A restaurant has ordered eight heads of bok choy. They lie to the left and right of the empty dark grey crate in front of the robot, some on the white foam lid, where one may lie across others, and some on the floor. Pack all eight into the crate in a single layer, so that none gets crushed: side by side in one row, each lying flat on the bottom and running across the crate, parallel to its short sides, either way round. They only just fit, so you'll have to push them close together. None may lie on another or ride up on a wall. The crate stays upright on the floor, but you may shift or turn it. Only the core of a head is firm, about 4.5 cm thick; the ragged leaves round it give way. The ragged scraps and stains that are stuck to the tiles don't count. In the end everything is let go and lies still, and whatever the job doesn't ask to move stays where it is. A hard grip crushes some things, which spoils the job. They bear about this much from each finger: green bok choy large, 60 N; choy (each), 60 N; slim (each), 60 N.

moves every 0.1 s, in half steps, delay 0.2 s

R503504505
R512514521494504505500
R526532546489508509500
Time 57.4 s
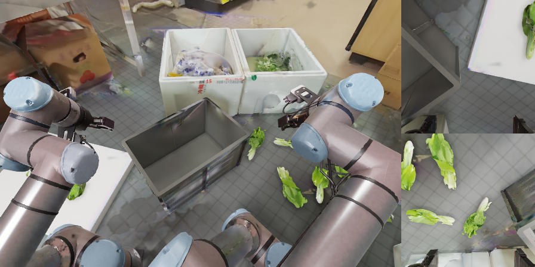C550 R578636371501588547400499503088 L407638372500588548400498504087

R537558576483512514500
R547586611476518518500
R549622641469522518500
R542658668465528519500
R528696687459530517500
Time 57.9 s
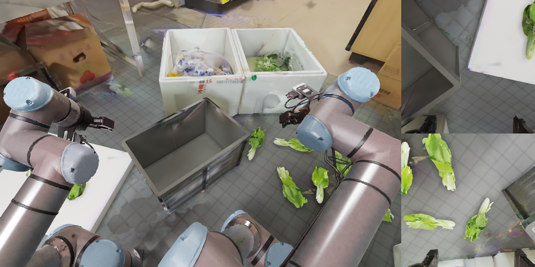C550 R582643379498591541400494508088 L407638372500588548400498504087

R515662647469524511500
R497690652466524508500
R477714650465526506500
R476674618472520504500
R460702622470522501500
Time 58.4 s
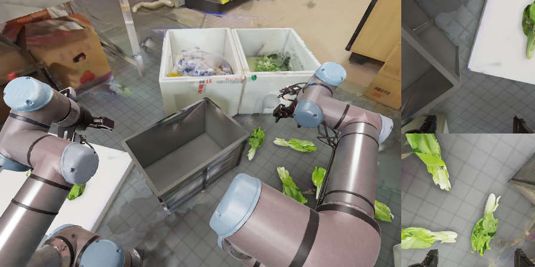C550 R586668403495597524403489523088 L407638372500588548400498504087

R446718615470522497500
R454676588478518497500
R443690583476518495500
R441684570479516494500
R440674559481514492500
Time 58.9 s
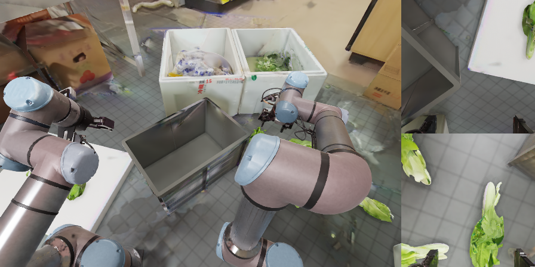C550 R581697420496599510407493535088 L407638372500588548400498504087

R449644545485512493500
R464598529489508495500
R478560518493506496500
R489530509
R494514506
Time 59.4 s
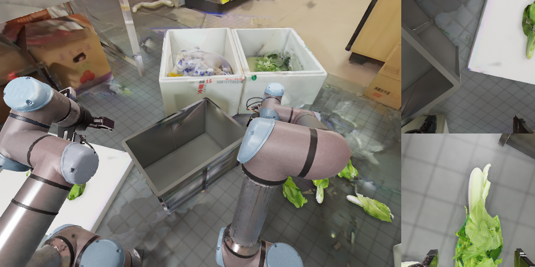C550 R573720428499600501409499542088 L407638372500588548400498504087

R497506503
R499504504
R499502502
hold
hold
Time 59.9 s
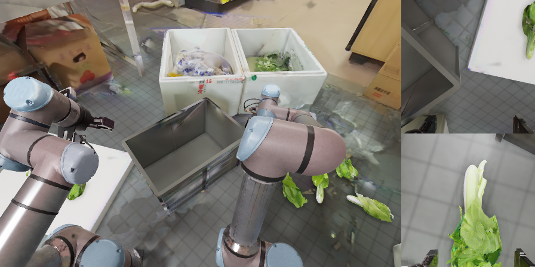C550 R572723429500600499410501543088 L407638372500588548400498504087

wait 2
R500508500
R498516499
R498526499502498501500
R497534497
R497538497
R497540497
R497540497
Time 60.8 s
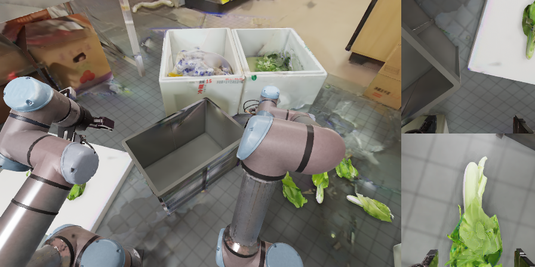C550 R572725429501600500410501543088 L407638372500588548400498504087

R497540497
R497540497
R497540497
R499540497497500501460
R499540497497500501460
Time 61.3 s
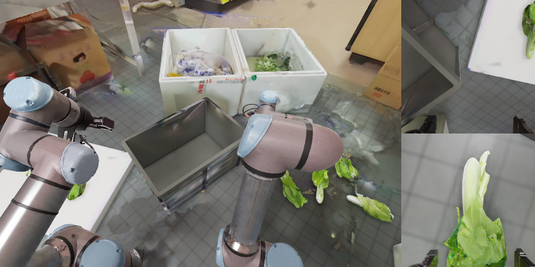C550 R572731429500600500409500542088 L407638372500588548400498504087

R499532497497500501460
R499522497
R499514497500500500460
R498508499500500500460
R498504499500500500460
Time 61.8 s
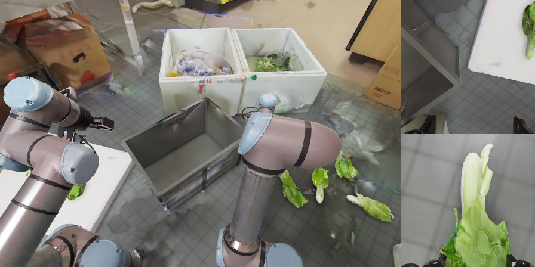C550 R572736429500600500409500542055 L407638372500588548400498504087

R499502497500500500460
R498500499500500500460
R500500500500500500461
R500450500500500500461
R500402500500500500461
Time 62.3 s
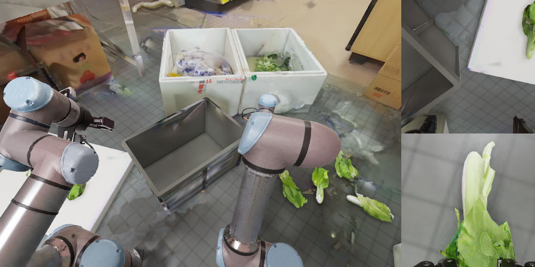C550 R572737429500600500409500542039 L407638372500588548400498504087

R498354499500488500490
R499316502502476501490
R500350500500478500490
R500342500500470500490
R500336500500466500490
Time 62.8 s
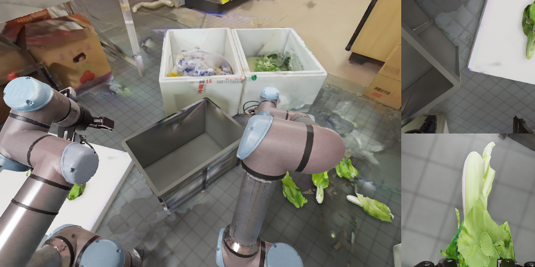C550 R572724429500600499408500539038 L407638372500588548400498504087

R501318498500460500490
R499352497500468500490
R499344497502466501490
R488338490502464501490
R480322483502460501490
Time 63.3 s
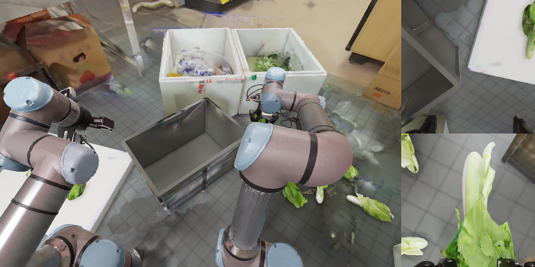C550 R571701429500600499403500523038 L407638372500588548400498504087

R480356483502468501490
R461356469501466498490
R444358458501464498490
R418358439501460498490
R430388447501468498490
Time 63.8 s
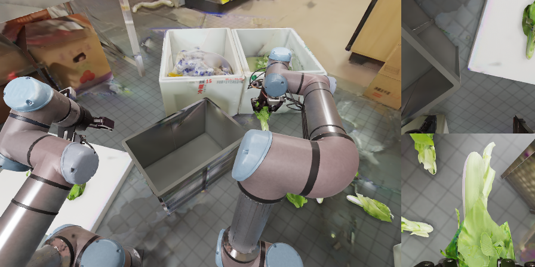C550 R569679427499600499400500505038 L407638372500588548400498504087

R417392437500466500490
R405396427500464500490
R388390415500460500490
R409412430502468501490
R401410426502466501490
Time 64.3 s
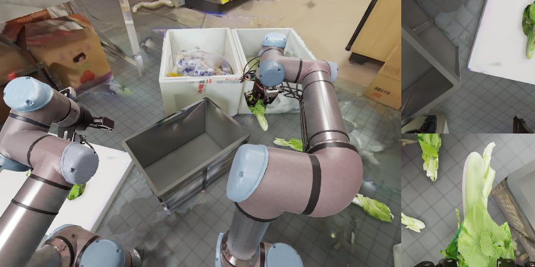C550 R557662419500600499401500486038 L407638372500588548400498504087

R397408420502464501490
R383398412500460500490
R405416427500466500490
R400412423500464500490
R395408420500464500490
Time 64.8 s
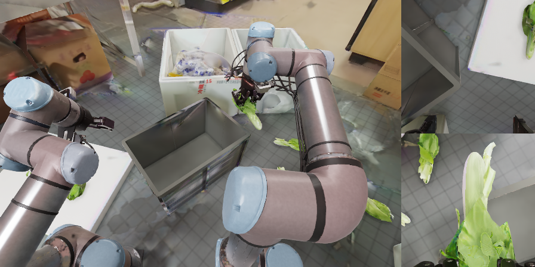C550 R541649408500600499405500468038 L407638372500588548400498504087

R383400412502460501490
R407418427503468499490
R401414421503466499490
R398408418500464500490
R418426433500472500490
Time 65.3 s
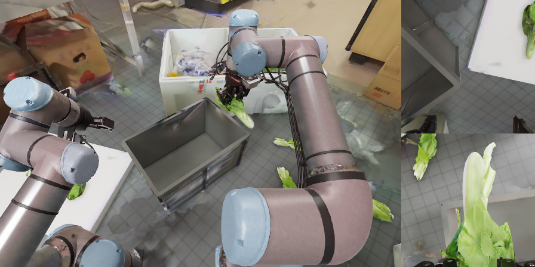C550 R526636397500600499413500451038 L407638372500588548400498504087

R442444451500478500490
R466464469500488500490
R483480482502494501490
R493486489
R496490492
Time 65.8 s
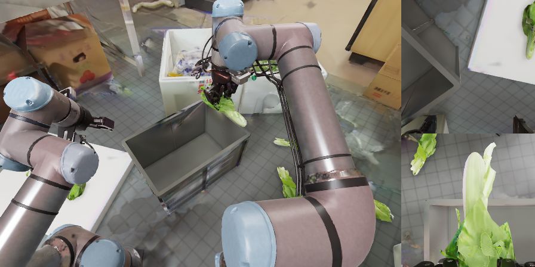C550 R515628389500600499420500440038 L407638372500588548400498504087

R500492494
R501496496
hold
hold
hold
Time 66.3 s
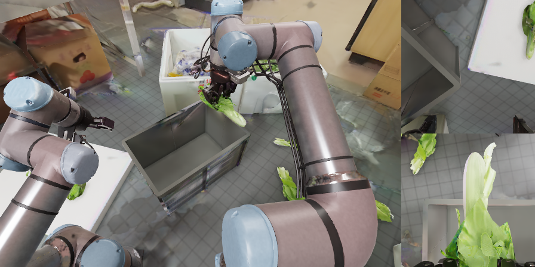C550 R514626387500600500421500439038 L407638372500588548400498504087

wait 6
L494510506497500501500
L475538520492498504500
L446580538482496509500
L406632555471494512500
L363686558460490513500
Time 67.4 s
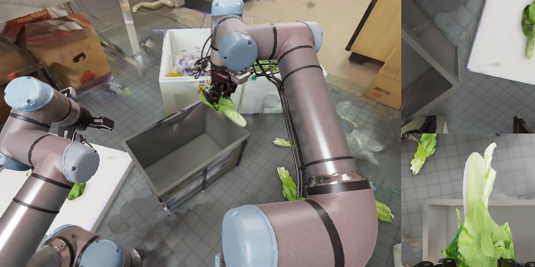C550 R514626387500600500421500439039 L406639373499588547400497504087

L379660546465492510500
L348694531458492506500
L322722506456490501500
L353682496463492499500
L333710472460492494500
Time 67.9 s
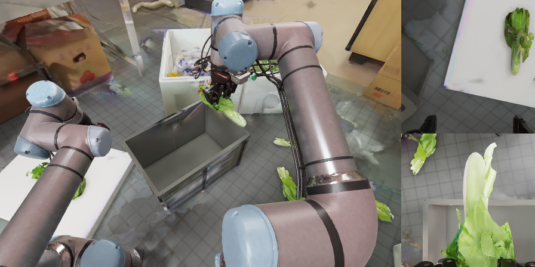C550 R514626388500600500421500439039 L389662380492595531400492501087

L329720445461490490500
L363676449469492491500
L366680432471492487500
L385660425475494486500
L406634431479494487500
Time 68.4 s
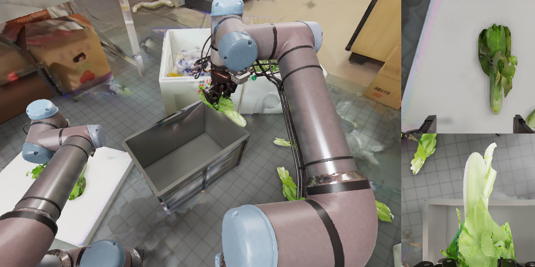C550 R514626388500600500421500439039 L366690377493599512400494498087

L435596446486496490500
L461560465492498493500
L481532481495498496500
L490516491
L495508494
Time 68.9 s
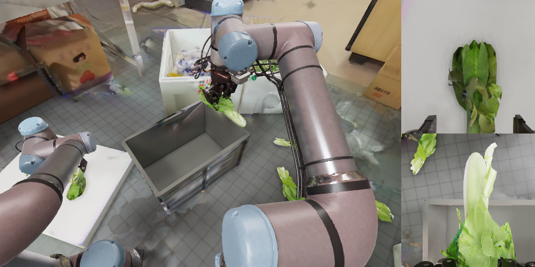C550 R514626387500600500421500439040 L352709368499600501400499495087

L499504497
hold
hold
hold
hold
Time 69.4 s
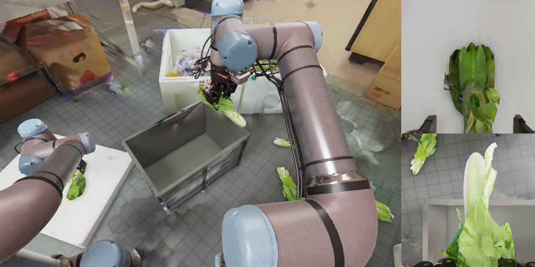C550 R514626387500600500421500439040 L351711367500600500400500495087

R498508506
R492536525
R485576550
R476630576
R468684597
R461732607
R468694582
R466722577
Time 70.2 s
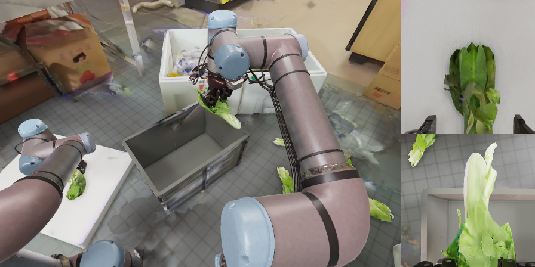C550 R512636394500600500421500439040 L351712367500600500400500495087

R464746564
R471700546
R469728534
R469742518
R470760501
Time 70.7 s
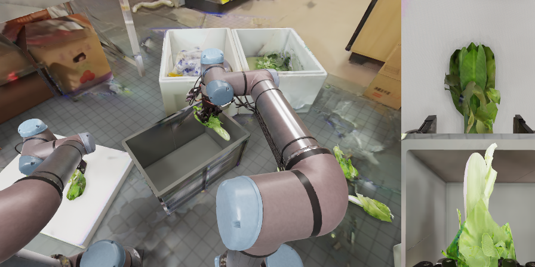C550 R507669407500600500421500439040 L351711367500600500400500495087

R476708495
R481700481
R484680472
R487662467
R490628470
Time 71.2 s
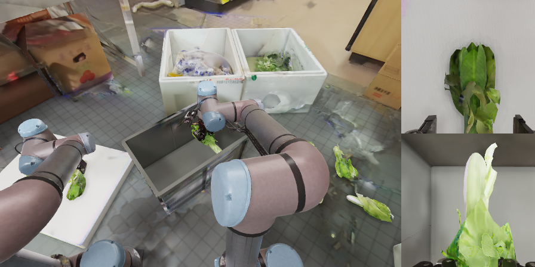C550 R502705408500600500421500439040 L351711367500600500400500495087

R494588477
R496554484
R499530491
R499516496
R499510497
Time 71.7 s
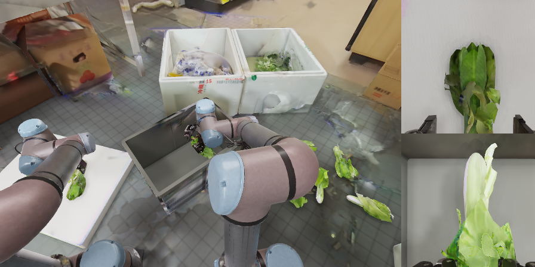C550 R501722405500600500421500439040 L351711367500600500400500495087

R499506497
R499504497
hold
hold
hold
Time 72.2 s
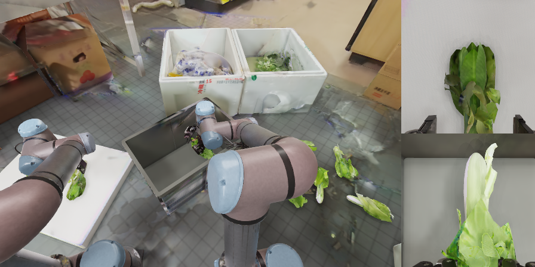C550 R501724404500600500421500439040 L351711367500600500400500495087

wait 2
R505506504 L499510497500498500500
R508512507 L497518495500496500500
R514520510 L498528493500492500500
R517524514 L497534491500490500500
R519526514 L499536491500488500500
R519528514 L498538493500488500500
R519528514 L498538493500490500500
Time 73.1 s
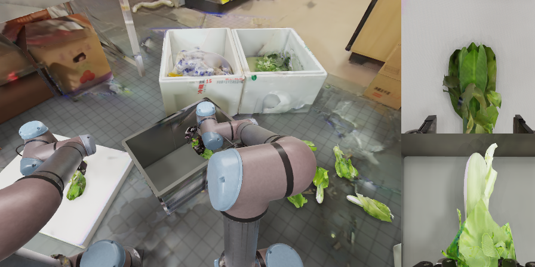C550 R502726405500600500421500439040 L351714367500600500400500492087

R519528514 L497540495500494500500
R514522510 L499540496
R510516507 L499540496
R507510504 L499540497500498500460
R505504504 L501540498500500500460
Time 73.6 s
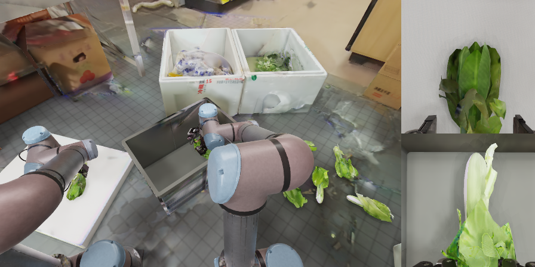C550 R504729406500600500421500439040 L350719366500600500401500488087

R504502501 L501530498500500500460
L501522498
L501512498500500500460
L501508498500500500460
R500500500500500500514 L501504498500500500460
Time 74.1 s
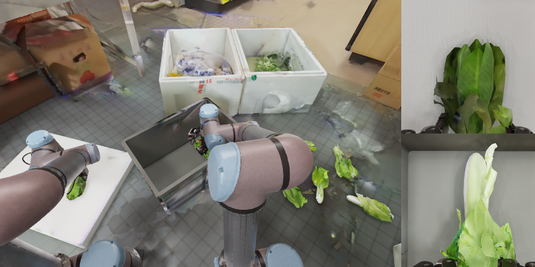C550 R505731407500600500421500439040 L350724366500600500401500488062

R500500500500500500514 L501502498500500500460
R500498500500500500514 L500502500498500499460
R500498500500500500514 L500502500498500499461
R500460500500500500514 L500468500498500499462
R498422499 L500436500498500499462
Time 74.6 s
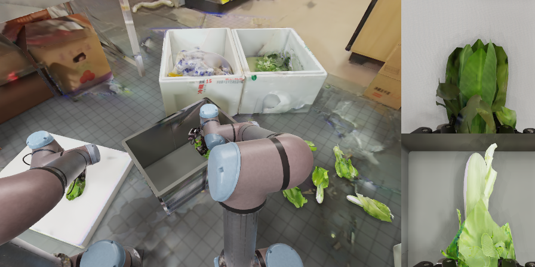C550 R505731407500600500421500439047 L350725365500600501401500488038

R499374502 L530396497500500500463
R499340502 L557364497
R499328502500500500534 L594356493502492501490
R498364499500500500534 L583386494500492500490
R498366499500500500534 L599390493500486500490
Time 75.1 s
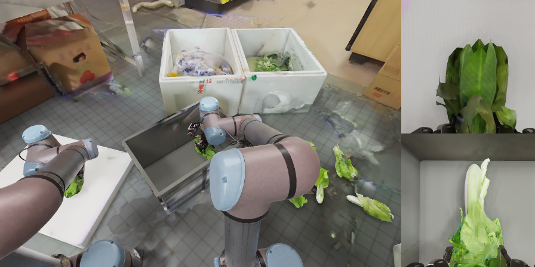C550 R505718407500600500421500439054 L353715365500600500401500488037

R501370498500500500534 L614392491500482500490
R501362498500500500523 L631386490500478500490
R500390500500500500508 L607410491502482501490
R505388497 L614408491502480501490
R510386495 L621406489502478501490
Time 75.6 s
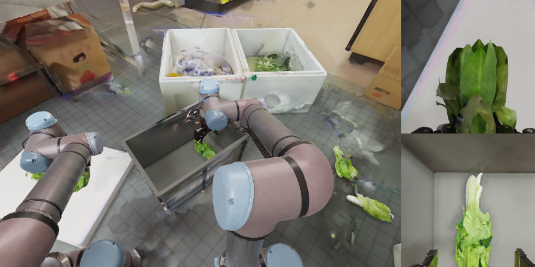C550 R505698407500600500421500439088 L369698364500600499402500481037

R524376489500508500500 L633398489500476500490
R534366483500514500500 L646390488500474500490
R532396485500514500500 L614412489501480498490
R551392476500520500500 L619410488501478498490
R568390469500524500500 L621408487501478498490
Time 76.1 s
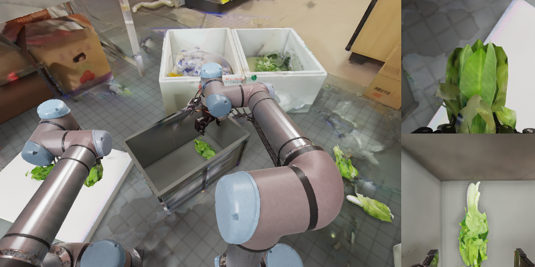C550 R507681406500600499419500441087 L387684363499600500405499469037

R597384457500528500500 L634398487500476500490
R619380447502530501500 L646390487500474500490
R600406455502524501500 L614412489500480500490
R607410451502524501500 L615412487500478500490
R614412449500526500500 L617412488500478500490
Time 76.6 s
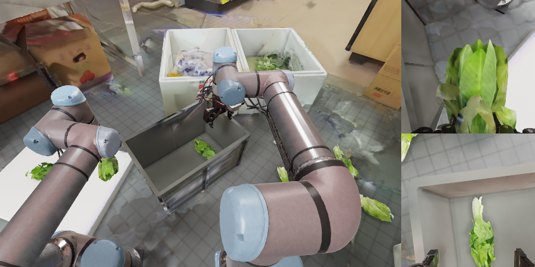C550 R517666402500600499413499450087 L404672361500600500409500460037

R626404443500528500500 L626404486500476500490
R638398438501530498500 L636398487500474500490
R608420449501524498500 L606418489502480501490
R612418449501524498500 L610418488502478501490
R615416447500526500500 L612416489500478500490
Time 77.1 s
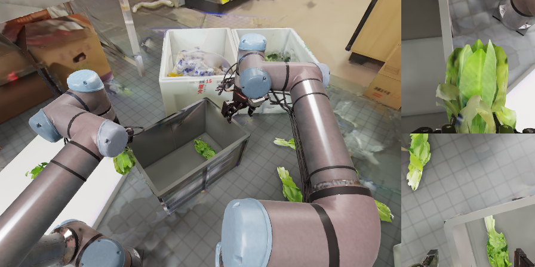C550 R537651394500600500407500464087 L424657360500600500415500448037

R592432459500520500500 L589432490500482500490
R566450470500514500500 L565450493500488500490
R538470480500508500500 L539470495500492500490
R518484489 L520484496
R508492494 L509492499
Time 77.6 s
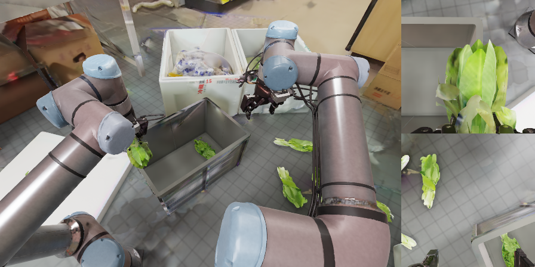C550 R551641387500600499403500474087 L438647359500600500420500440037

R503494497 L504494499
R503496499 L503496499
hold
hold
hold
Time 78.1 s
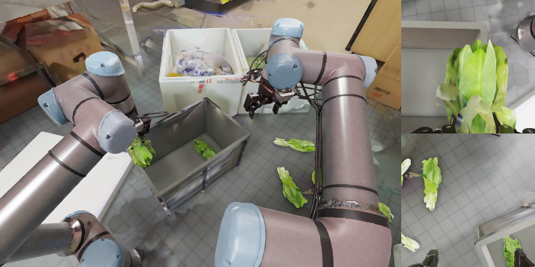C550 R553639386500600499403500476087 L441645358500600500421500439037

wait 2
R505510504
R524536511
R552576522
R588622527
R621670527
R648712516
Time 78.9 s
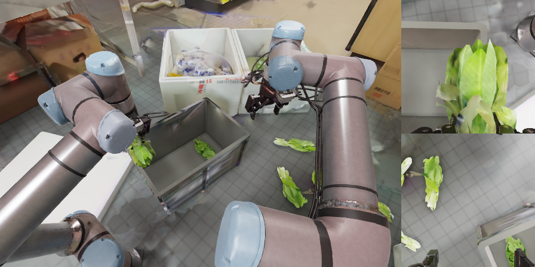C550 R556642387500600500403500476087 L441645358500600500421500439037

R621676508
R633698489
R636716467
R609676466
R613696445
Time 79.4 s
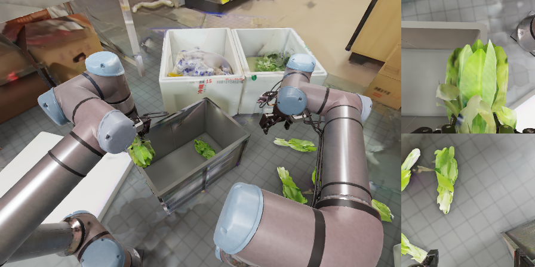C550 R574668390500600500403500476087 L441645358500600500421500439037

R608706422
R604718400
R578672415
R565662405
R550644406
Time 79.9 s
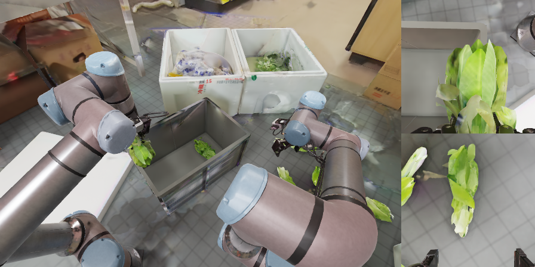C550 R592698381500600500403500476087 L441645358500600500421500439037

R538628409
R527602425
R516568448
R508542467
R503522482
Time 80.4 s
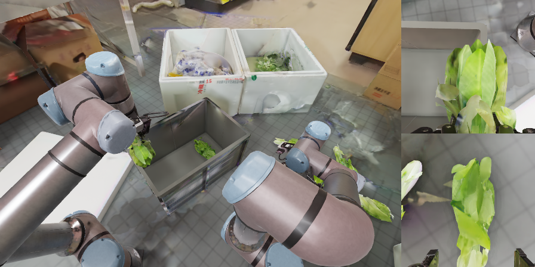C550 R599719368500600500403500476087 L441645358500600500421500439037

R501512490
R500506494
R499504496
hold
hold
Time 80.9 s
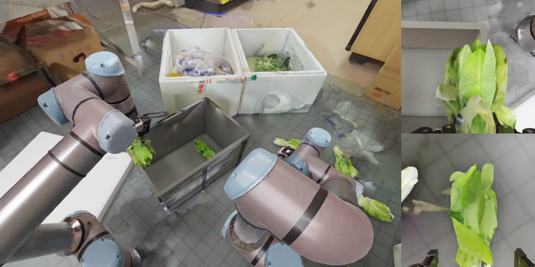C550 R600723365500600500403500476087 L441645358500600500421500439037

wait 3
L505508506
L515530519
L534562538
L555606559
L572648572
L582688580
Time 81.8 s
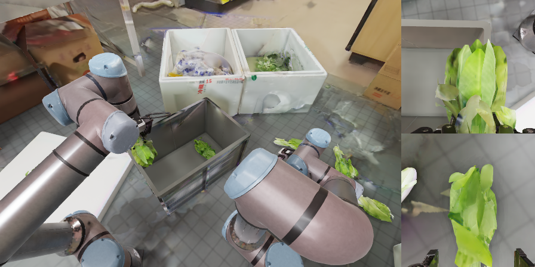C550 R600723365500600500403500476087 L442648360500600500421500439037

L587720579
L581746569
L560694550
L550702534
L540704521
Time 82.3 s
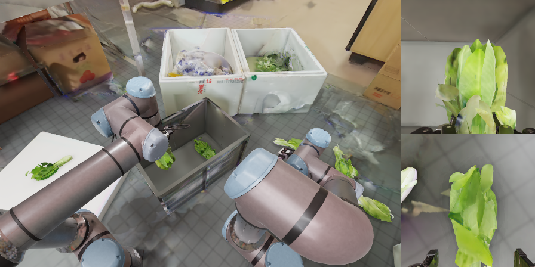C550 R600723365500600500403500476087 L454675372500600500421500439037

L531714509
L521712498
L512694487
L503662482
L499620483
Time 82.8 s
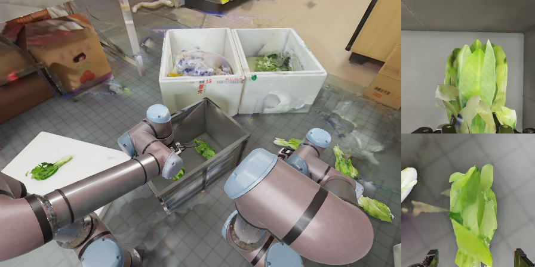C550 R600723365500600500403500476087 L461706376500600500421500439037

L498578487
L497546491
L498524493
L499512496
L499506497
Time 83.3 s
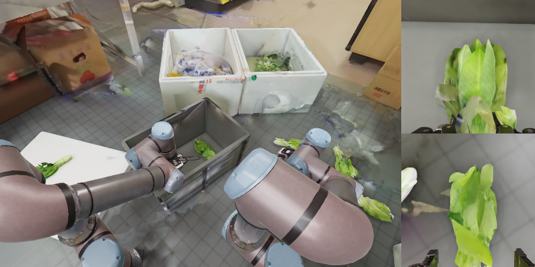C550 R600723365500600500403500476087 L461722374500600500421500439037

L499504497
hold
hold
hold
hold
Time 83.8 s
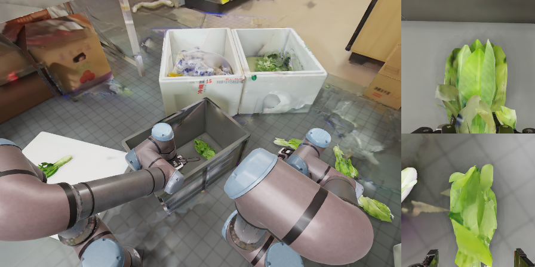C550 R600723365500600500403500476087 L461724373500600500421500439037

hold
R501506496 L496506499
R503514490 L493512496
R504520487 L490520493
R507526483 L486524490
R507530483 L485526489
R507532483 L483528488
R505534483 L483528488
R505534485 L483528488
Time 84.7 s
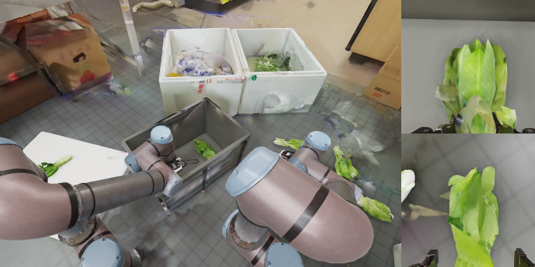C550 R600726363500600500403500476087 L459727372500600500421500439037

R504534487 L486520491
R504534489 L489514495
R503536490 L493508496
R502536492 L497504497
R502536494500500500460
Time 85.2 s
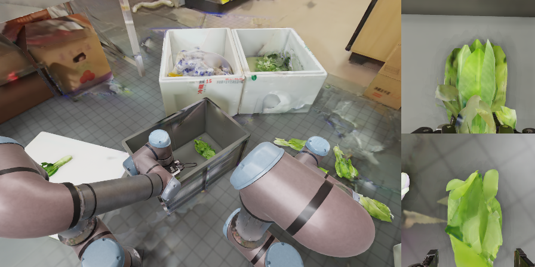C550 R601731361500600500403500476087 L457730370500600500421500439037

R502538494500500500460 L498500499
R501528496500500500460
R501520496
R501512498500500500460
R501506498500500500460 L499500502
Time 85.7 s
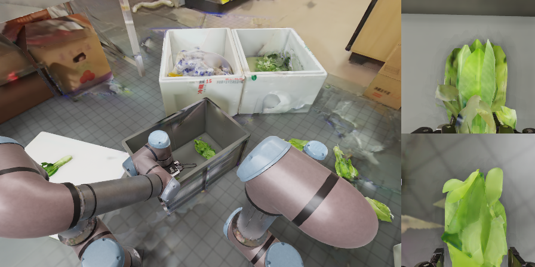C550 R601736361500600500403500476069 L457731370499600500421500439037

R501504498500500500460 L501500503500502500514
R501502498500500500460 L502500501500502500513
R501502498500500500460 L502500501500502500513
R502502501500500500460 L501500503500500500513
R502470501500500500460 L501468503500500500513
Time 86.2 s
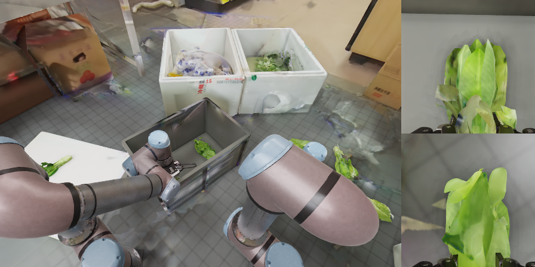C550 R601737361500600500403500475040 L457731370499600500421500439037

R502438501500500500460 L500438500
R500390500 L500390500
R502348501 L498352499
R500324500 L498326499500500500537
R498356499 L499360497500500500537
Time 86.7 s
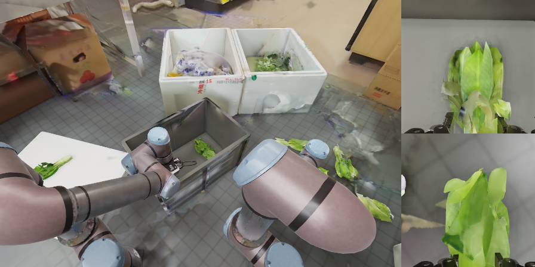C550 R601731361500600500403500475040 L457724370499600500421500439050

R496350499 L497352497500500500537
R482346505 L492348498500500500537
R469332511 L489334496500500500529
R442326524 L473330498500500500512
R450364520 L473370498
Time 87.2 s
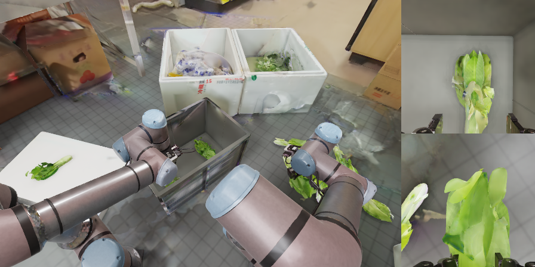C550 R601710361500600500403500475040 L457704370499600500421500439075

R431368527 L463374499
R412380536 L446384498500482500500
R389380547 L431384500500466500500
R370382556 L408384501500450500500
R394410545 L423412499500456500500
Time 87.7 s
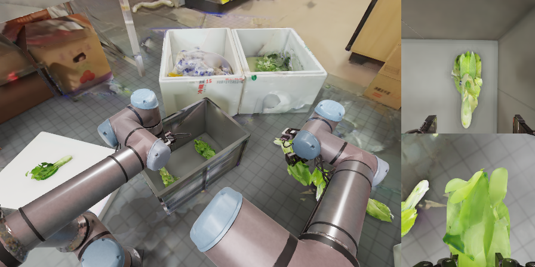C550 R592687365500600500403500475040 L453680371500600500422500438087

R387412547 L408414499500450500500
R383412548499492502490 L391416500500446500500
R368404554499484502490 L370408502500440500500
R358398559500478500490 L353402501500436500500
R388420545500480500490 L383422500500450500500
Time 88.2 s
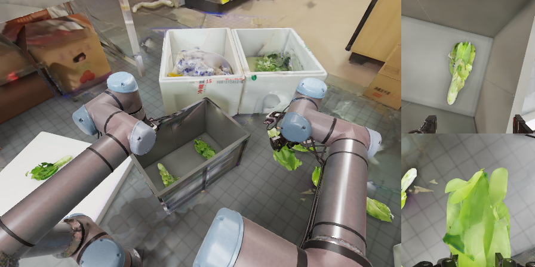C550 R575673373500600500403500475040 L439666371499600500439500421087

R383418546500478500490 L377420500500448500500
R380414549500476500490 L372418500500446500500
R368406554500472500490 L360408501500440500500
R358398559500470500490 L347402501500434500500
R388420545500476500490 L380424501500448500500
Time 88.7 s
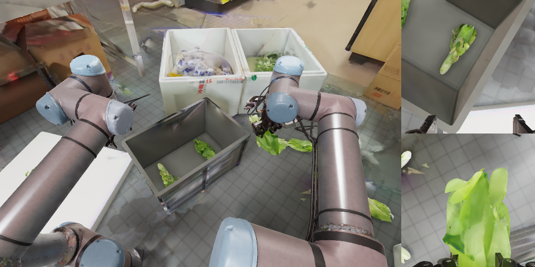C550 R557660381500600500407500464040 L420653372500600500464500407087

R385418546500476500490 L377422500500446500500
R380416549500476500490 L372418500500446500500
R368406554500472500490 L360410501500440500500
R358398559500470500490 L349402502500436500500
R388420545500476500490 L380424501500448500500
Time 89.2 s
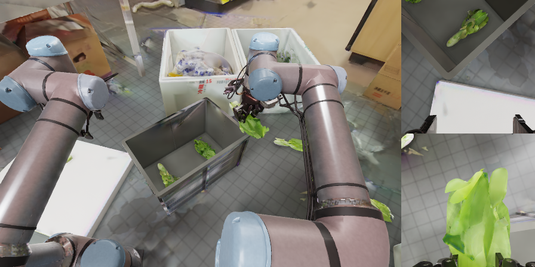C550 R541648388500600500412500453041 L402641372500600500490500401087

R385418546500476500490 L377422500500448500500
R417442531500484500490 L412446500500462500500
R442458520500488500490 L437462500500474500500
R465474510500494500490 L465478500500484500500
R480486502 L482490499498492499500
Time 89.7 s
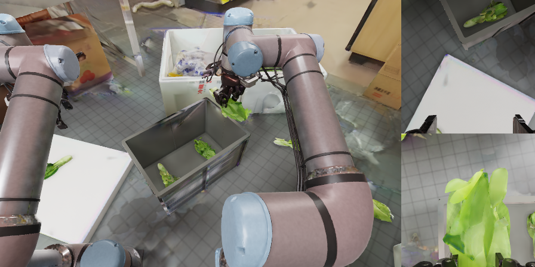C550 R522635396500600500419500441041 L382628373500600500520500402087

R489492501 L492496500
R494496498 L496500499
R496496499
hold
hold
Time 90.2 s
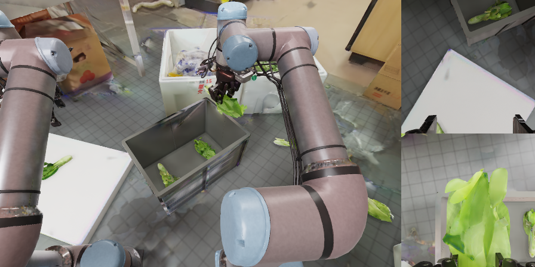C550 R519632397500600500421500439041 L378626373500600500525500403087

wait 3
L493510508502498501500
L470536529502492501500
L433578555502484501500
L385630580500474500500
L335684594500466500500
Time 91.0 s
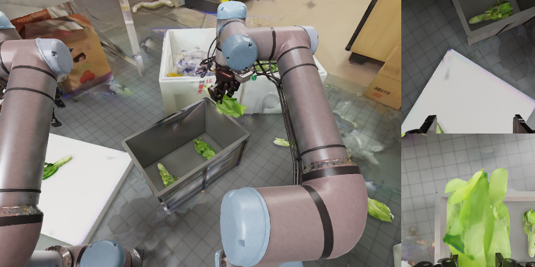C550 R519632397500600500421500439041 L378627373500600500526500403087

L358658573500472500500
L324696563500466500500
L367648538500476500500
L331690525500468500500
L303728502500464500500
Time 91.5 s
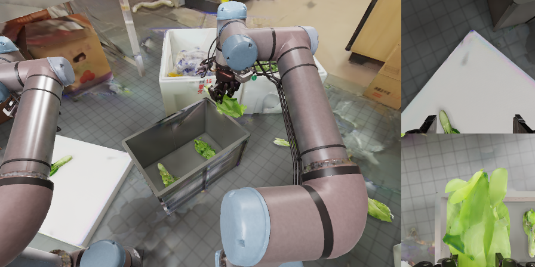C550 R519632397500600500420500439041 L357650385500600500540500408087

L336692496500470500500
L317720469500466500500
L367662470500474500500
L357682448500472500500
L360686432500470500500
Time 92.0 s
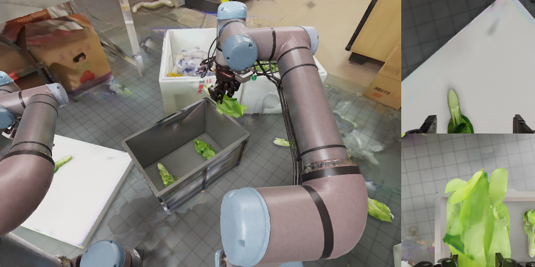C550 R519632397500600500420500439041 L332679387500600500555500416087

L367684421500472500500
L392654429500476500500
L427606446500484500500
L456564466500490500500
L477534480
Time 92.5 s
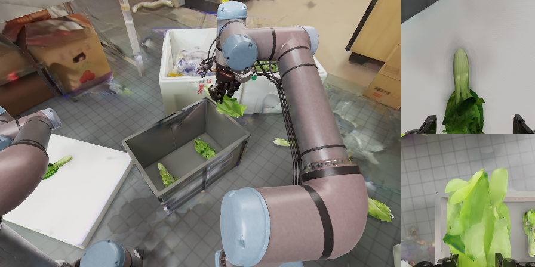C550 R519632397500600500420500439040 L314703379500600500565500424087

L488516490
L494508494
L497504497
hold
hold
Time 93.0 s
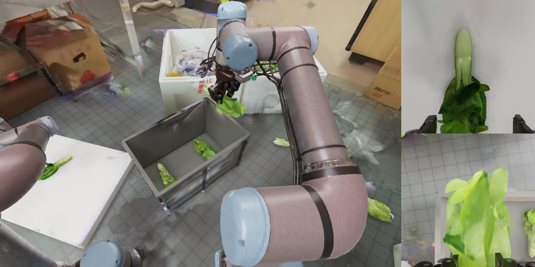C550 R519632397500600500420500439040 L308711375500600500568500427087

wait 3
R497510503
R489536515
R475576532
R458626548
R440676559
R425722559
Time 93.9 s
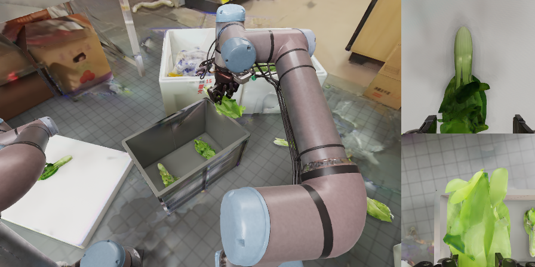C550 R518636399500600500421500439040 L308711374500600500568500427087

R411758550
R429710533
R424726516
R424738495
R419758477
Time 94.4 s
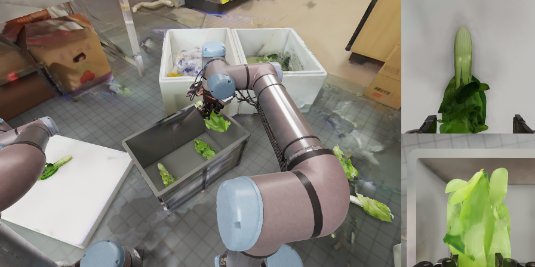C550 R507666407500600500421500439040 L308711374500600500568500427087

R437706474
R440704458
R446694446
R449686436
R457666435
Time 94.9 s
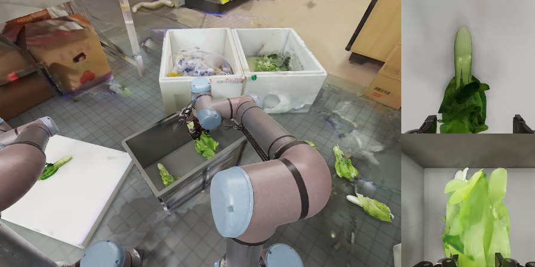C550 R497699405500600500421500439040 L308711374500600500568500427087

R469628444
R479586460
R489550476
R493528487
R496514492
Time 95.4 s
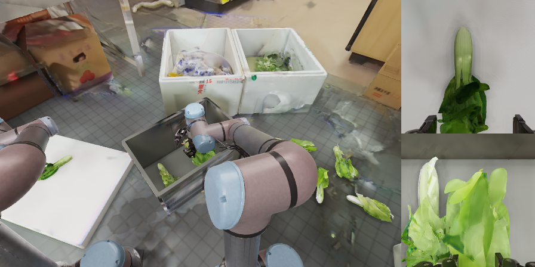C550 R491721397500600500421500439040 L308711374500600500568500427087

R499508496
R499506497
hold
hold
hold
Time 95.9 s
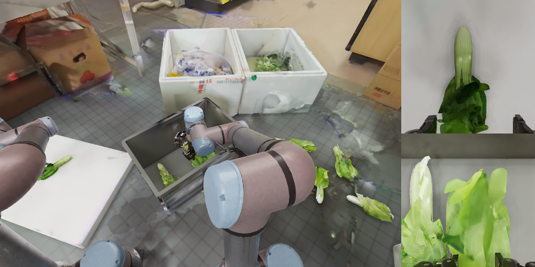C550 R490723396500600500420500439040 L308711374500600500568500427087

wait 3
R500508500 L500504508
R500516500 L499508516500498500500
R500526500 L500514521500496500500
R500532500 L501524523
R502536501 L500530521500494500500
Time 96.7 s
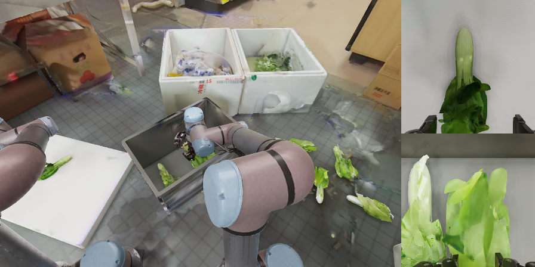C550 R490725396500600500420500439040 L308711375500600500569500427087

R502538501 L501534517500494500500
R508530507 L500536515
R517520512 L501538511
R524512518 L502540507
R529504521 L503542505
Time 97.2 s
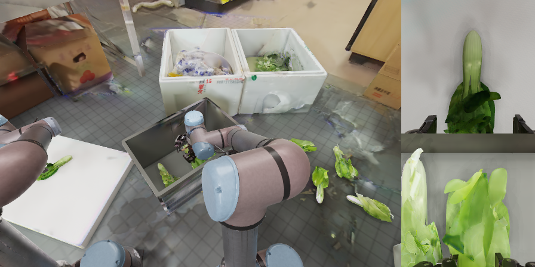C550 R490730396500600500421500439040 L308715378499600500571501429087

R530502524 L503542503
R532500525 L503542503
R534498527 L502542501498500499460
R534498527 L502542501498500499460
R534498525 L502534501498500499460
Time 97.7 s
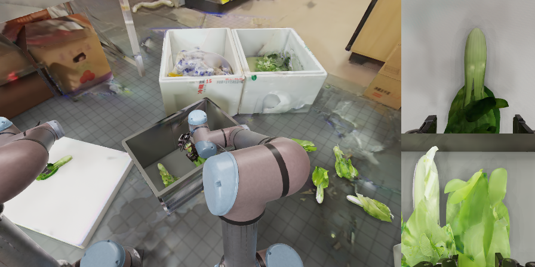C550 R494731398500600500421500439040 L308720379499600500571501430087

R534498525 L502524501
R534498525 L502516501498500499460
R534498525 L503510499498500499460
R534498527 L503508499500500500460
R534498527 L501506498500500500460
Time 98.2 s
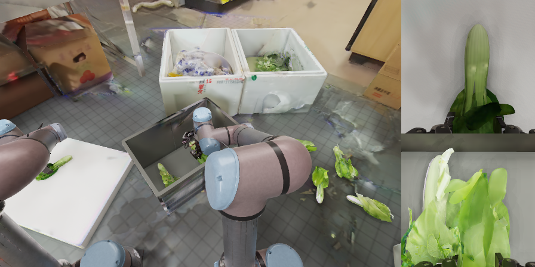C550 R499730402500600500421500439040 L308724379499600500571500430047

R534498527 L503506499501500498460
R534498525 L503506499501500498460
R527500521 L501504498499500497460
R521500515 L501504498499500497460
R514500509500500500514 L501504498
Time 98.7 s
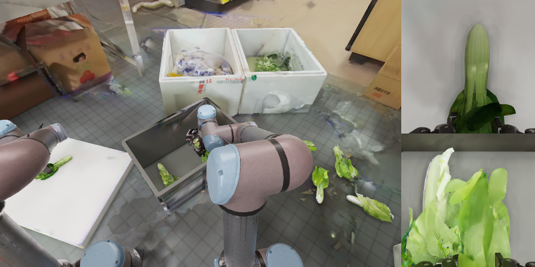C550 R503730406500600500421500439040 L308724379499600500571501430041

R509500505500500500513 L503504499
R506500502500500500513 L501504498
R503498503500500500513 L501504498
R502462501500500500513 L501482498
R500424500 L501462498
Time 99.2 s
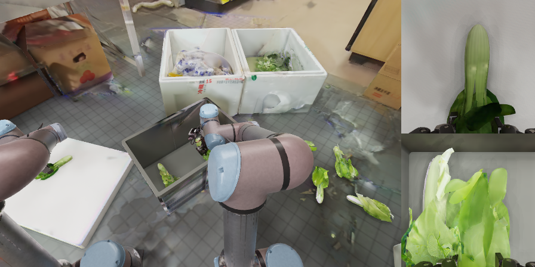C550 R505730407500600500421500439047 L308724379500600500571500430041

R500376500 L516430496
R498338499 L530400499
R498316499500500500534 L565380501502518501490
R498352499500500500534 L560404502502518501490
R499346497500500500534 L585398503502532501490
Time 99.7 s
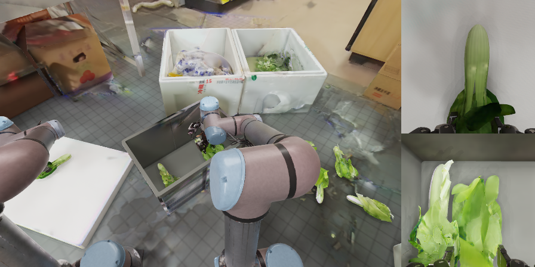C550 R506718407500600500421500439053 L309718379501600499571499430041

R503340499500500500534 L609398500500544500490
R505326497500500500523 L632390501500556500490
R505360497500500500509 L609412500500546500490
R523354501500484500500 L617410500500550500490
R539350504500468500500 L623408500500554500490
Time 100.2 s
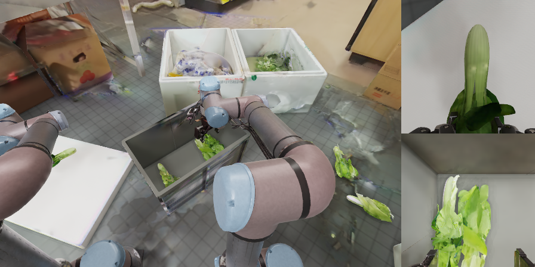C550 R506694408500600499421500439087 L323703380500600500558500418041

R570346509500452500500 L638398501500560500490
R596342513500442500500 L651390500500564500490
R583380509502454501500 L620414499500550500490
R599392512502450501500 L620414497500552500490
R613400514502448501500 L622414498500554500490
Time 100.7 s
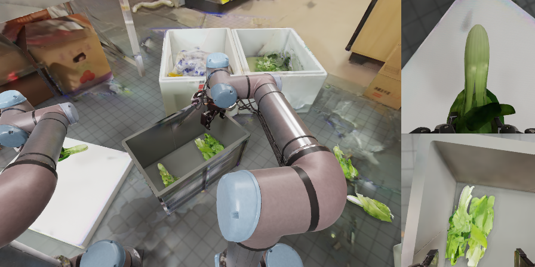C550 R512674409500600499430499429087 L340690380500600500535500406041

R631398517500444500500 L632406499500560500490
R645394519500438500500 L640400499500566500490
R615418514500452500500 L609418500502552501490
R619418514500450500500 L613416499502552501490
R623416515500448500500 L618414499502554501490
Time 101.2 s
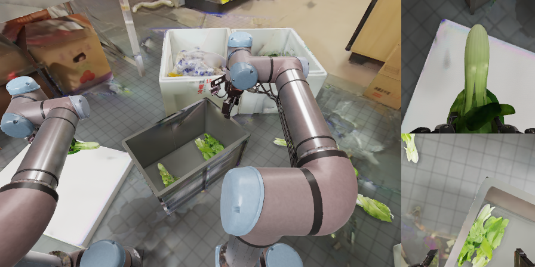C550 R531657412500600499455499411087 L361675380500600499503499400041

R597432511500460500500 L592430499500542500490
R570452509500470500500 L568450498500532500490
R541472504500484500500 L539468497500518500490
R520486502500492500500 L520482498500510500490
R508494500 L509490499
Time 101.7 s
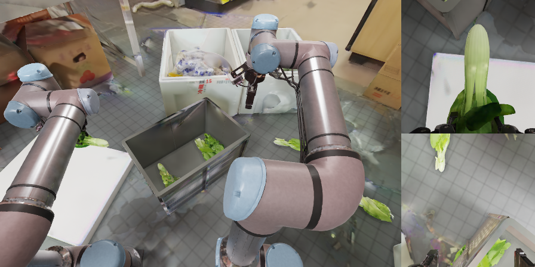C550 R547646414500600499476499403087 L376665380500600500480500402041

L504494499
L502496501
hold
hold
hold
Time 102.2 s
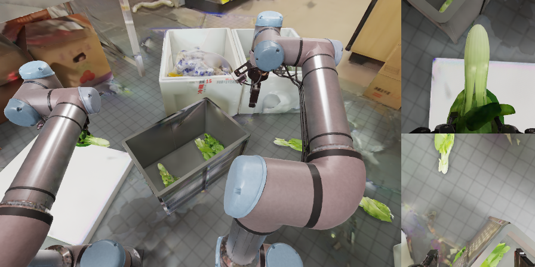C550 R549645414500600499479499402087 L378663380500600500476500403041

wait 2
R508512509
R539544531
R587594558
R644652584
R629636571
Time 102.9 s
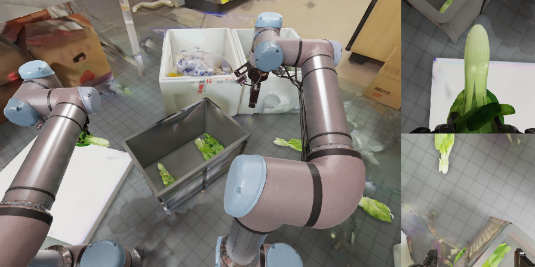C550 R549645414500600499478499402087 L378663380500600500476500403041

R669678575
R705716567
R673680551
R704714538
R652660522
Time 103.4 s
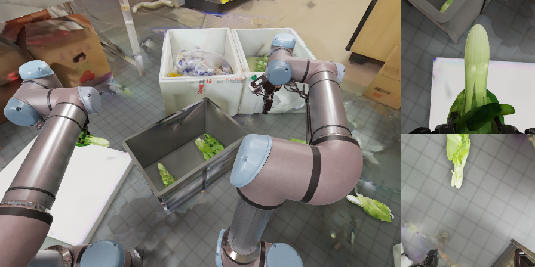C550 R572670427500600499478499402087 L378663380500600500477500403041

R679690505
R692708488
R656670483
R658676469
R640658461
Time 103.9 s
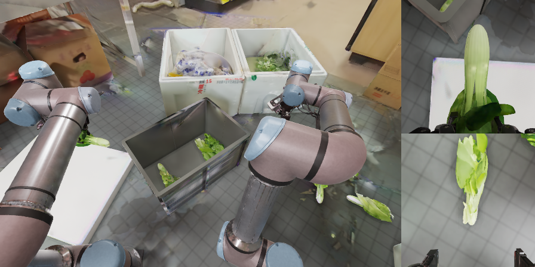C550 R599699430500600499478499402087 L378663380500600500477500403041

R614630464
R580592470
R550558480
R526530489
R514516494
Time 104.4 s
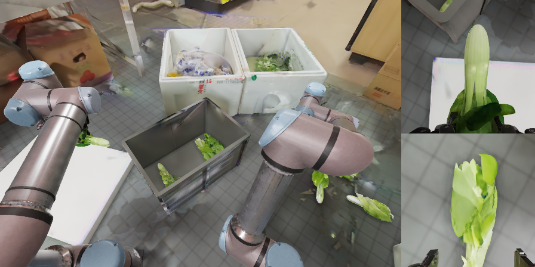C550 R617719426500600499478499402087 L378663380500600500477500403040

R509508497
R505504497
R504502499
hold
hold
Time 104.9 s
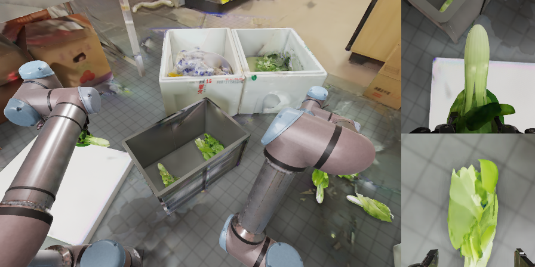C550 R620723425500600499478499402087 L378663380500600500477500403040

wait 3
L512498502500502500490
L548498508500512500490
L600498516500524500490
L659498520500538500490
L713498515500552500490
L757500502500564500490
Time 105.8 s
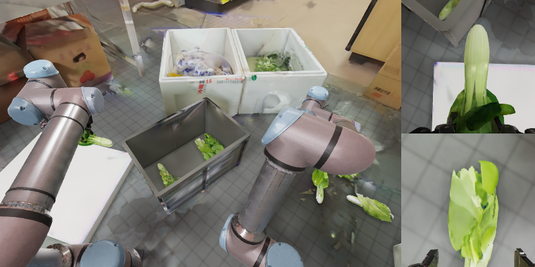C550 R620723425500600499478499402087 L383663381500600500472500404040

L709500495500552500490
L723500477500556500490
L726500459500558500490
L736500441500562500490
L727502428500562500490
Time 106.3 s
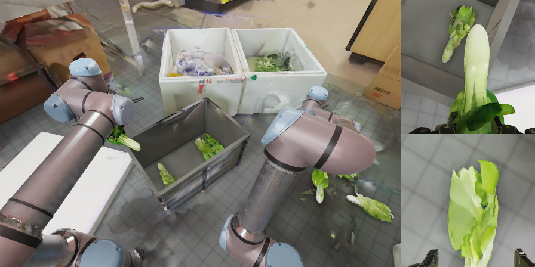C550 R620723425500600499478499402087 L416663382500600500446500416040

L697502425500556500490
L648502435500544500490
L596502452500530500490
L555502471500516500490
L528500484500508500490
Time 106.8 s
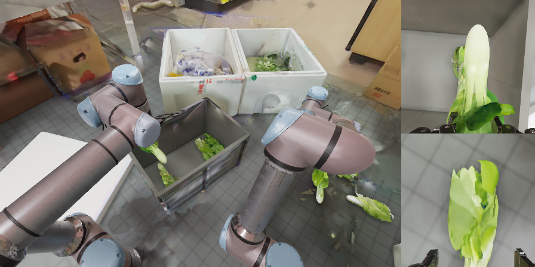C550 R620723425500600499478499402087 L445663374500600500425500433040

L513500491
L506500495
hold
hold
hold
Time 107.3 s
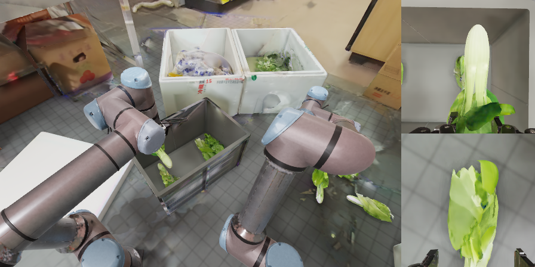C550 R620723425500600499478499402087 L452663370500600500421500439040

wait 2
L505510506
L517534518
L537572535
L559618552
L575664561
L586700562
L585726556
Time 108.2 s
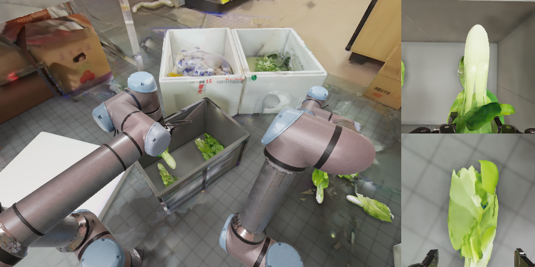C550 R620723425500600499478499402087 L456670374500600500421500439040

L577738543
L565734528
L550716515
L536684505
L523638499
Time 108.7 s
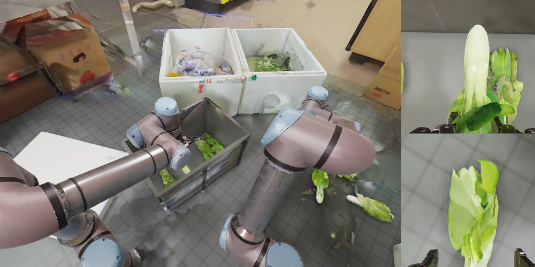C550 R620723425500600499478499402087 L468703382500600500421500439040

L514590496
L508554496
L505528497
L503514499
L502508501
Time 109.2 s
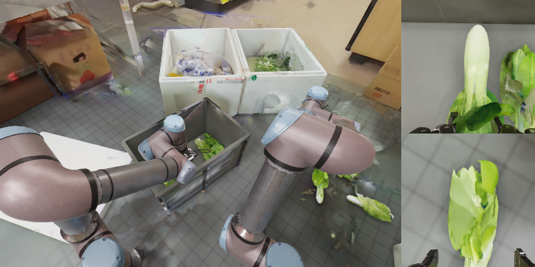C550 R620723425500600499478499402087 L472722382500600500421500439040

L502504501
hold
hold
hold
hold
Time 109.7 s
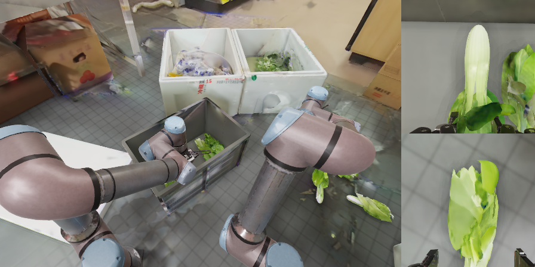C550 R620723425500600499478499402087 L472724382500600500421500439040

hold
R505506497 L500508500
R511512497 L500518500
R516520496 L500526500
R520526496 L498534499
R520532496 L498536499
R520534496 L498538499
R520536496 L492530493
R518536495 L483520488
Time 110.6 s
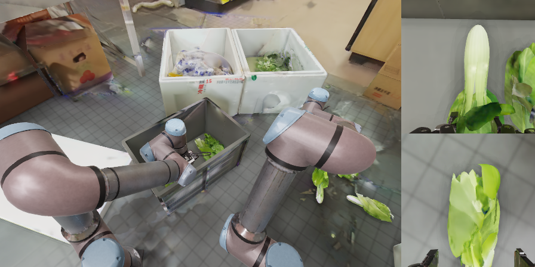C550 R622725424500600500479500402087 L472727382500600500421500439040

R516538496 L476512482
R514538496 L471506479
R511540497 L467502477
R509540497 L466500475
R507540498500500500460 L464500474
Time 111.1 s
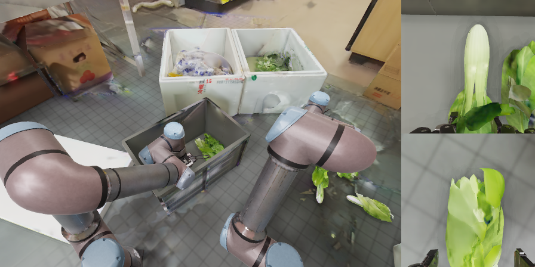C550 R625730424500600500479500402087 L470730380500600500421500439040

R505540497500500500460 L464500474
R503532497500500500460 L464500474
R501524498 L464500474
R501516498500500500460 L464500474
R503510499500500500460 L466500475
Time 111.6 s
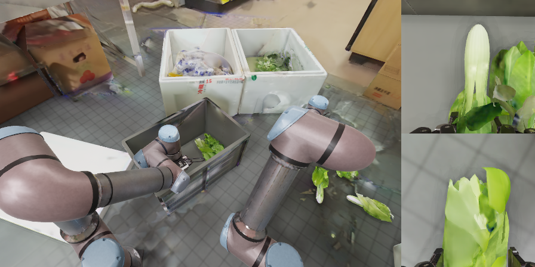C550 R626735424500600500479500402069 L465730376500600500421500439039

R501508498500500500460 L466498475
R501506498500500500460 L466498475
R501504498500500500460 L466498475
R501504498500500500460 L463498476
R501504498500500500460 L472500481
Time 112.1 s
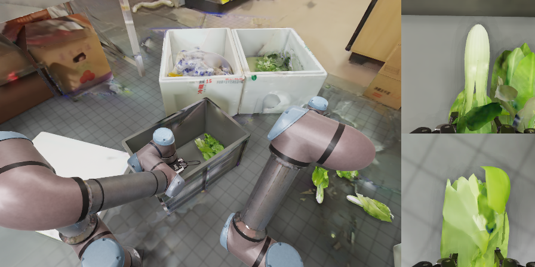C550 R626736424500600500479500402041 L461730373500600500421500439039

R501504498500500500460 L479500487
R501504498 L488500492500500500514
L493500496500500500513
L495500496500500500513
L496500499500500500513
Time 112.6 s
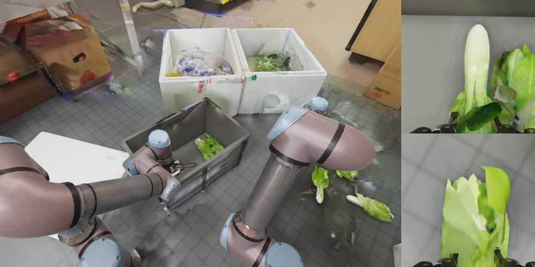C550 R626736424500600500479500402041 L457730370500600500421500439039

R501492498 L496492499500500500513
R501482498 L498484499
R490436497 L498442499
R479390494 L499404502
R450358491500508500490 L501376503
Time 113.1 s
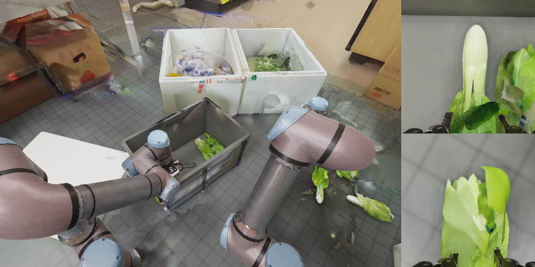C550 R626736423500600500479500402041 L457729370500600500421500439052

R421342486500516500490 L501362503
R427376486500514500490 L499390502500500500535
R409382482500518500490 L500396500500500500535
R398386479500522500490 L500400500500500500535
R378384475500526500490 L500398500500500500535
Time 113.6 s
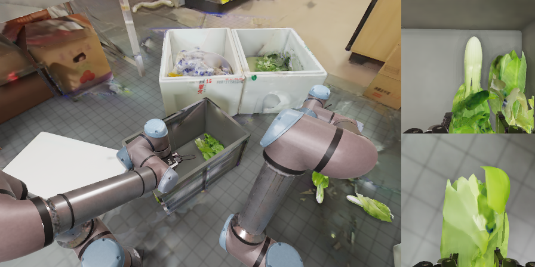C550 R619718422500600500474500403040 L457714370500600500421500439052

R365378471500528500490 L500394500500500500526
R392406477500522500490 L500418500500500500510
R386406475500522500490 L496416501
R380404474500522500490 L493414502
R366394471500526500490 L484406504
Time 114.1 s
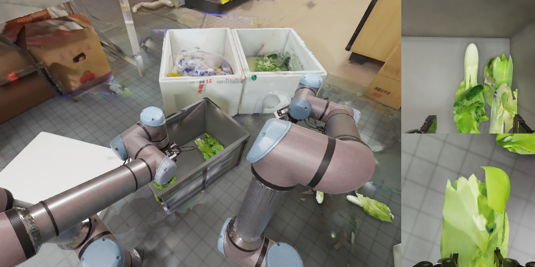C550 R602701419500600500463500407040 L457699370500600500421499439087

R392414477500520500490 L486424504
R386408477500522500490 L480420504
R380404476500524500490 L471416506
R366392471500526500490 L460406509
R392414477500520500490 L464424508
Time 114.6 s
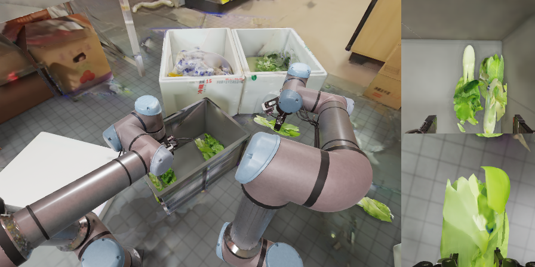C550 R585688415500600500452500412040 L455687370500600499421499439087

R384408475500522500490 L449420509
R379404473500522500490 L434416511
R366392471500526500490 L405406515
R392412477500520500490 L419424513
R386408475500522500490 L401420516
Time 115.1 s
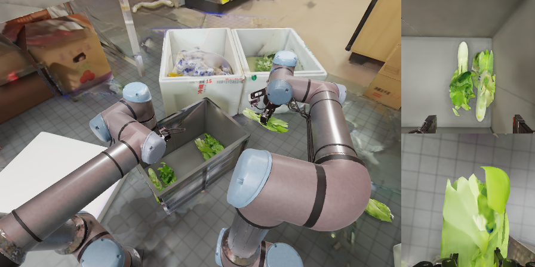C550 R567674412500600500442500418040 L448675371500600499421499439087

R380404476500524500490 L387416520
R366392471500526500490 L368408522
R392412477500520500490 L392424519
R384408475502522501490 L383420519
R379402473502522501490 L376418521
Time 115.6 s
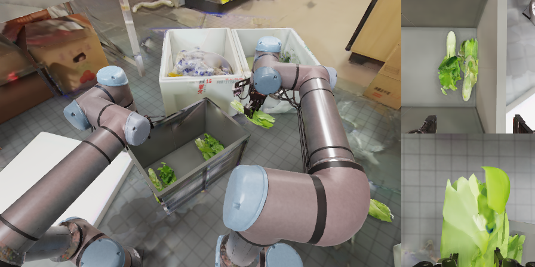C550 R549660408500600499433500426040 L432663374500600499421500439087

R365392471502526501490 L363408523
R393414475500520500490 L390426518
R385408473500522500490 L381422518
R418436481500516500490 L414444513
R441454486500512500490 L438460510
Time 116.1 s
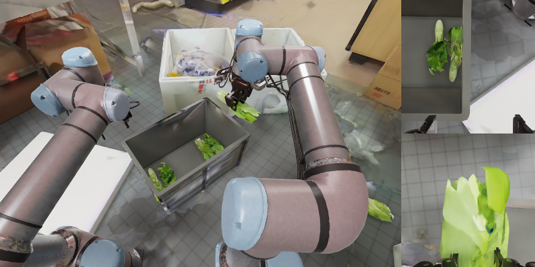C550 R532645404500600500424500435040 L414651377500600500421500439087

R465474491500506500490 L465476506
R480486496 L482488503
R490494499 L491494501
R494498498 L495496503
L497498501
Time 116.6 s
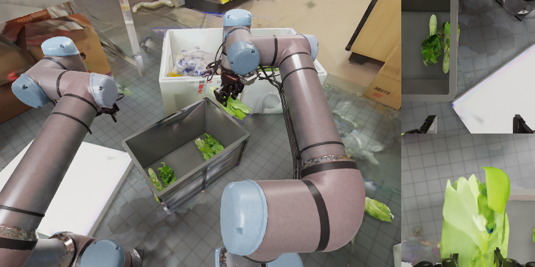C550 R524639402500600500421500439040 L405645378500600500421500439087

hold
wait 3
R496512505
R485544516
R465592533
R438652544
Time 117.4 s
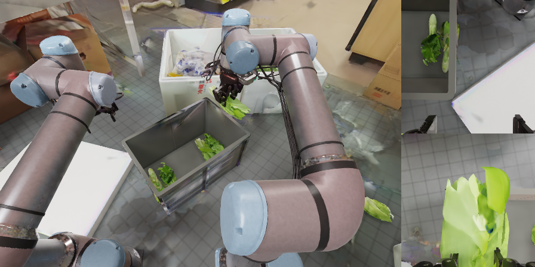C550 R523638402500600500421500439040 L405645378500600500421500439087

R414708547
R395758537
R413712524
R405734504
R401748480
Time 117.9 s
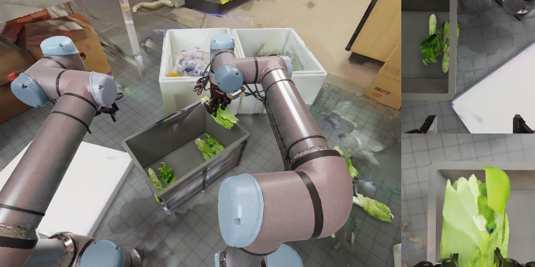C550 R513662408500600500421500439040 L405645378500600499421500439087

R421698478
R419714458
R422714440
R424712426
R434692421
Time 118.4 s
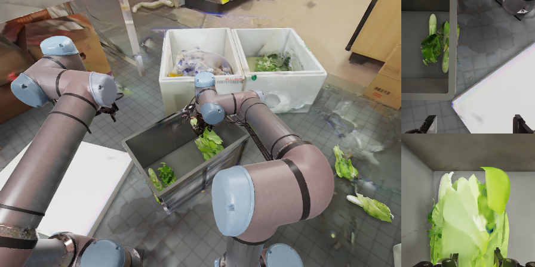C550 R500695407500600500421500439040 L405645378500600500421500439087

R450650432
R467600450
R482558469
R490530484
R496514492
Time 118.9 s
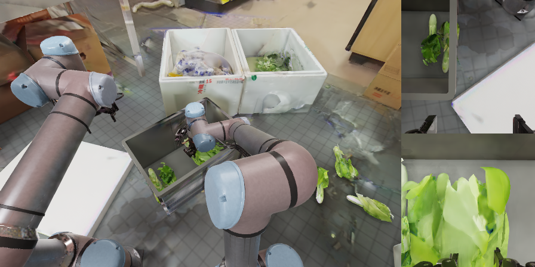C550 R491721397500600500421500439040 L405645378500600500421500439087

R497506497
hold
hold
hold
hold
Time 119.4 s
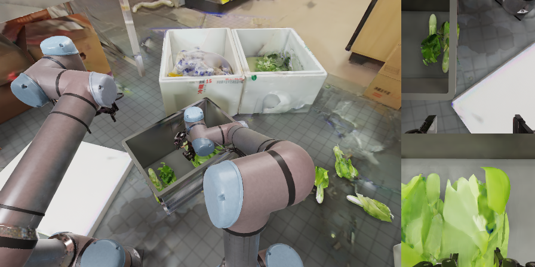C550 R490724395500600500421500439040 L405645378500600500421500439087

hold
R502508501
R502518501
R502528501
R502536501
R502538501
R504538501
R510528507
R519520514
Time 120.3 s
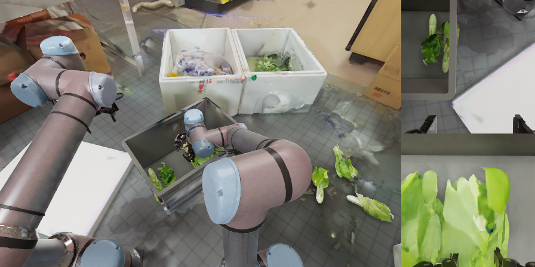C550 R490727395500600500421500439040 L405645378500600500421500439087

R526510518
R531504522
R532502525
R534500527
R534498527
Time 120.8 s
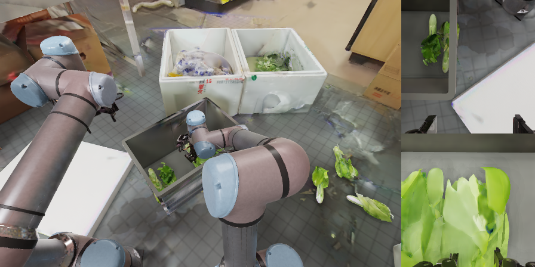C550 R493730397500600500421500439040 L405645378500600500421500439087

R534498525
R528498519
R519500514
R512500508500500500514
R507500504500500500513
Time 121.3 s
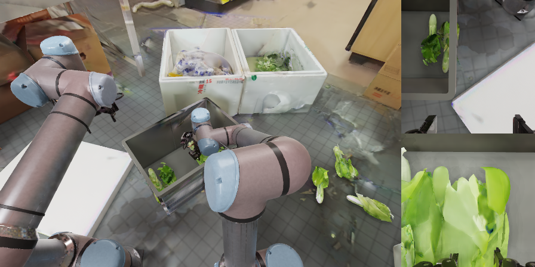C550 R497730401500600500421500439040 L405645378500600500421500439087

R506500502500500500513
R504500501500500500513
R504452501500500500513
R502402501
R499354502
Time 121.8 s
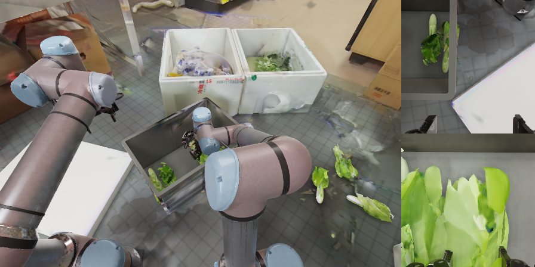C550 R498730401500600500421500439053 L405645378500600500421500439087

R499322502
R500354500500500500534
R505348497500500500534
R512342495500500500534
R532330491500500500534
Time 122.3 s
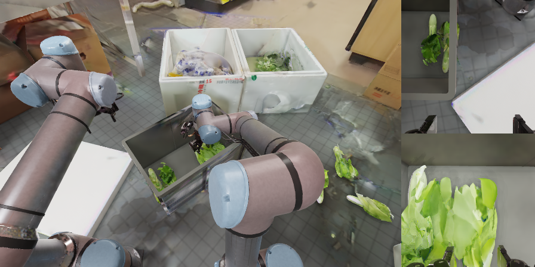C550 R498711402500600500421500439053 L405645378500600500421500439087

R552320487500500500523
R546360487500500500509
R566366483500518500500
R582370477500534500500
R604366474502550501500
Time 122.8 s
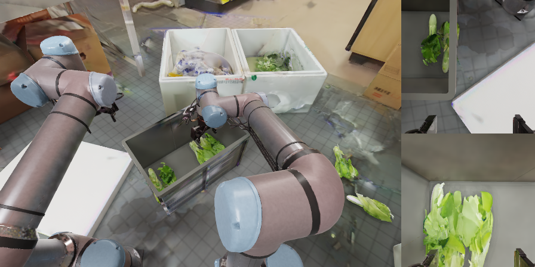C550 R503688401500600499421500439087 L405645378500600500421500439087

R623362469502560501500
R600394474502550501500
R609398473500552500500
R616400471500554500500
R631392467500560500500
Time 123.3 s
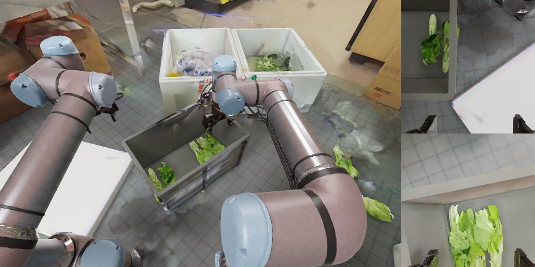C550 R518669397500600500409500459087 L405645378500600500421500439087

R645386465500564500500
R614410470500550500500
R578436478500536500500
R544462486500520500500
R521480492500510500500
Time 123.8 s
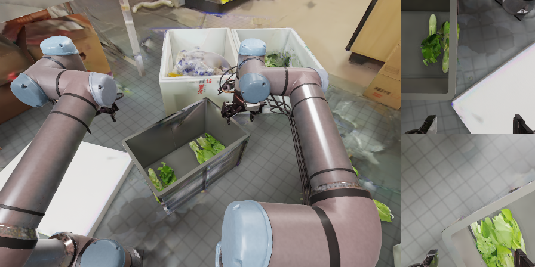C550 R535655394500600499401500484087 L405645378500600500421500439087

R509490497
R503494499
hold
hold
hold
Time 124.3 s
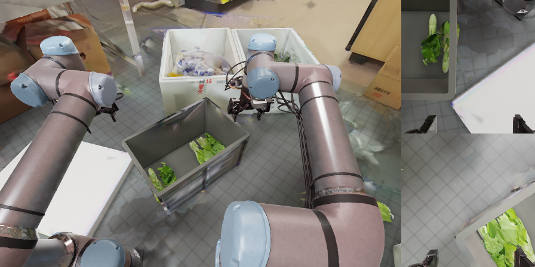C550 R541651392500600499400500493087 L405645378500600500421500439087

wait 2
R513512506502502501500
R552540522502506501500
R614582544500514500500
R692632557500524500500
R671620549500520500500
R729656539500528500500
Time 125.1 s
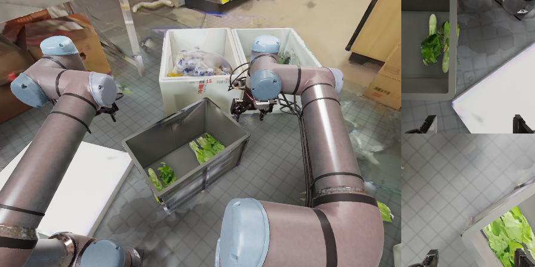C550 R546654394500600500400500496087 L405645378500600500421500439087

R676620521500520500500
R732656502500528500500
R680622495498522499500
R734662467498528499500
R682626466498522499500
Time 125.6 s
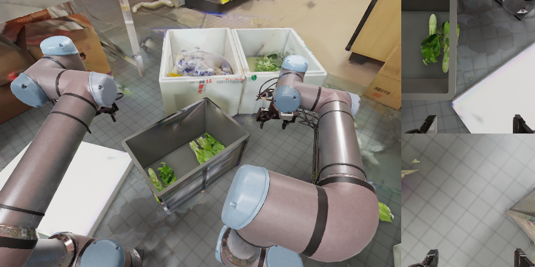C550 R573672400500600500400500507087 L405645378500600500421500439087

R726660432500528500500
R674624438500522500500
R703652404500528500500
R653616419500522500500
R670636389500526500500
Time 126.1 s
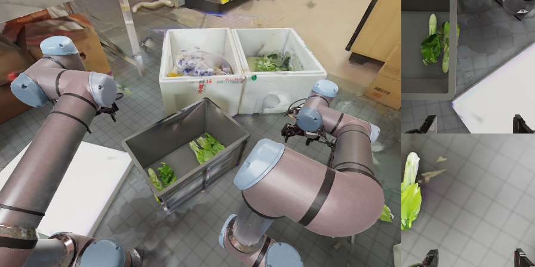C550 R606695394500600500402500521087 L405645378500600500421500439087

R666640369499526502500
R630614389499522502500
R616606389499520502500
R585582409500516500500
R555558435500512500500
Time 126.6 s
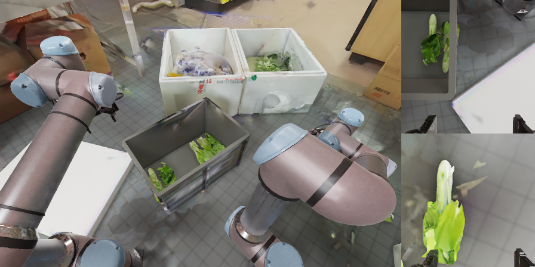C550 R631714379500600500406500533087 L405645378500600500421500439087

R534536458498508499500
R518520476
R509512486
R505508491
R502506494
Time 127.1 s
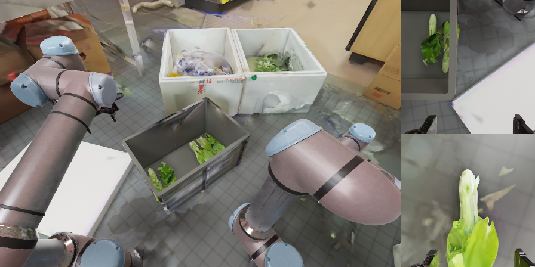C550 R639722370500600500408500539087 L405645378500600500421500439087

R501504496
hold
hold
hold
hold
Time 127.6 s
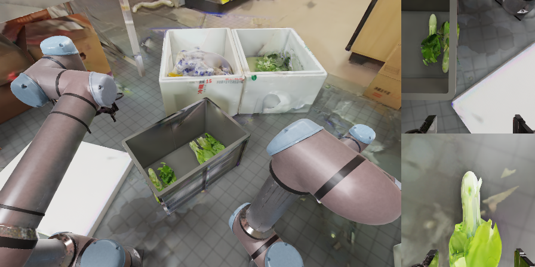C550 R640723369500600499408500539087 L405645378500600500421500439087

hold
R499508502502496501500
R499518502502492501500
R497526501502490501500
R497532501500488500500
R497536501500488500500
R497538503500488500500
R497538503500490500500
R497538503500494500500
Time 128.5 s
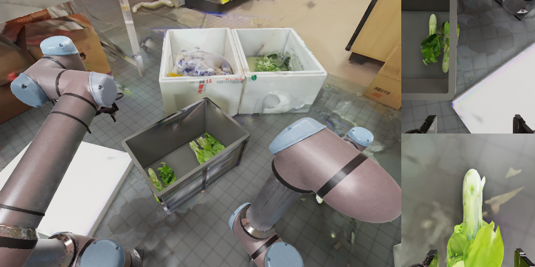C550 R640727369500600500406500535087 L405645378500600500421500439087

R499538502
R499538502
R499538502500498500460
R499538502500498500460
R497530501500498500460
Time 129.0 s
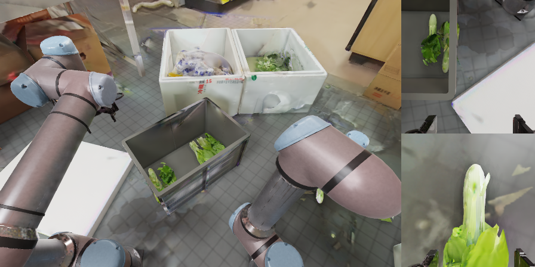C550 R639733370500600500405500532087 L405645378500600500421500439087

R498520499
R497512501500500500460
R497506501500500500460
R497504501500500500460
R497502501500500500460
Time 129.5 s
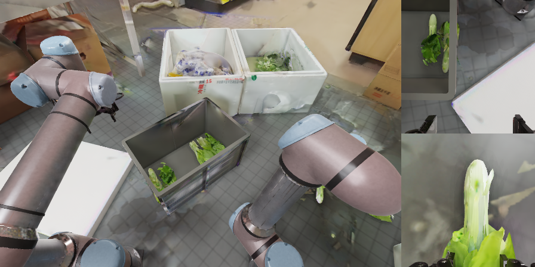C550 R640736370500600500405500531048 L405645378500600500421500439087

R497500501500500500460
R497500501500500500460
R491452501500500500460
R486404504500500500460
R457366510500490500490
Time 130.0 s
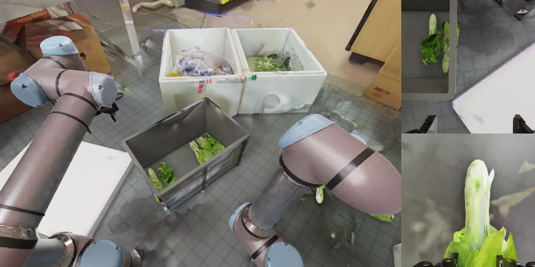C550 R640737369500600500405500531041 L405645378500600500421500439087

R434342517500482500490
R438374517500482500490
R416378520500476500490
R401382524500472500490
R379376527502468501490
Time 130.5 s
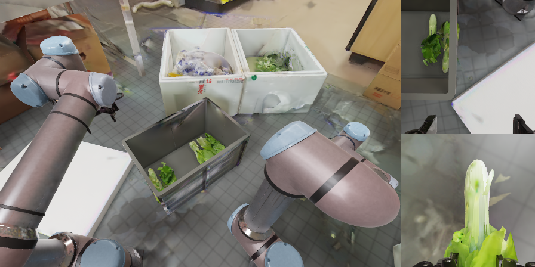C550 R633720371500600499404500526040 L405645378500600500421500439087

R401402524502474501490
R390400525502472501490
R380398528500470500490
R367388530501466498490
R392410525501474498490
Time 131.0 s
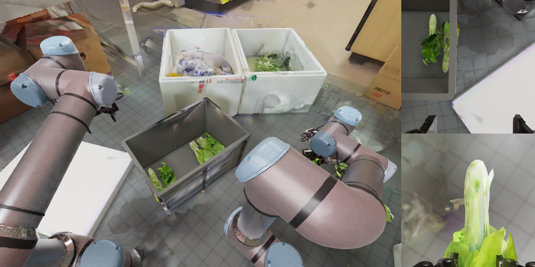C550 R618704374499600500401500512040 L405645378500600500421500439087

R385406525501472498490
R379402526500470500490
R365392530500468500490
R392412525500474500490
R384406525500472500490
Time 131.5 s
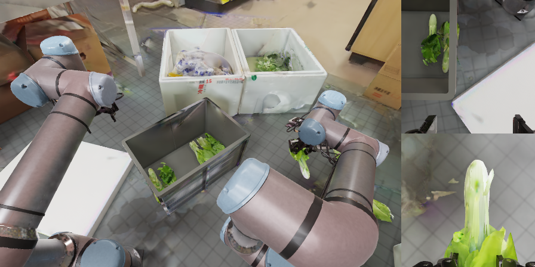C550 R600690379500600499400500497040 L405645378500600500421500439087

R379400527502470501490
R365390530502466501490
R390410525502474501490
R384406525500472500490
R377402527500470500490
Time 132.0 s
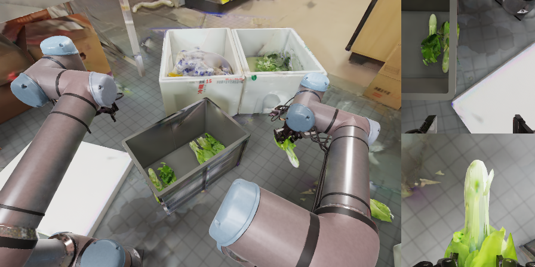C550 R584677383500600499401500483040 L405645378500600500421500439087

R363392529501468498490
R390412523500474500490
R384408525500472500490
R379402526500470500490
R365392530500468500490
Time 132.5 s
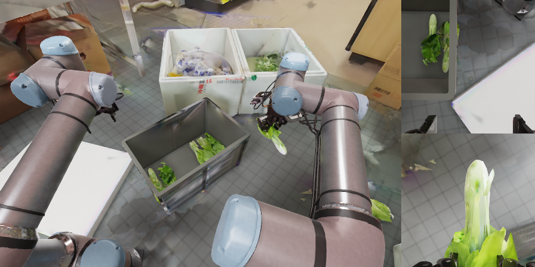C550 R566663387500600500405500468041 L405645378500600500421500439087

R390414523500474500490
R384408525500472500490
R377404525500470500490
R363392529500468500490
R390414523502474501490
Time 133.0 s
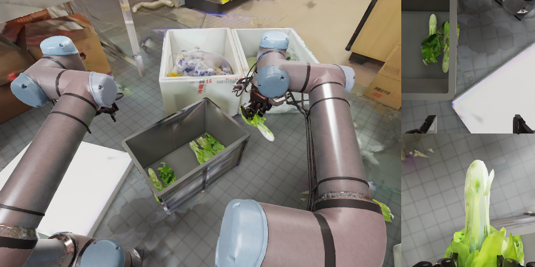C550 R549649391500600499411500455041 L405645378500600500421500439087

R384408525502472501490
R416434516502480501490
R440452511500486500490
R465472506500492500490
R480484502
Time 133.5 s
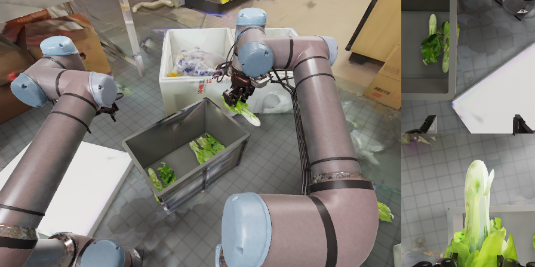C550 R531635395500600500419500442041 L405645378500600500421500439087

R491492501
R496494501
hold
hold
hold
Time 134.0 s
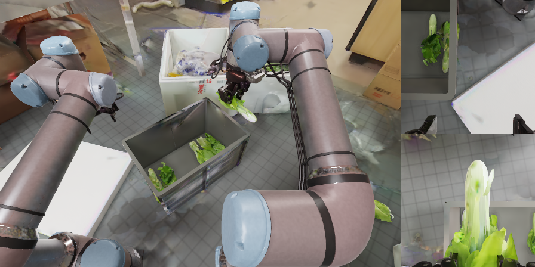C550 R527632396500600500421500439041 L405645378500600500421500439087

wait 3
R497512503
R485536516
R465576533
R439624548
R413674557
R389720556
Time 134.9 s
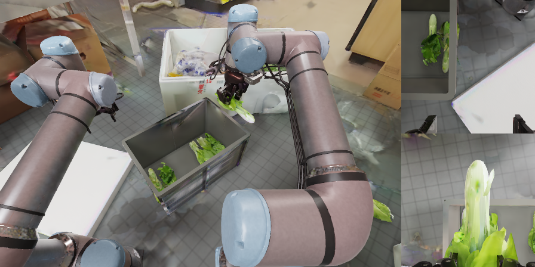C550 R525635397500600500421500439041 L405645378500600500421500439087

R408682541
R393708528
R384730510
R405686502
R394710484
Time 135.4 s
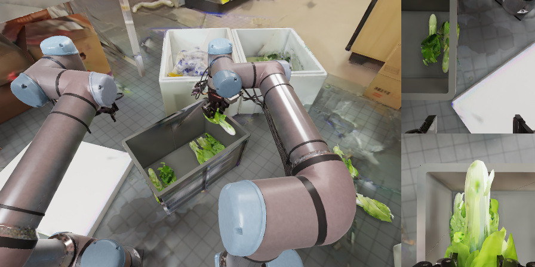C550 R513660405500600500421500439041 L405645378500600500421500439087

R390724462
R413680465
R410690447
R414686434
R419682423
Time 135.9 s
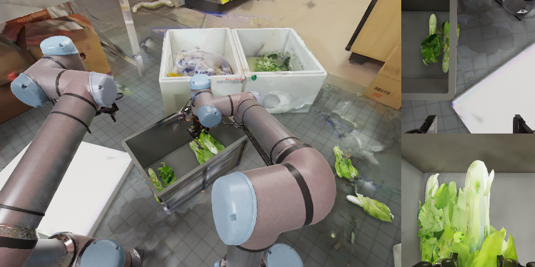C550 R496694403500600500421500439041 L405645378500600500421500439087

R430664422
R447628434
R465584451
R480550471
R488526484
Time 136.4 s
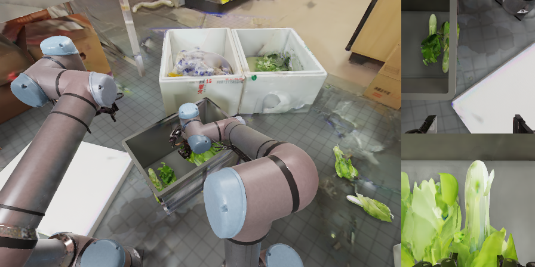C550 R485719393500600500421500439041 L405645378500600500421500439087

R494514492
R497506497
R497504497
hold
hold
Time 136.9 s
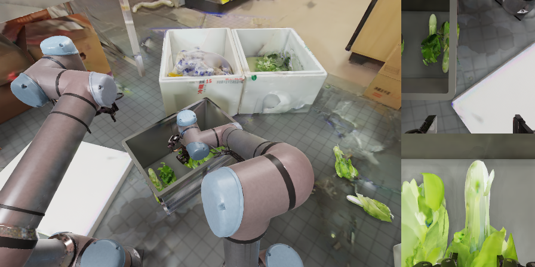C550 R483723390500600500421500439041 L405645378500600500421500439087

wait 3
R502508501
R502518501
R502528501
R502534501
R501536503
R503536503
R512528510
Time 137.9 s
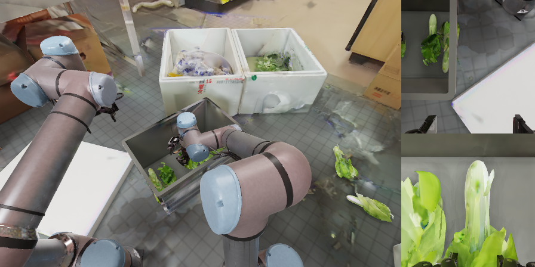C550 R483726390500600500421500439041 L405645378500600500421500439087

R519518514
R527510521
R530504524
R532500525
R534498527
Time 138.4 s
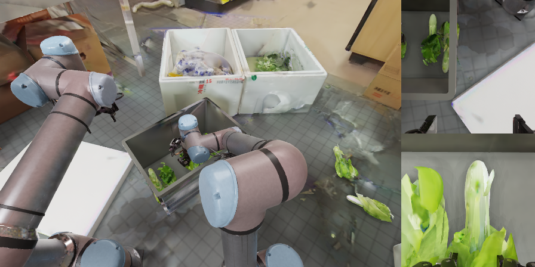C550 R485730391500600500421500439041 L405645378500600500421500439087

R527496521
R521498515
R514498509
R508498507
R505498504500500500514
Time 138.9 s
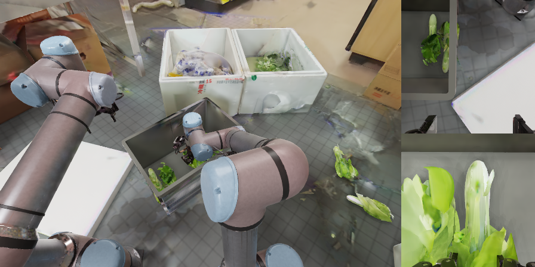C550 R488730394500600500421500439041 L405645378500600500421500439087

R503498503500500500513
R503498503500500500513
R501498503500500500513
R501450503500500500513
R500402500
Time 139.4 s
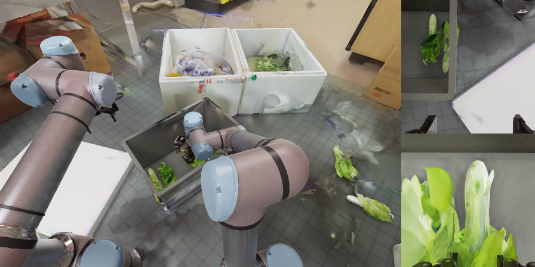C550 R489730395500600500421500439048 L405645378500600500421500439087

R500356500
R498324499
R499358497500500500533
R513352498500500500533
R526348498500500500533
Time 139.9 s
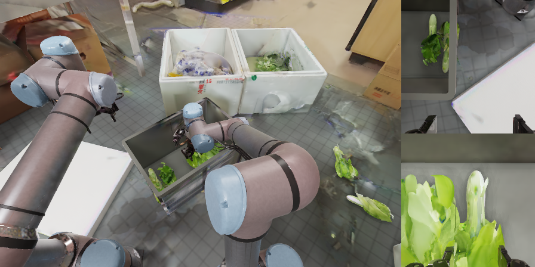C550 R489716395500600499421500439054 L405645378500600500421500439087

R554340500500500500533
R575334500500500500522
R567372500502500501508
R582374500502516501500
R592376499502534501500
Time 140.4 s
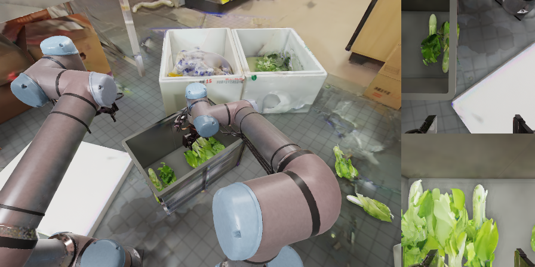C550 R495693395500600499421499439087 L405645378500600500421500439087

R609366500500550500500
R621358500500560500500
R595390498500548500500
R599388499500550500500
R605386499500554500500
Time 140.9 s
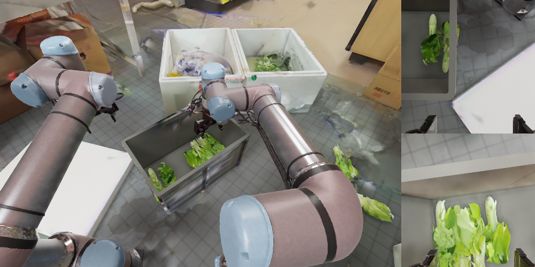C550 R509674396500600500411500454087 L405645378500600500421500439087

R582410500500542500500
R559434499500532500500
R534460498500518500500
R515480498500510500500
R507490498
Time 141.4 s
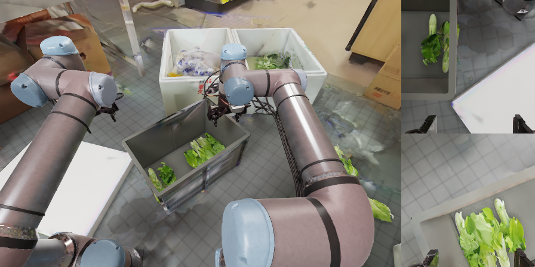C550 R523659396500600500403500476087 L405645378500600500421500439087

R503496499
hold
hold
hold
hold
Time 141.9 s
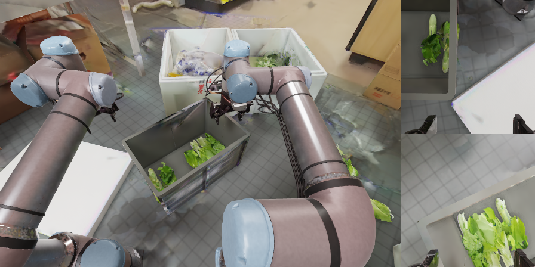C550 R524657396500600499402500479087 L405645378500600500421500439087

R509506511
R545522537500502500500
R602544577500506500500
R675576617500510500500
R755606643500514500500
R721590618500512500500
R669568583500510500500
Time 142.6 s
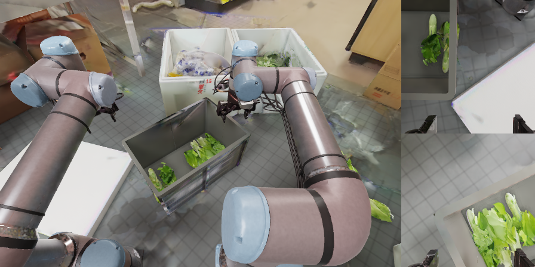C550 R535661403500600500402500481087 L405645378500600500421500439087

R718588580500512500500
R796618579500516500500
R761604564500514500500
R704582544500510500500
R758604525500512500500
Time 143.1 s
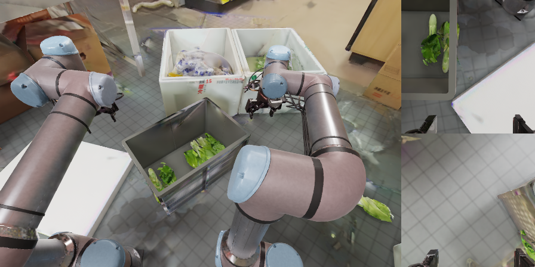C550 R569675419500600500401500488087 L405645378500600500421500439087

R696580514500508500500
R788618495500514500500
R729596489500510500500
R799628460500514500500
R729600462500512500500
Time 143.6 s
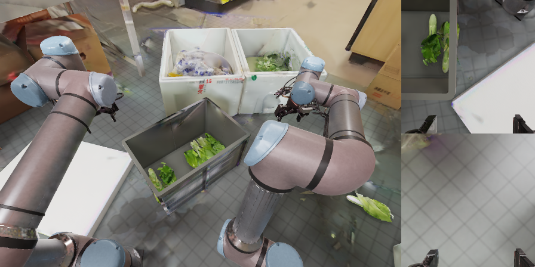C550 R600688423500600500400500493087 L405645378500600500421500439087

R779624429500514500500
R711596439498510499500
R745614410498512499500
R684588427498508499500
R699598404500510500500
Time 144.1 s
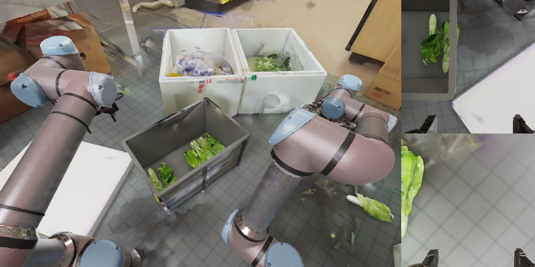C550 R640704417500600500400500500087 L405645378500600500421500439087

R688596399500510500500
R660584407500508500500
R615562431500506500500
R570540455
R537524476
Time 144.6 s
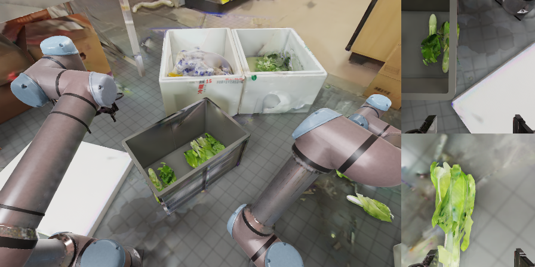C550 R671719403500600500400500506087 L405645378500600500421500439087

R518512489
R508508494
R505506497
R503504499
hold
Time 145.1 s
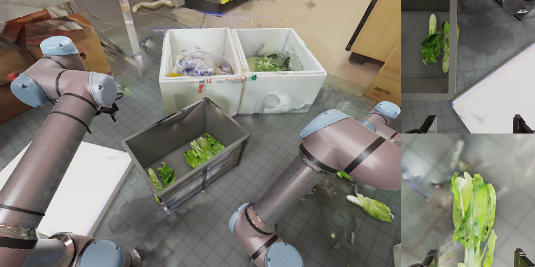C550 R678723399500600500400500507087 L405645378500600500421500439087

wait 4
R497506495
R497512489500498500500
R496518484
R496524480500496500500
R496526480
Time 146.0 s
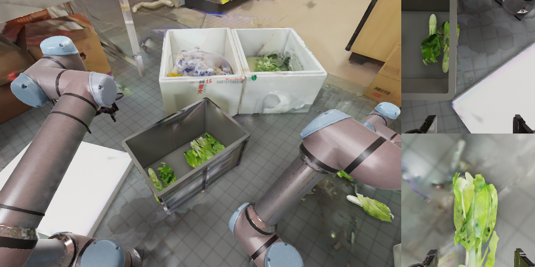C550 R678724399500600500400500507087 L405645378500600500421500439087

R496528480500494500500
R497528482
R497530482
R498532485
R498534487
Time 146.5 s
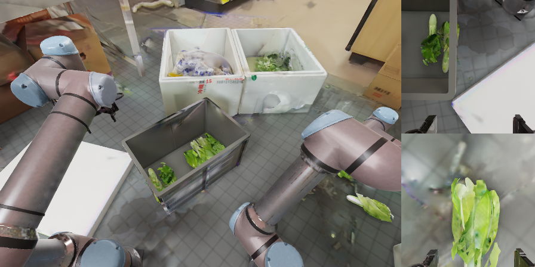C550 R677728396500600500400500505087 L405645378500600500421500439087

R497536489
R499538489
R499538491500500500460
R498538493500500500460
R499530496500500500460
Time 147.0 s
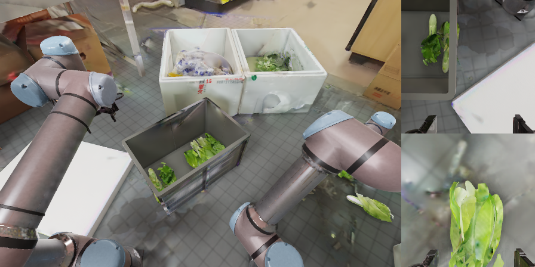C550 R677732394500600500400500504087 L405645378500600500421500439087

R499520496
R499512497500500500460
R499508497500500500460
R499504497500500500460
R499504497500500500460
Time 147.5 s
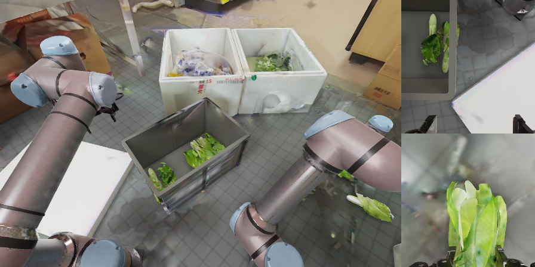C550 R677736394500600500400500504047 L405645378500600500421500439087

R499502497500502500460
R498502499500502500460
R492458500500502500460
R484412499499500502460
R451382497499494502490
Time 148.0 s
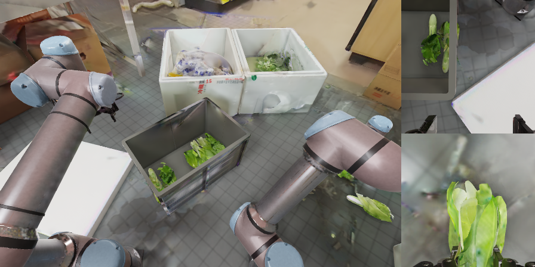C550 R677737394500600500400500504040 L405645378500600500421500439087

R420362501500490500490
R389362501500484500490
R402398499500486500490
R390402497500484500490
R382406497500484500490
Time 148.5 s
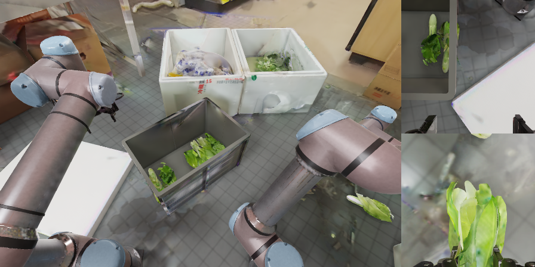C550 R669721393500600500400500501039 L405645378500600500421500439087

R365400498500482500490
R352394498500480500490
R382416497500484500490
R378416496500482500490
R373414497500482500490
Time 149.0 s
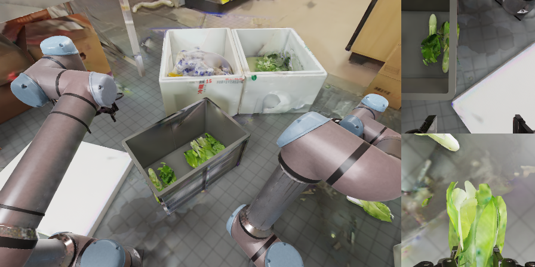C550 R651707393500600500400500492039 L405645378500600500421500439087

R361406497500480500490
R348398497500478500490
R382420497500484500490
R378418496500484500490
R374414495500484500490
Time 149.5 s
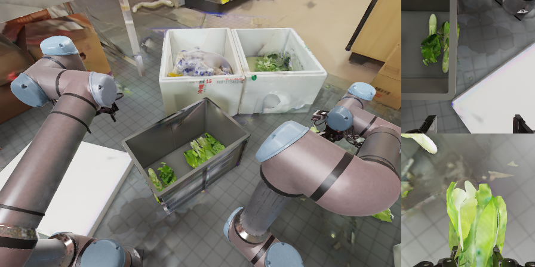C550 R634695393500600500401500484039 L405645378500600500421500439087

R361406495500482500490
R349398495500480500490
R382418497500484500490
R378416496500482500490
R373412497500482500490
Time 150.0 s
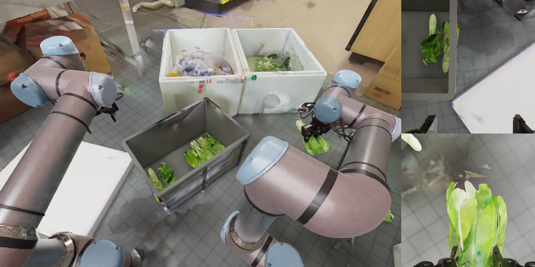C550 R613681393500600499404500474039 L405645378500600500421500439087

R361404497500480500490
R351396496500480500490
R382418497502484501490
R378416496502484501490
R374414495502482501490
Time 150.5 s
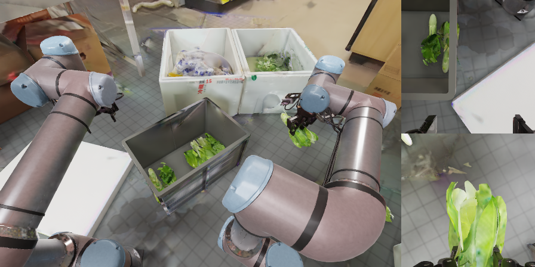C550 R594668392500600499406500465039 L405645378500600500421500439087

R361404497500482500490
R349396495500480500490
R380418495500484500490
R378416494500484500490
R374414495500482500490
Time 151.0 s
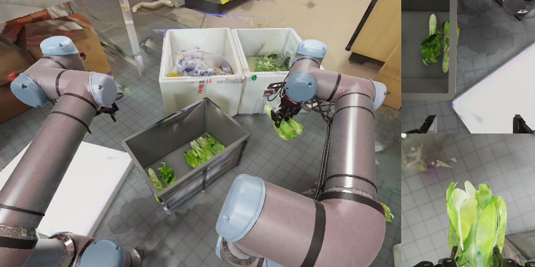C550 R575654392500600499410500456039 L405645378500600500421500439087

R361404495500480500490
R349396495500480500490
R382420495500484500490
R378418494500484500490
R374416495500482500490
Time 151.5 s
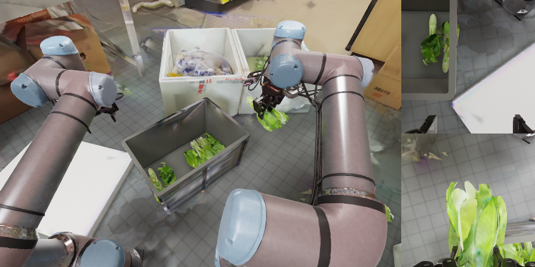C550 R555641392500600499415500448039 L405645378500600500421500439087

R361406495500482500490
R389424495500484500490
R420446496500490500490
R453468496500494500490
R476484497
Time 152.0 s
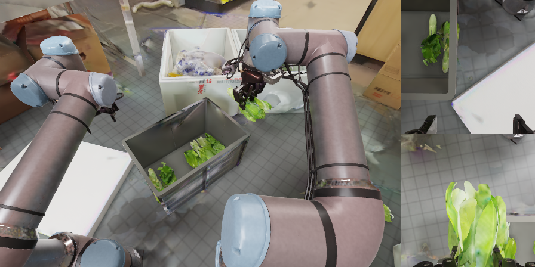C550 R537629392500600500419500441040 L405645378500600500421500439087

R489492496
R494496498
R497498497
hold
hold
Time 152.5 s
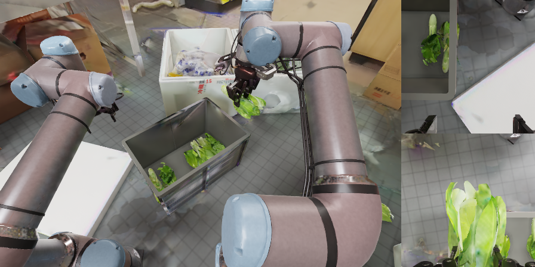C550 R533626391500600500421500439040 L405645378500600500421500439087

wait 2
R496508505
R482532517
R459568538
R429614555
R398664567
R366708568
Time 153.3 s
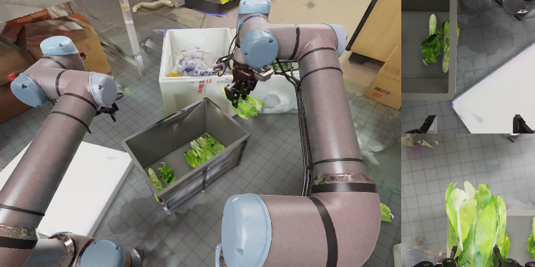C550 R531629393500600500421500439040 L405645378500600500421500439087

R388674551
R367700538
R350726519
R378684509
R359712488
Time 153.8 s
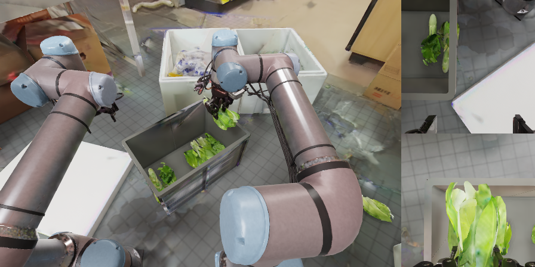C550 R514655402500600500421500439040 L405645378500600500421500439087

R350730464
R379686465
R373702442
R375706422
R404662433
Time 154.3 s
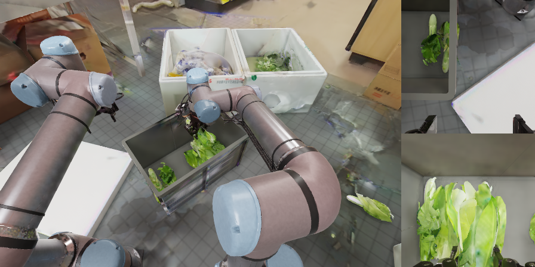C550 R493686400500600500421500439040 L405645378500600500421500439087

R406664419
R417652416
R428640415
R443612428
R463576449
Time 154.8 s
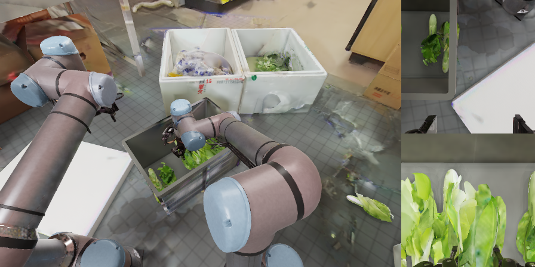C550 R478712389500600500421500439040 L405645378500600500421500439087

R478546468
R488524484
R494514492
R497508497
R499504497
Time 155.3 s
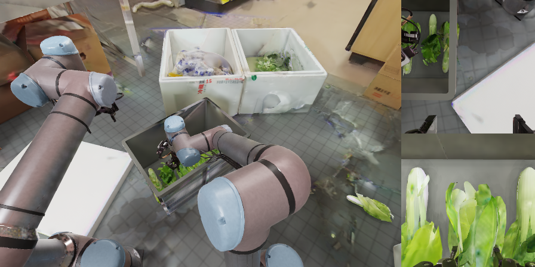C550 R472723382500600500421500439040 L405645378500600500421500439087

hold
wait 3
L472514508
L407544524
L342574531
L322582529
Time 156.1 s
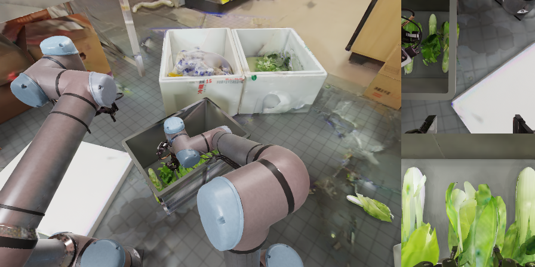C550 R472724381500600499421500439040 L404645379500600500421500439087

L354568520
L399546509
L443526503
L473514500
L487508500
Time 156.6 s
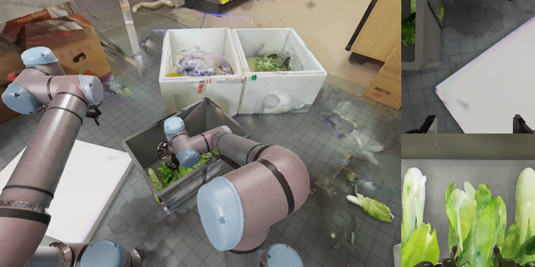C550 R472724381500600499421500439040 L385654382500600500421500439087

L496504501
hold
hold
L504498499
L504498499
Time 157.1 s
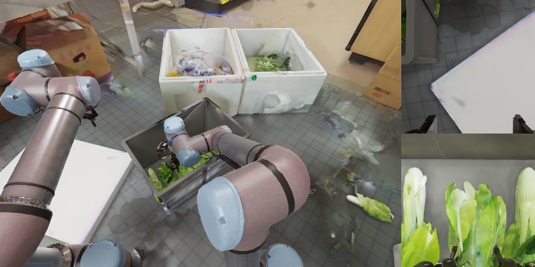C550 R472723381500600499421500439040 L381656382500600500421500439087

L504498499
L503498499
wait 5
R500510500
R500520500
R500530500
R500538500
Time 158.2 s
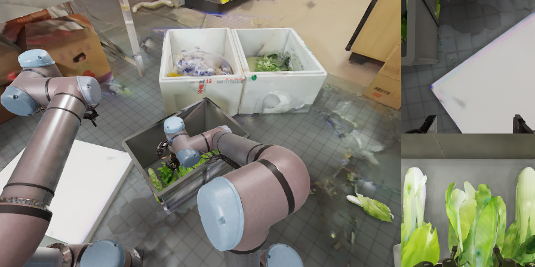C550 R472724382500600500421500439040 L381656382500600500421500439087

R499540497
R499540497
R490530491
R483520486
R475512480
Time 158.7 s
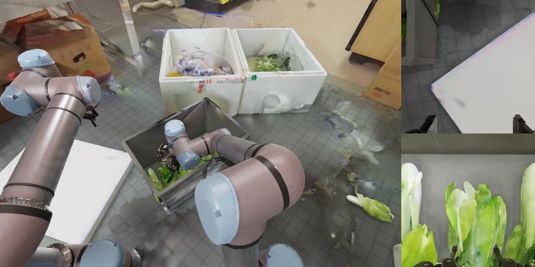C550 R472728382500600500421500439040 L381656382500600500421500439087

R472506477
R470502474
R468500474
R468500475
R466500475
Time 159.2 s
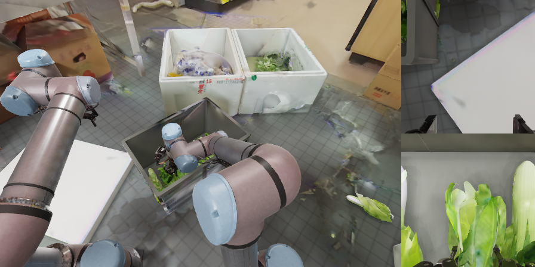C550 R469730379500600500421500439040 L381656382500600500421500439087

R475500480
R482500484
R488500490
R494502494
R497502497500500500514
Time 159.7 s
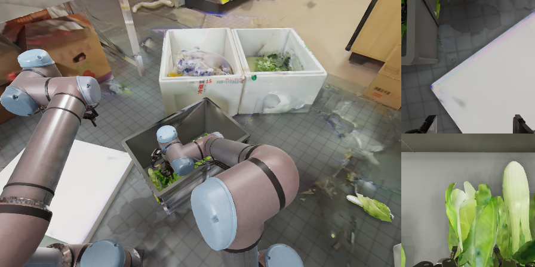C550 R465730376500600500421500439040 L381656382500600500421500439087

R499502497500500500513
R500502500500500500513
R500500500500500500513
R500452500500500500513
R500404500
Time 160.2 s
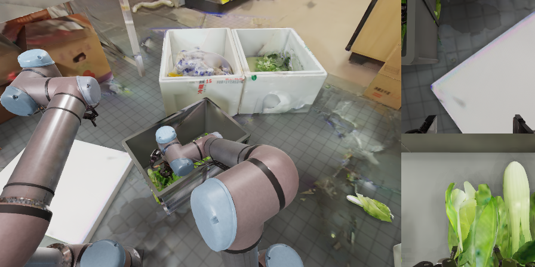C550 R464730375500600500421500439046 L381656382500600500421500439087

R500356500
R499324502
R502356501500500500535
R521356498500500500535
R542356494500500500535
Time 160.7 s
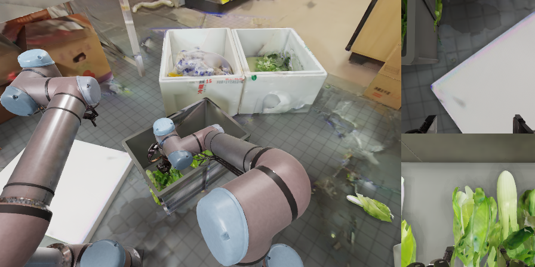C550 R464716375500600499421500439053 L381656382500600500421500439087

R574354489502500501535
R603352486502500501524
R590386488502500501509
R603392486
R614394483
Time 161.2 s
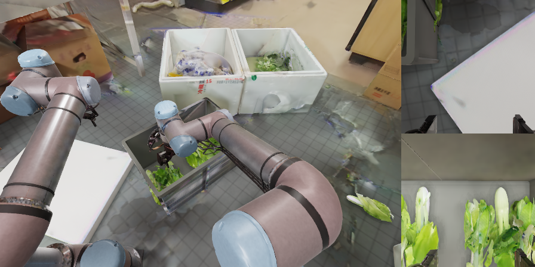C550 R469697374500600499421500439088 L381656382500600500421500439087

R632390480499492497500
R646384476495484494500
R617410481495484494500
R621406481495478494500
R625404480494476494500
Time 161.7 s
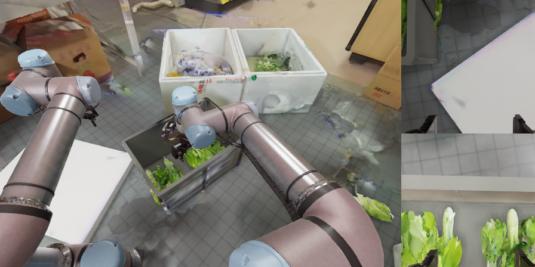C550 R488679372501600499422500437087 L381656382500600500421500439087

R639394478494472494500
R612414482494476494500
R617410480494474494500
R624404479494474492500
R637394477494470492500
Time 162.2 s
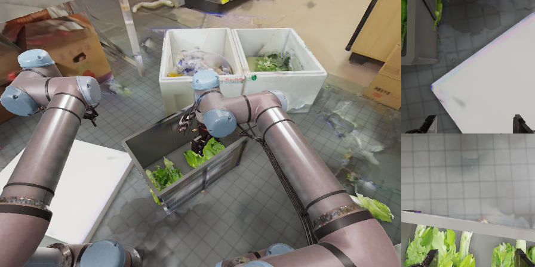C550 R506665369504600496431500428087 L381656382500600500421500439087

R610414482495476494500
R579438487497484495500
R547464491499490497500
R525480495
R513490498
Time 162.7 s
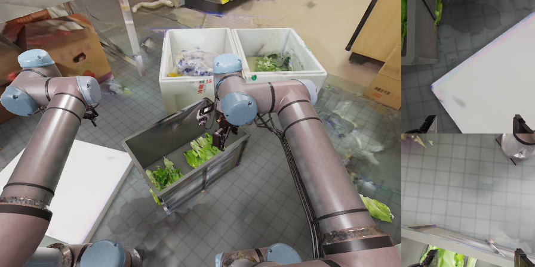C550 R522653367508600494440500420087 L381656382500600500421500439087

R509494499
R504496499
hold
hold
hold
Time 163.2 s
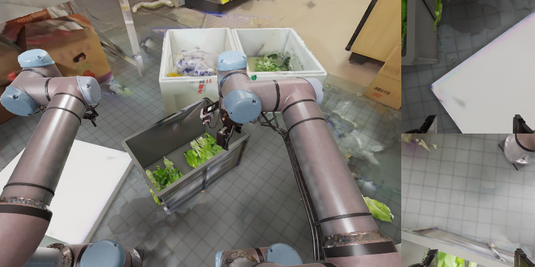C550 R525651366509599494442500418087 L381656382500600500421500439087

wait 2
R505506506
R522514524
R554530550
R595552579
R641572606499500502500
R690594623
R660578598
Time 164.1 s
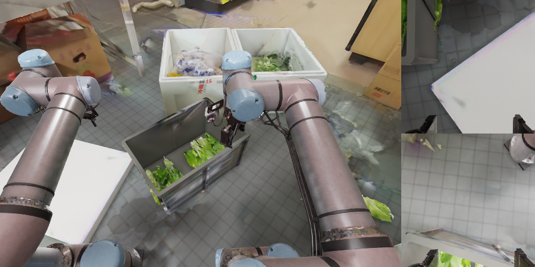C550 R530653371508599494442500419087 L381656382500600500421500439087

R700592597501500503500
R741608587
R701590566
R749608554
R689582533
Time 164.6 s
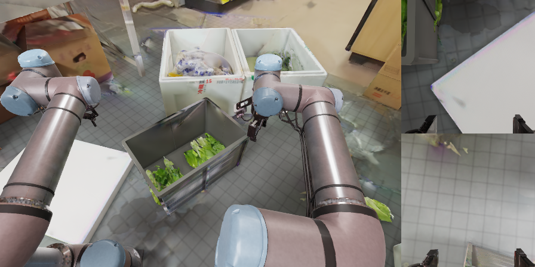C550 R558666387507600495442500419087 L381656382500600500421500439087

R740602517
R684578507
R739602484
R686580482
R738602454
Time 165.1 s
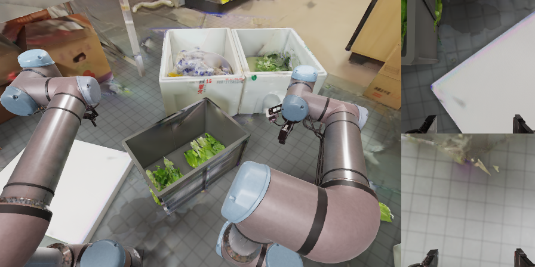C550 R590680393507600495442500419087 L381656382500600500421500439087

R682580458
R728602426
R672580436
R711598400
R732612364
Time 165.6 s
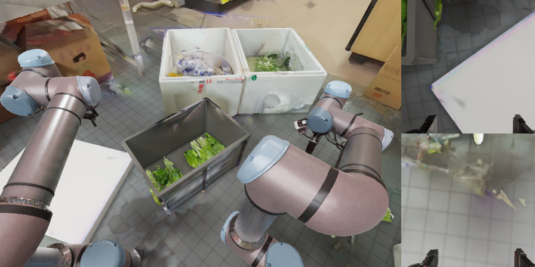C550 R622693387507600495442500419087 L381656382500600500421500439087

R689594382
R698602354498500499500
R689604336
R646582367
R636582356
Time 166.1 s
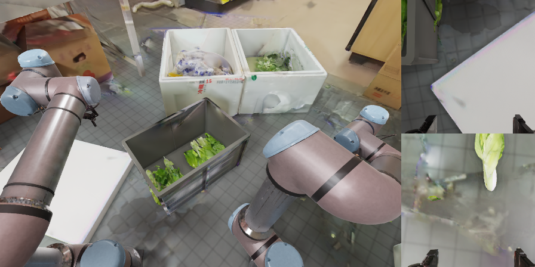C550 R650706373507600495442500419087 L381656382500600500421500439087

R619576359499500497500
R602568366
R578556390
R551538424
R529524454
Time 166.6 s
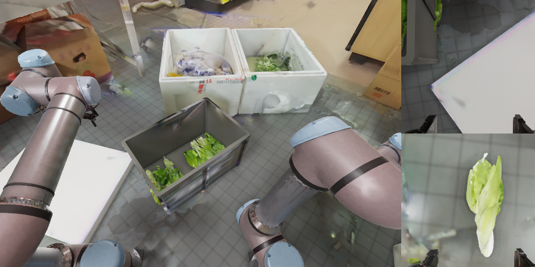C550 R672718352508600494442500419087 L381656382500600500421500439087

R514514475
R506508487
R502506494
R501504498
hold
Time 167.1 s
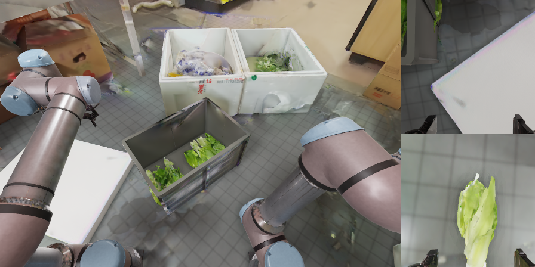C550 R678723342509599494442500419087 L381656382500600500421500439087

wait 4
R503504497
R507512492
R510518488
R513524485
R514528483
R513530485
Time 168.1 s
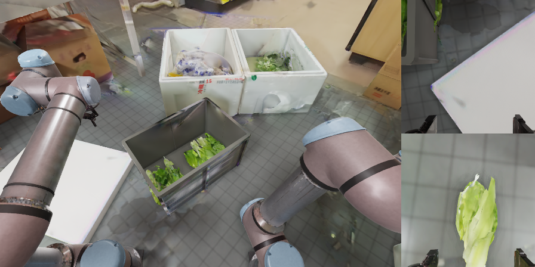C550 R679724341509599494442500419087 L381656382500600500421500439087

R511532485
R510532486
R510534488
R507534490
R507536492
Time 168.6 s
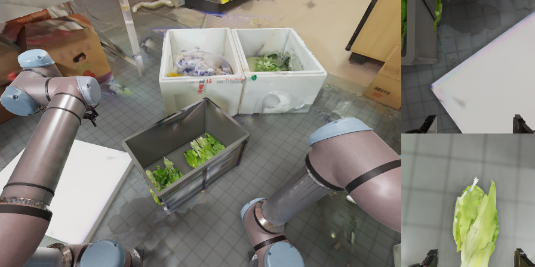C550 R680728340509599494442500419087 L381656382500600500421500439087

R507536492
R504536493500500500460
R504536495500500500460
R504528495500500500460
R503518497
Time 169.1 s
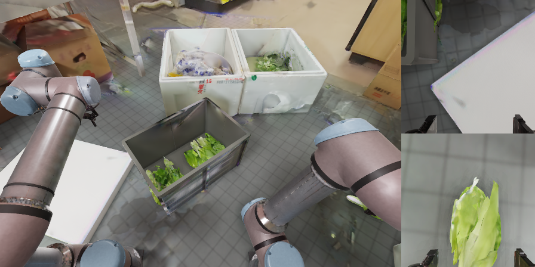C550 R681734338509599494442500419087 L381656382500600500421500439087

R501512496500500500460
R501506498500500500460
R501504498500500500460
R501502498500500500460
R501500498500500500460
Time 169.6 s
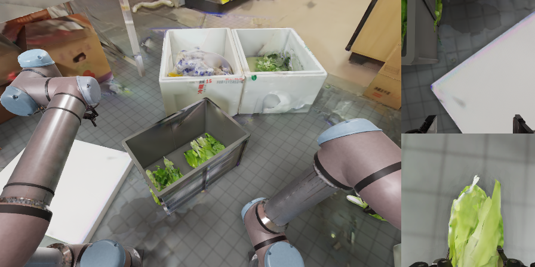C550 R682737338509599494442500419044 L381656382500600500421500439087

R500500500500500500471
R491456501500500500473
R482410505500500500475
R447382515500502500475
R416364527500504500475
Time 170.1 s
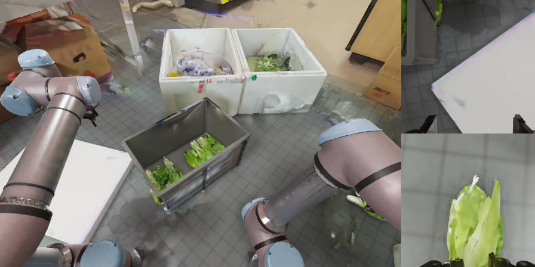C550 R682737338509599494442500419026 L381656382500600500421500439087

R384366536500506500490
R401400530
R389404533498506499490
R381408534498506499490
R367400538498508499490
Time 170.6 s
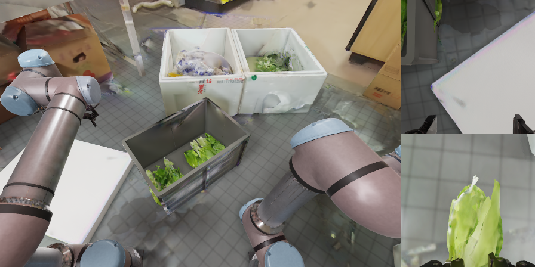C550 R670718341508600494440500420025 L381656382500600500421500439087

R353394543500508500490
R383418533500506500490
R379416534500506500490
R374414535500506500490
R362406539500508500490
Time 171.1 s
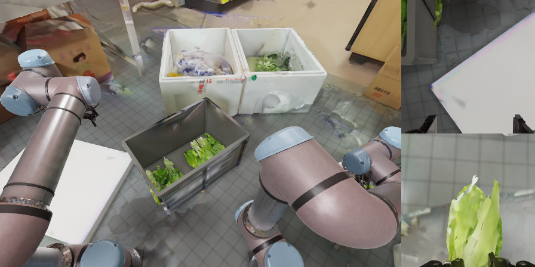C550 R653705346508599493437500422025 L381656382500600500421500439087

R351398542500508500490
R383418533501506498490
R381416534501506498490
R376412535501506498490
R364404540501508498490
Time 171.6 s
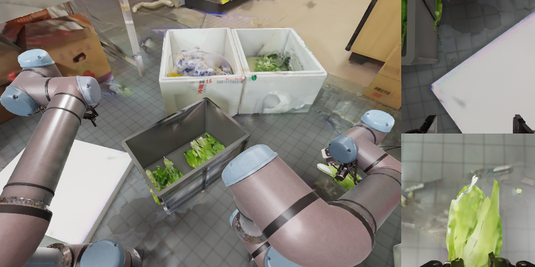C550 R632692352507599493434499425025 L381656382500600500421500439087

R351396542500508500490
R383416533500506500490
R379414534500506500490
R374412535500506500490
R362404539500508500490
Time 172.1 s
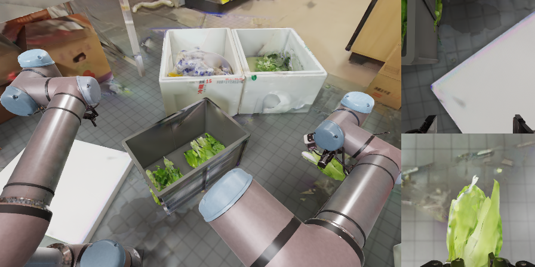C550 R613679358507599493432500427024 L381656382500600500421500439087

R351396542501508498490
R383418533501506498490
R379414532501506498490
R375412533500506500490
R363402537500508500490
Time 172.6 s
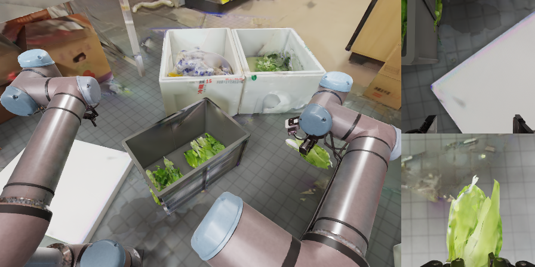C550 R594665364507599492429500430024 L381656382500600500421500439087

R351396542500508500490
R381418532500506500490
R377416533500506500490
R375414533500506500490
R361406537500508500490
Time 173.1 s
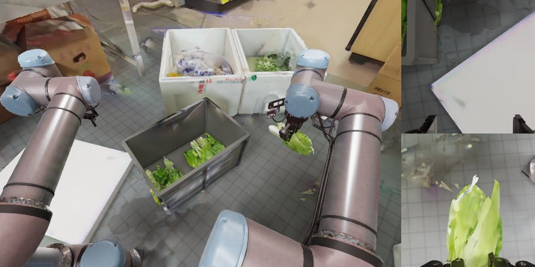C550 R577653369507599492427500432024 L381656382500600500421500439087

R349398541500508500490
R382418531500506500490
R377416531500506500490
R375414533500506500490
R361406537500508500490
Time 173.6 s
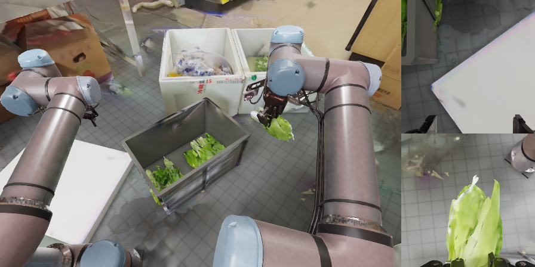C550 R556639375507599492424500435024 L381656382500600500421500439087

R349398541500508500490
R382420531500506500490
R377418531500506500490
R412440521
R437458514
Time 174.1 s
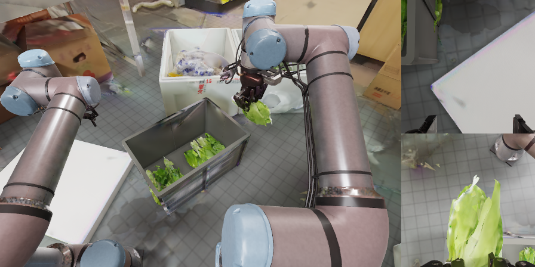C550 R537626381506599491422500438024 L381656382500600500421500439087

R462474507
R480486502
R490492499
R494496498
R496498499
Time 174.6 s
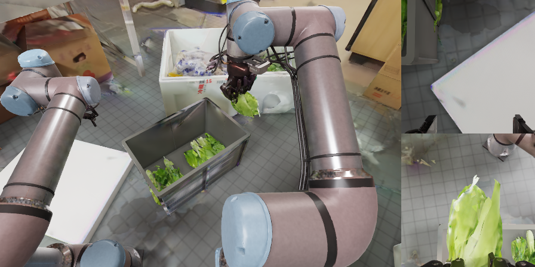C550 R528620383506599491421500439024 L381656382500600500421500439087

hold
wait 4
R496508505
R485532521
R466570544
R440618567
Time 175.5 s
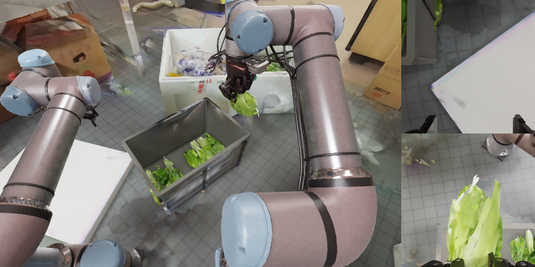C550 R527620383506599491421500439024 L381656382500600500421500439087

R411668584
R386716591
R404680569
R387710560
R374738543
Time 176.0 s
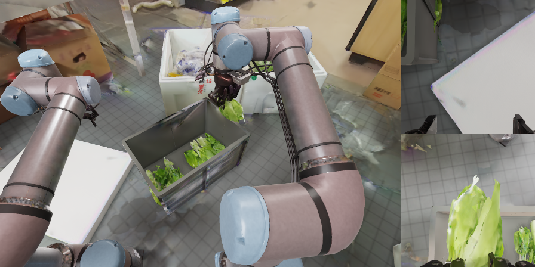C550 R518638393506599491421500439024 L381656382500600500421500439087

R397694529
R383724512
R376744489
R400698484
R394716465
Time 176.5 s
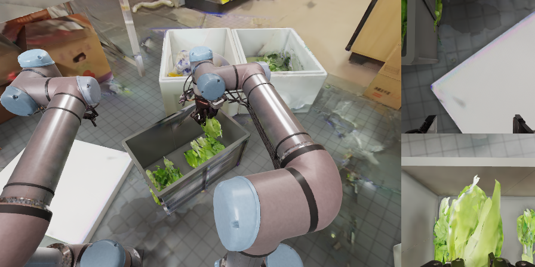C550 R503666400506599491421500439024 L381656382500600500421500439087

R398720445
R398726429
R423676439
R433660433
R448634438
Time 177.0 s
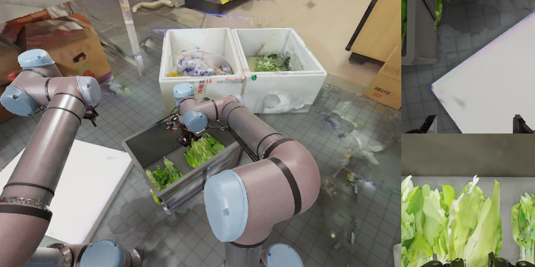C550 R485703394506599491421500439025 L381656382500600500421500439087

R460606448
R472574462
R484544476
R491524487
R495512494
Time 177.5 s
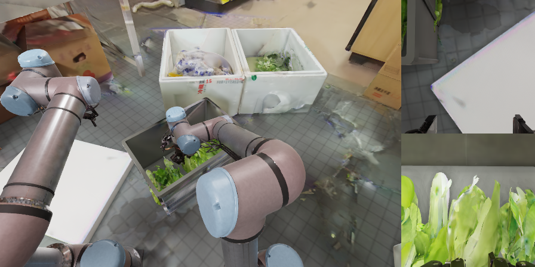C550 R478721386506599491421500439025 L381656382500600500421500439087

R497506497
hold
hold
hold
hold
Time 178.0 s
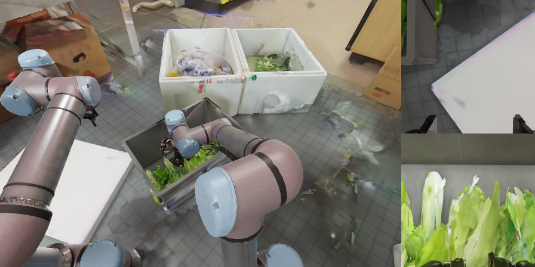C550 R477724385506599491421500439025 L381656382500600500421500439087

hold
R502508501
R502516501
R502526501
R502532501
R502536501
R502536501
R502528501
R502518501
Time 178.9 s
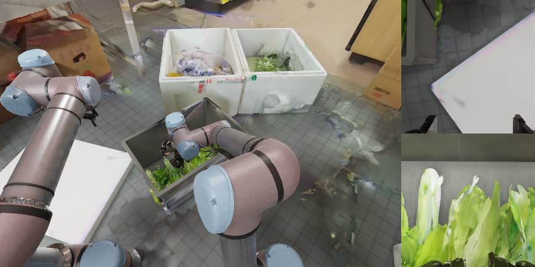C550 R477727385506599491421500439025 L381656382500600500421500439087

R502510501500500500514
R502506501500500500513
R502502501500500500513
R502502501500500500513
R502456501500500500512
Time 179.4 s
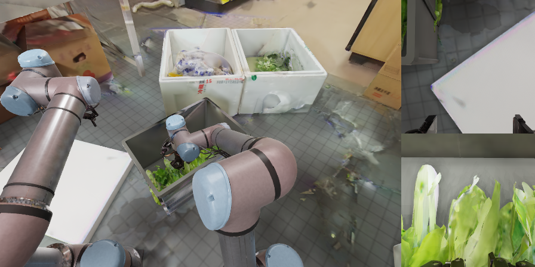C550 R477730385506599491421500439025 L381656382500600500421500439087

R502410501
R499366502
R499336502
R499322502500500500540
R500358500500500500540
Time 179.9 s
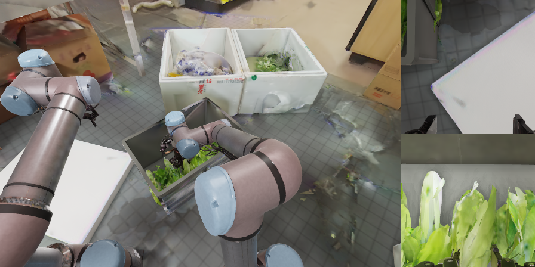C550 R477722385507599491421500439038 L381656382500600500421500439087

R500354500500500500540
R501350498502500501540
R500336500502500501539
R501324498502500501524
R501316498500500500510
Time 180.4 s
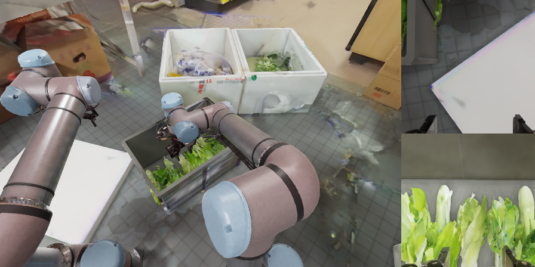C550 R477700385507599491421500439070 L381656382500600500421500439087

R501356498500500500510
R501354498
R501350498
R501380498
R501412498
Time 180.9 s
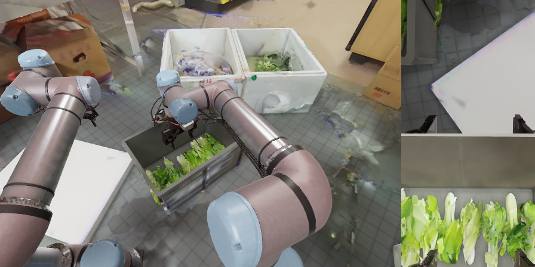C550 R477676385507599491421500439087 L381656382500600500421500439087

R501446498
R501470498
R501486498
hold
R500506500
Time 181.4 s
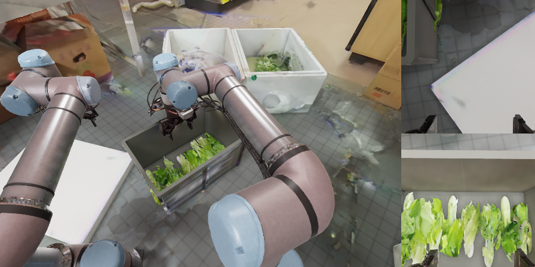C550 R477664385507599491421500439087 L381656382500600500421500439087

R500510500
R500510500
R500510500
R500508500
hold
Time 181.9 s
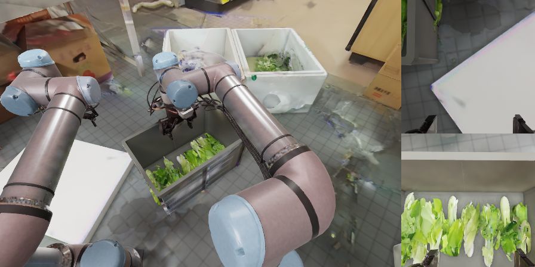C550 R477663385506599491421500439087 L381656382500600500421500439087

hold
hold
hold
hold
hold
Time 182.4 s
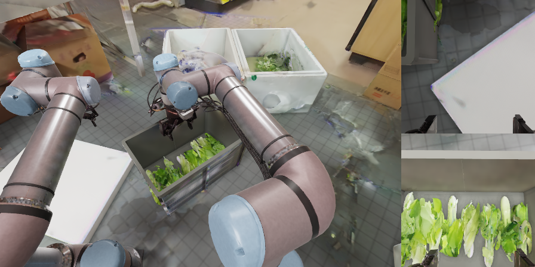C550 R477664385506599491421500439087 L381656382500600500421500439087

hold
hold
hold
hold
hold
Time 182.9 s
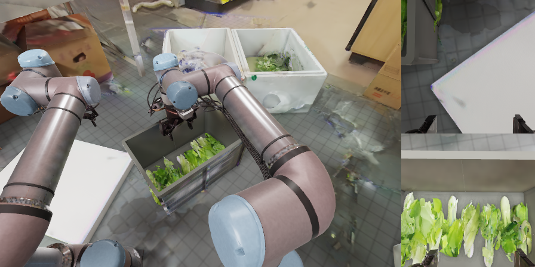C550 R477664385506599491421500439087 L381656382500600500421500439087

hold
hold
hold
hold
hold
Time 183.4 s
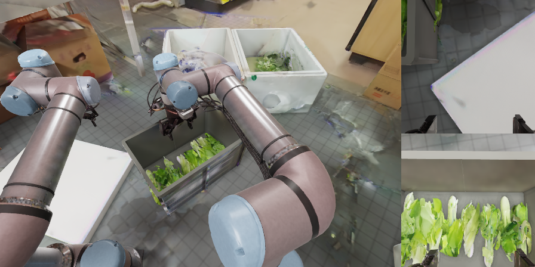C550 R477663385506599491421500439087 L381656382500600500421500439087

done
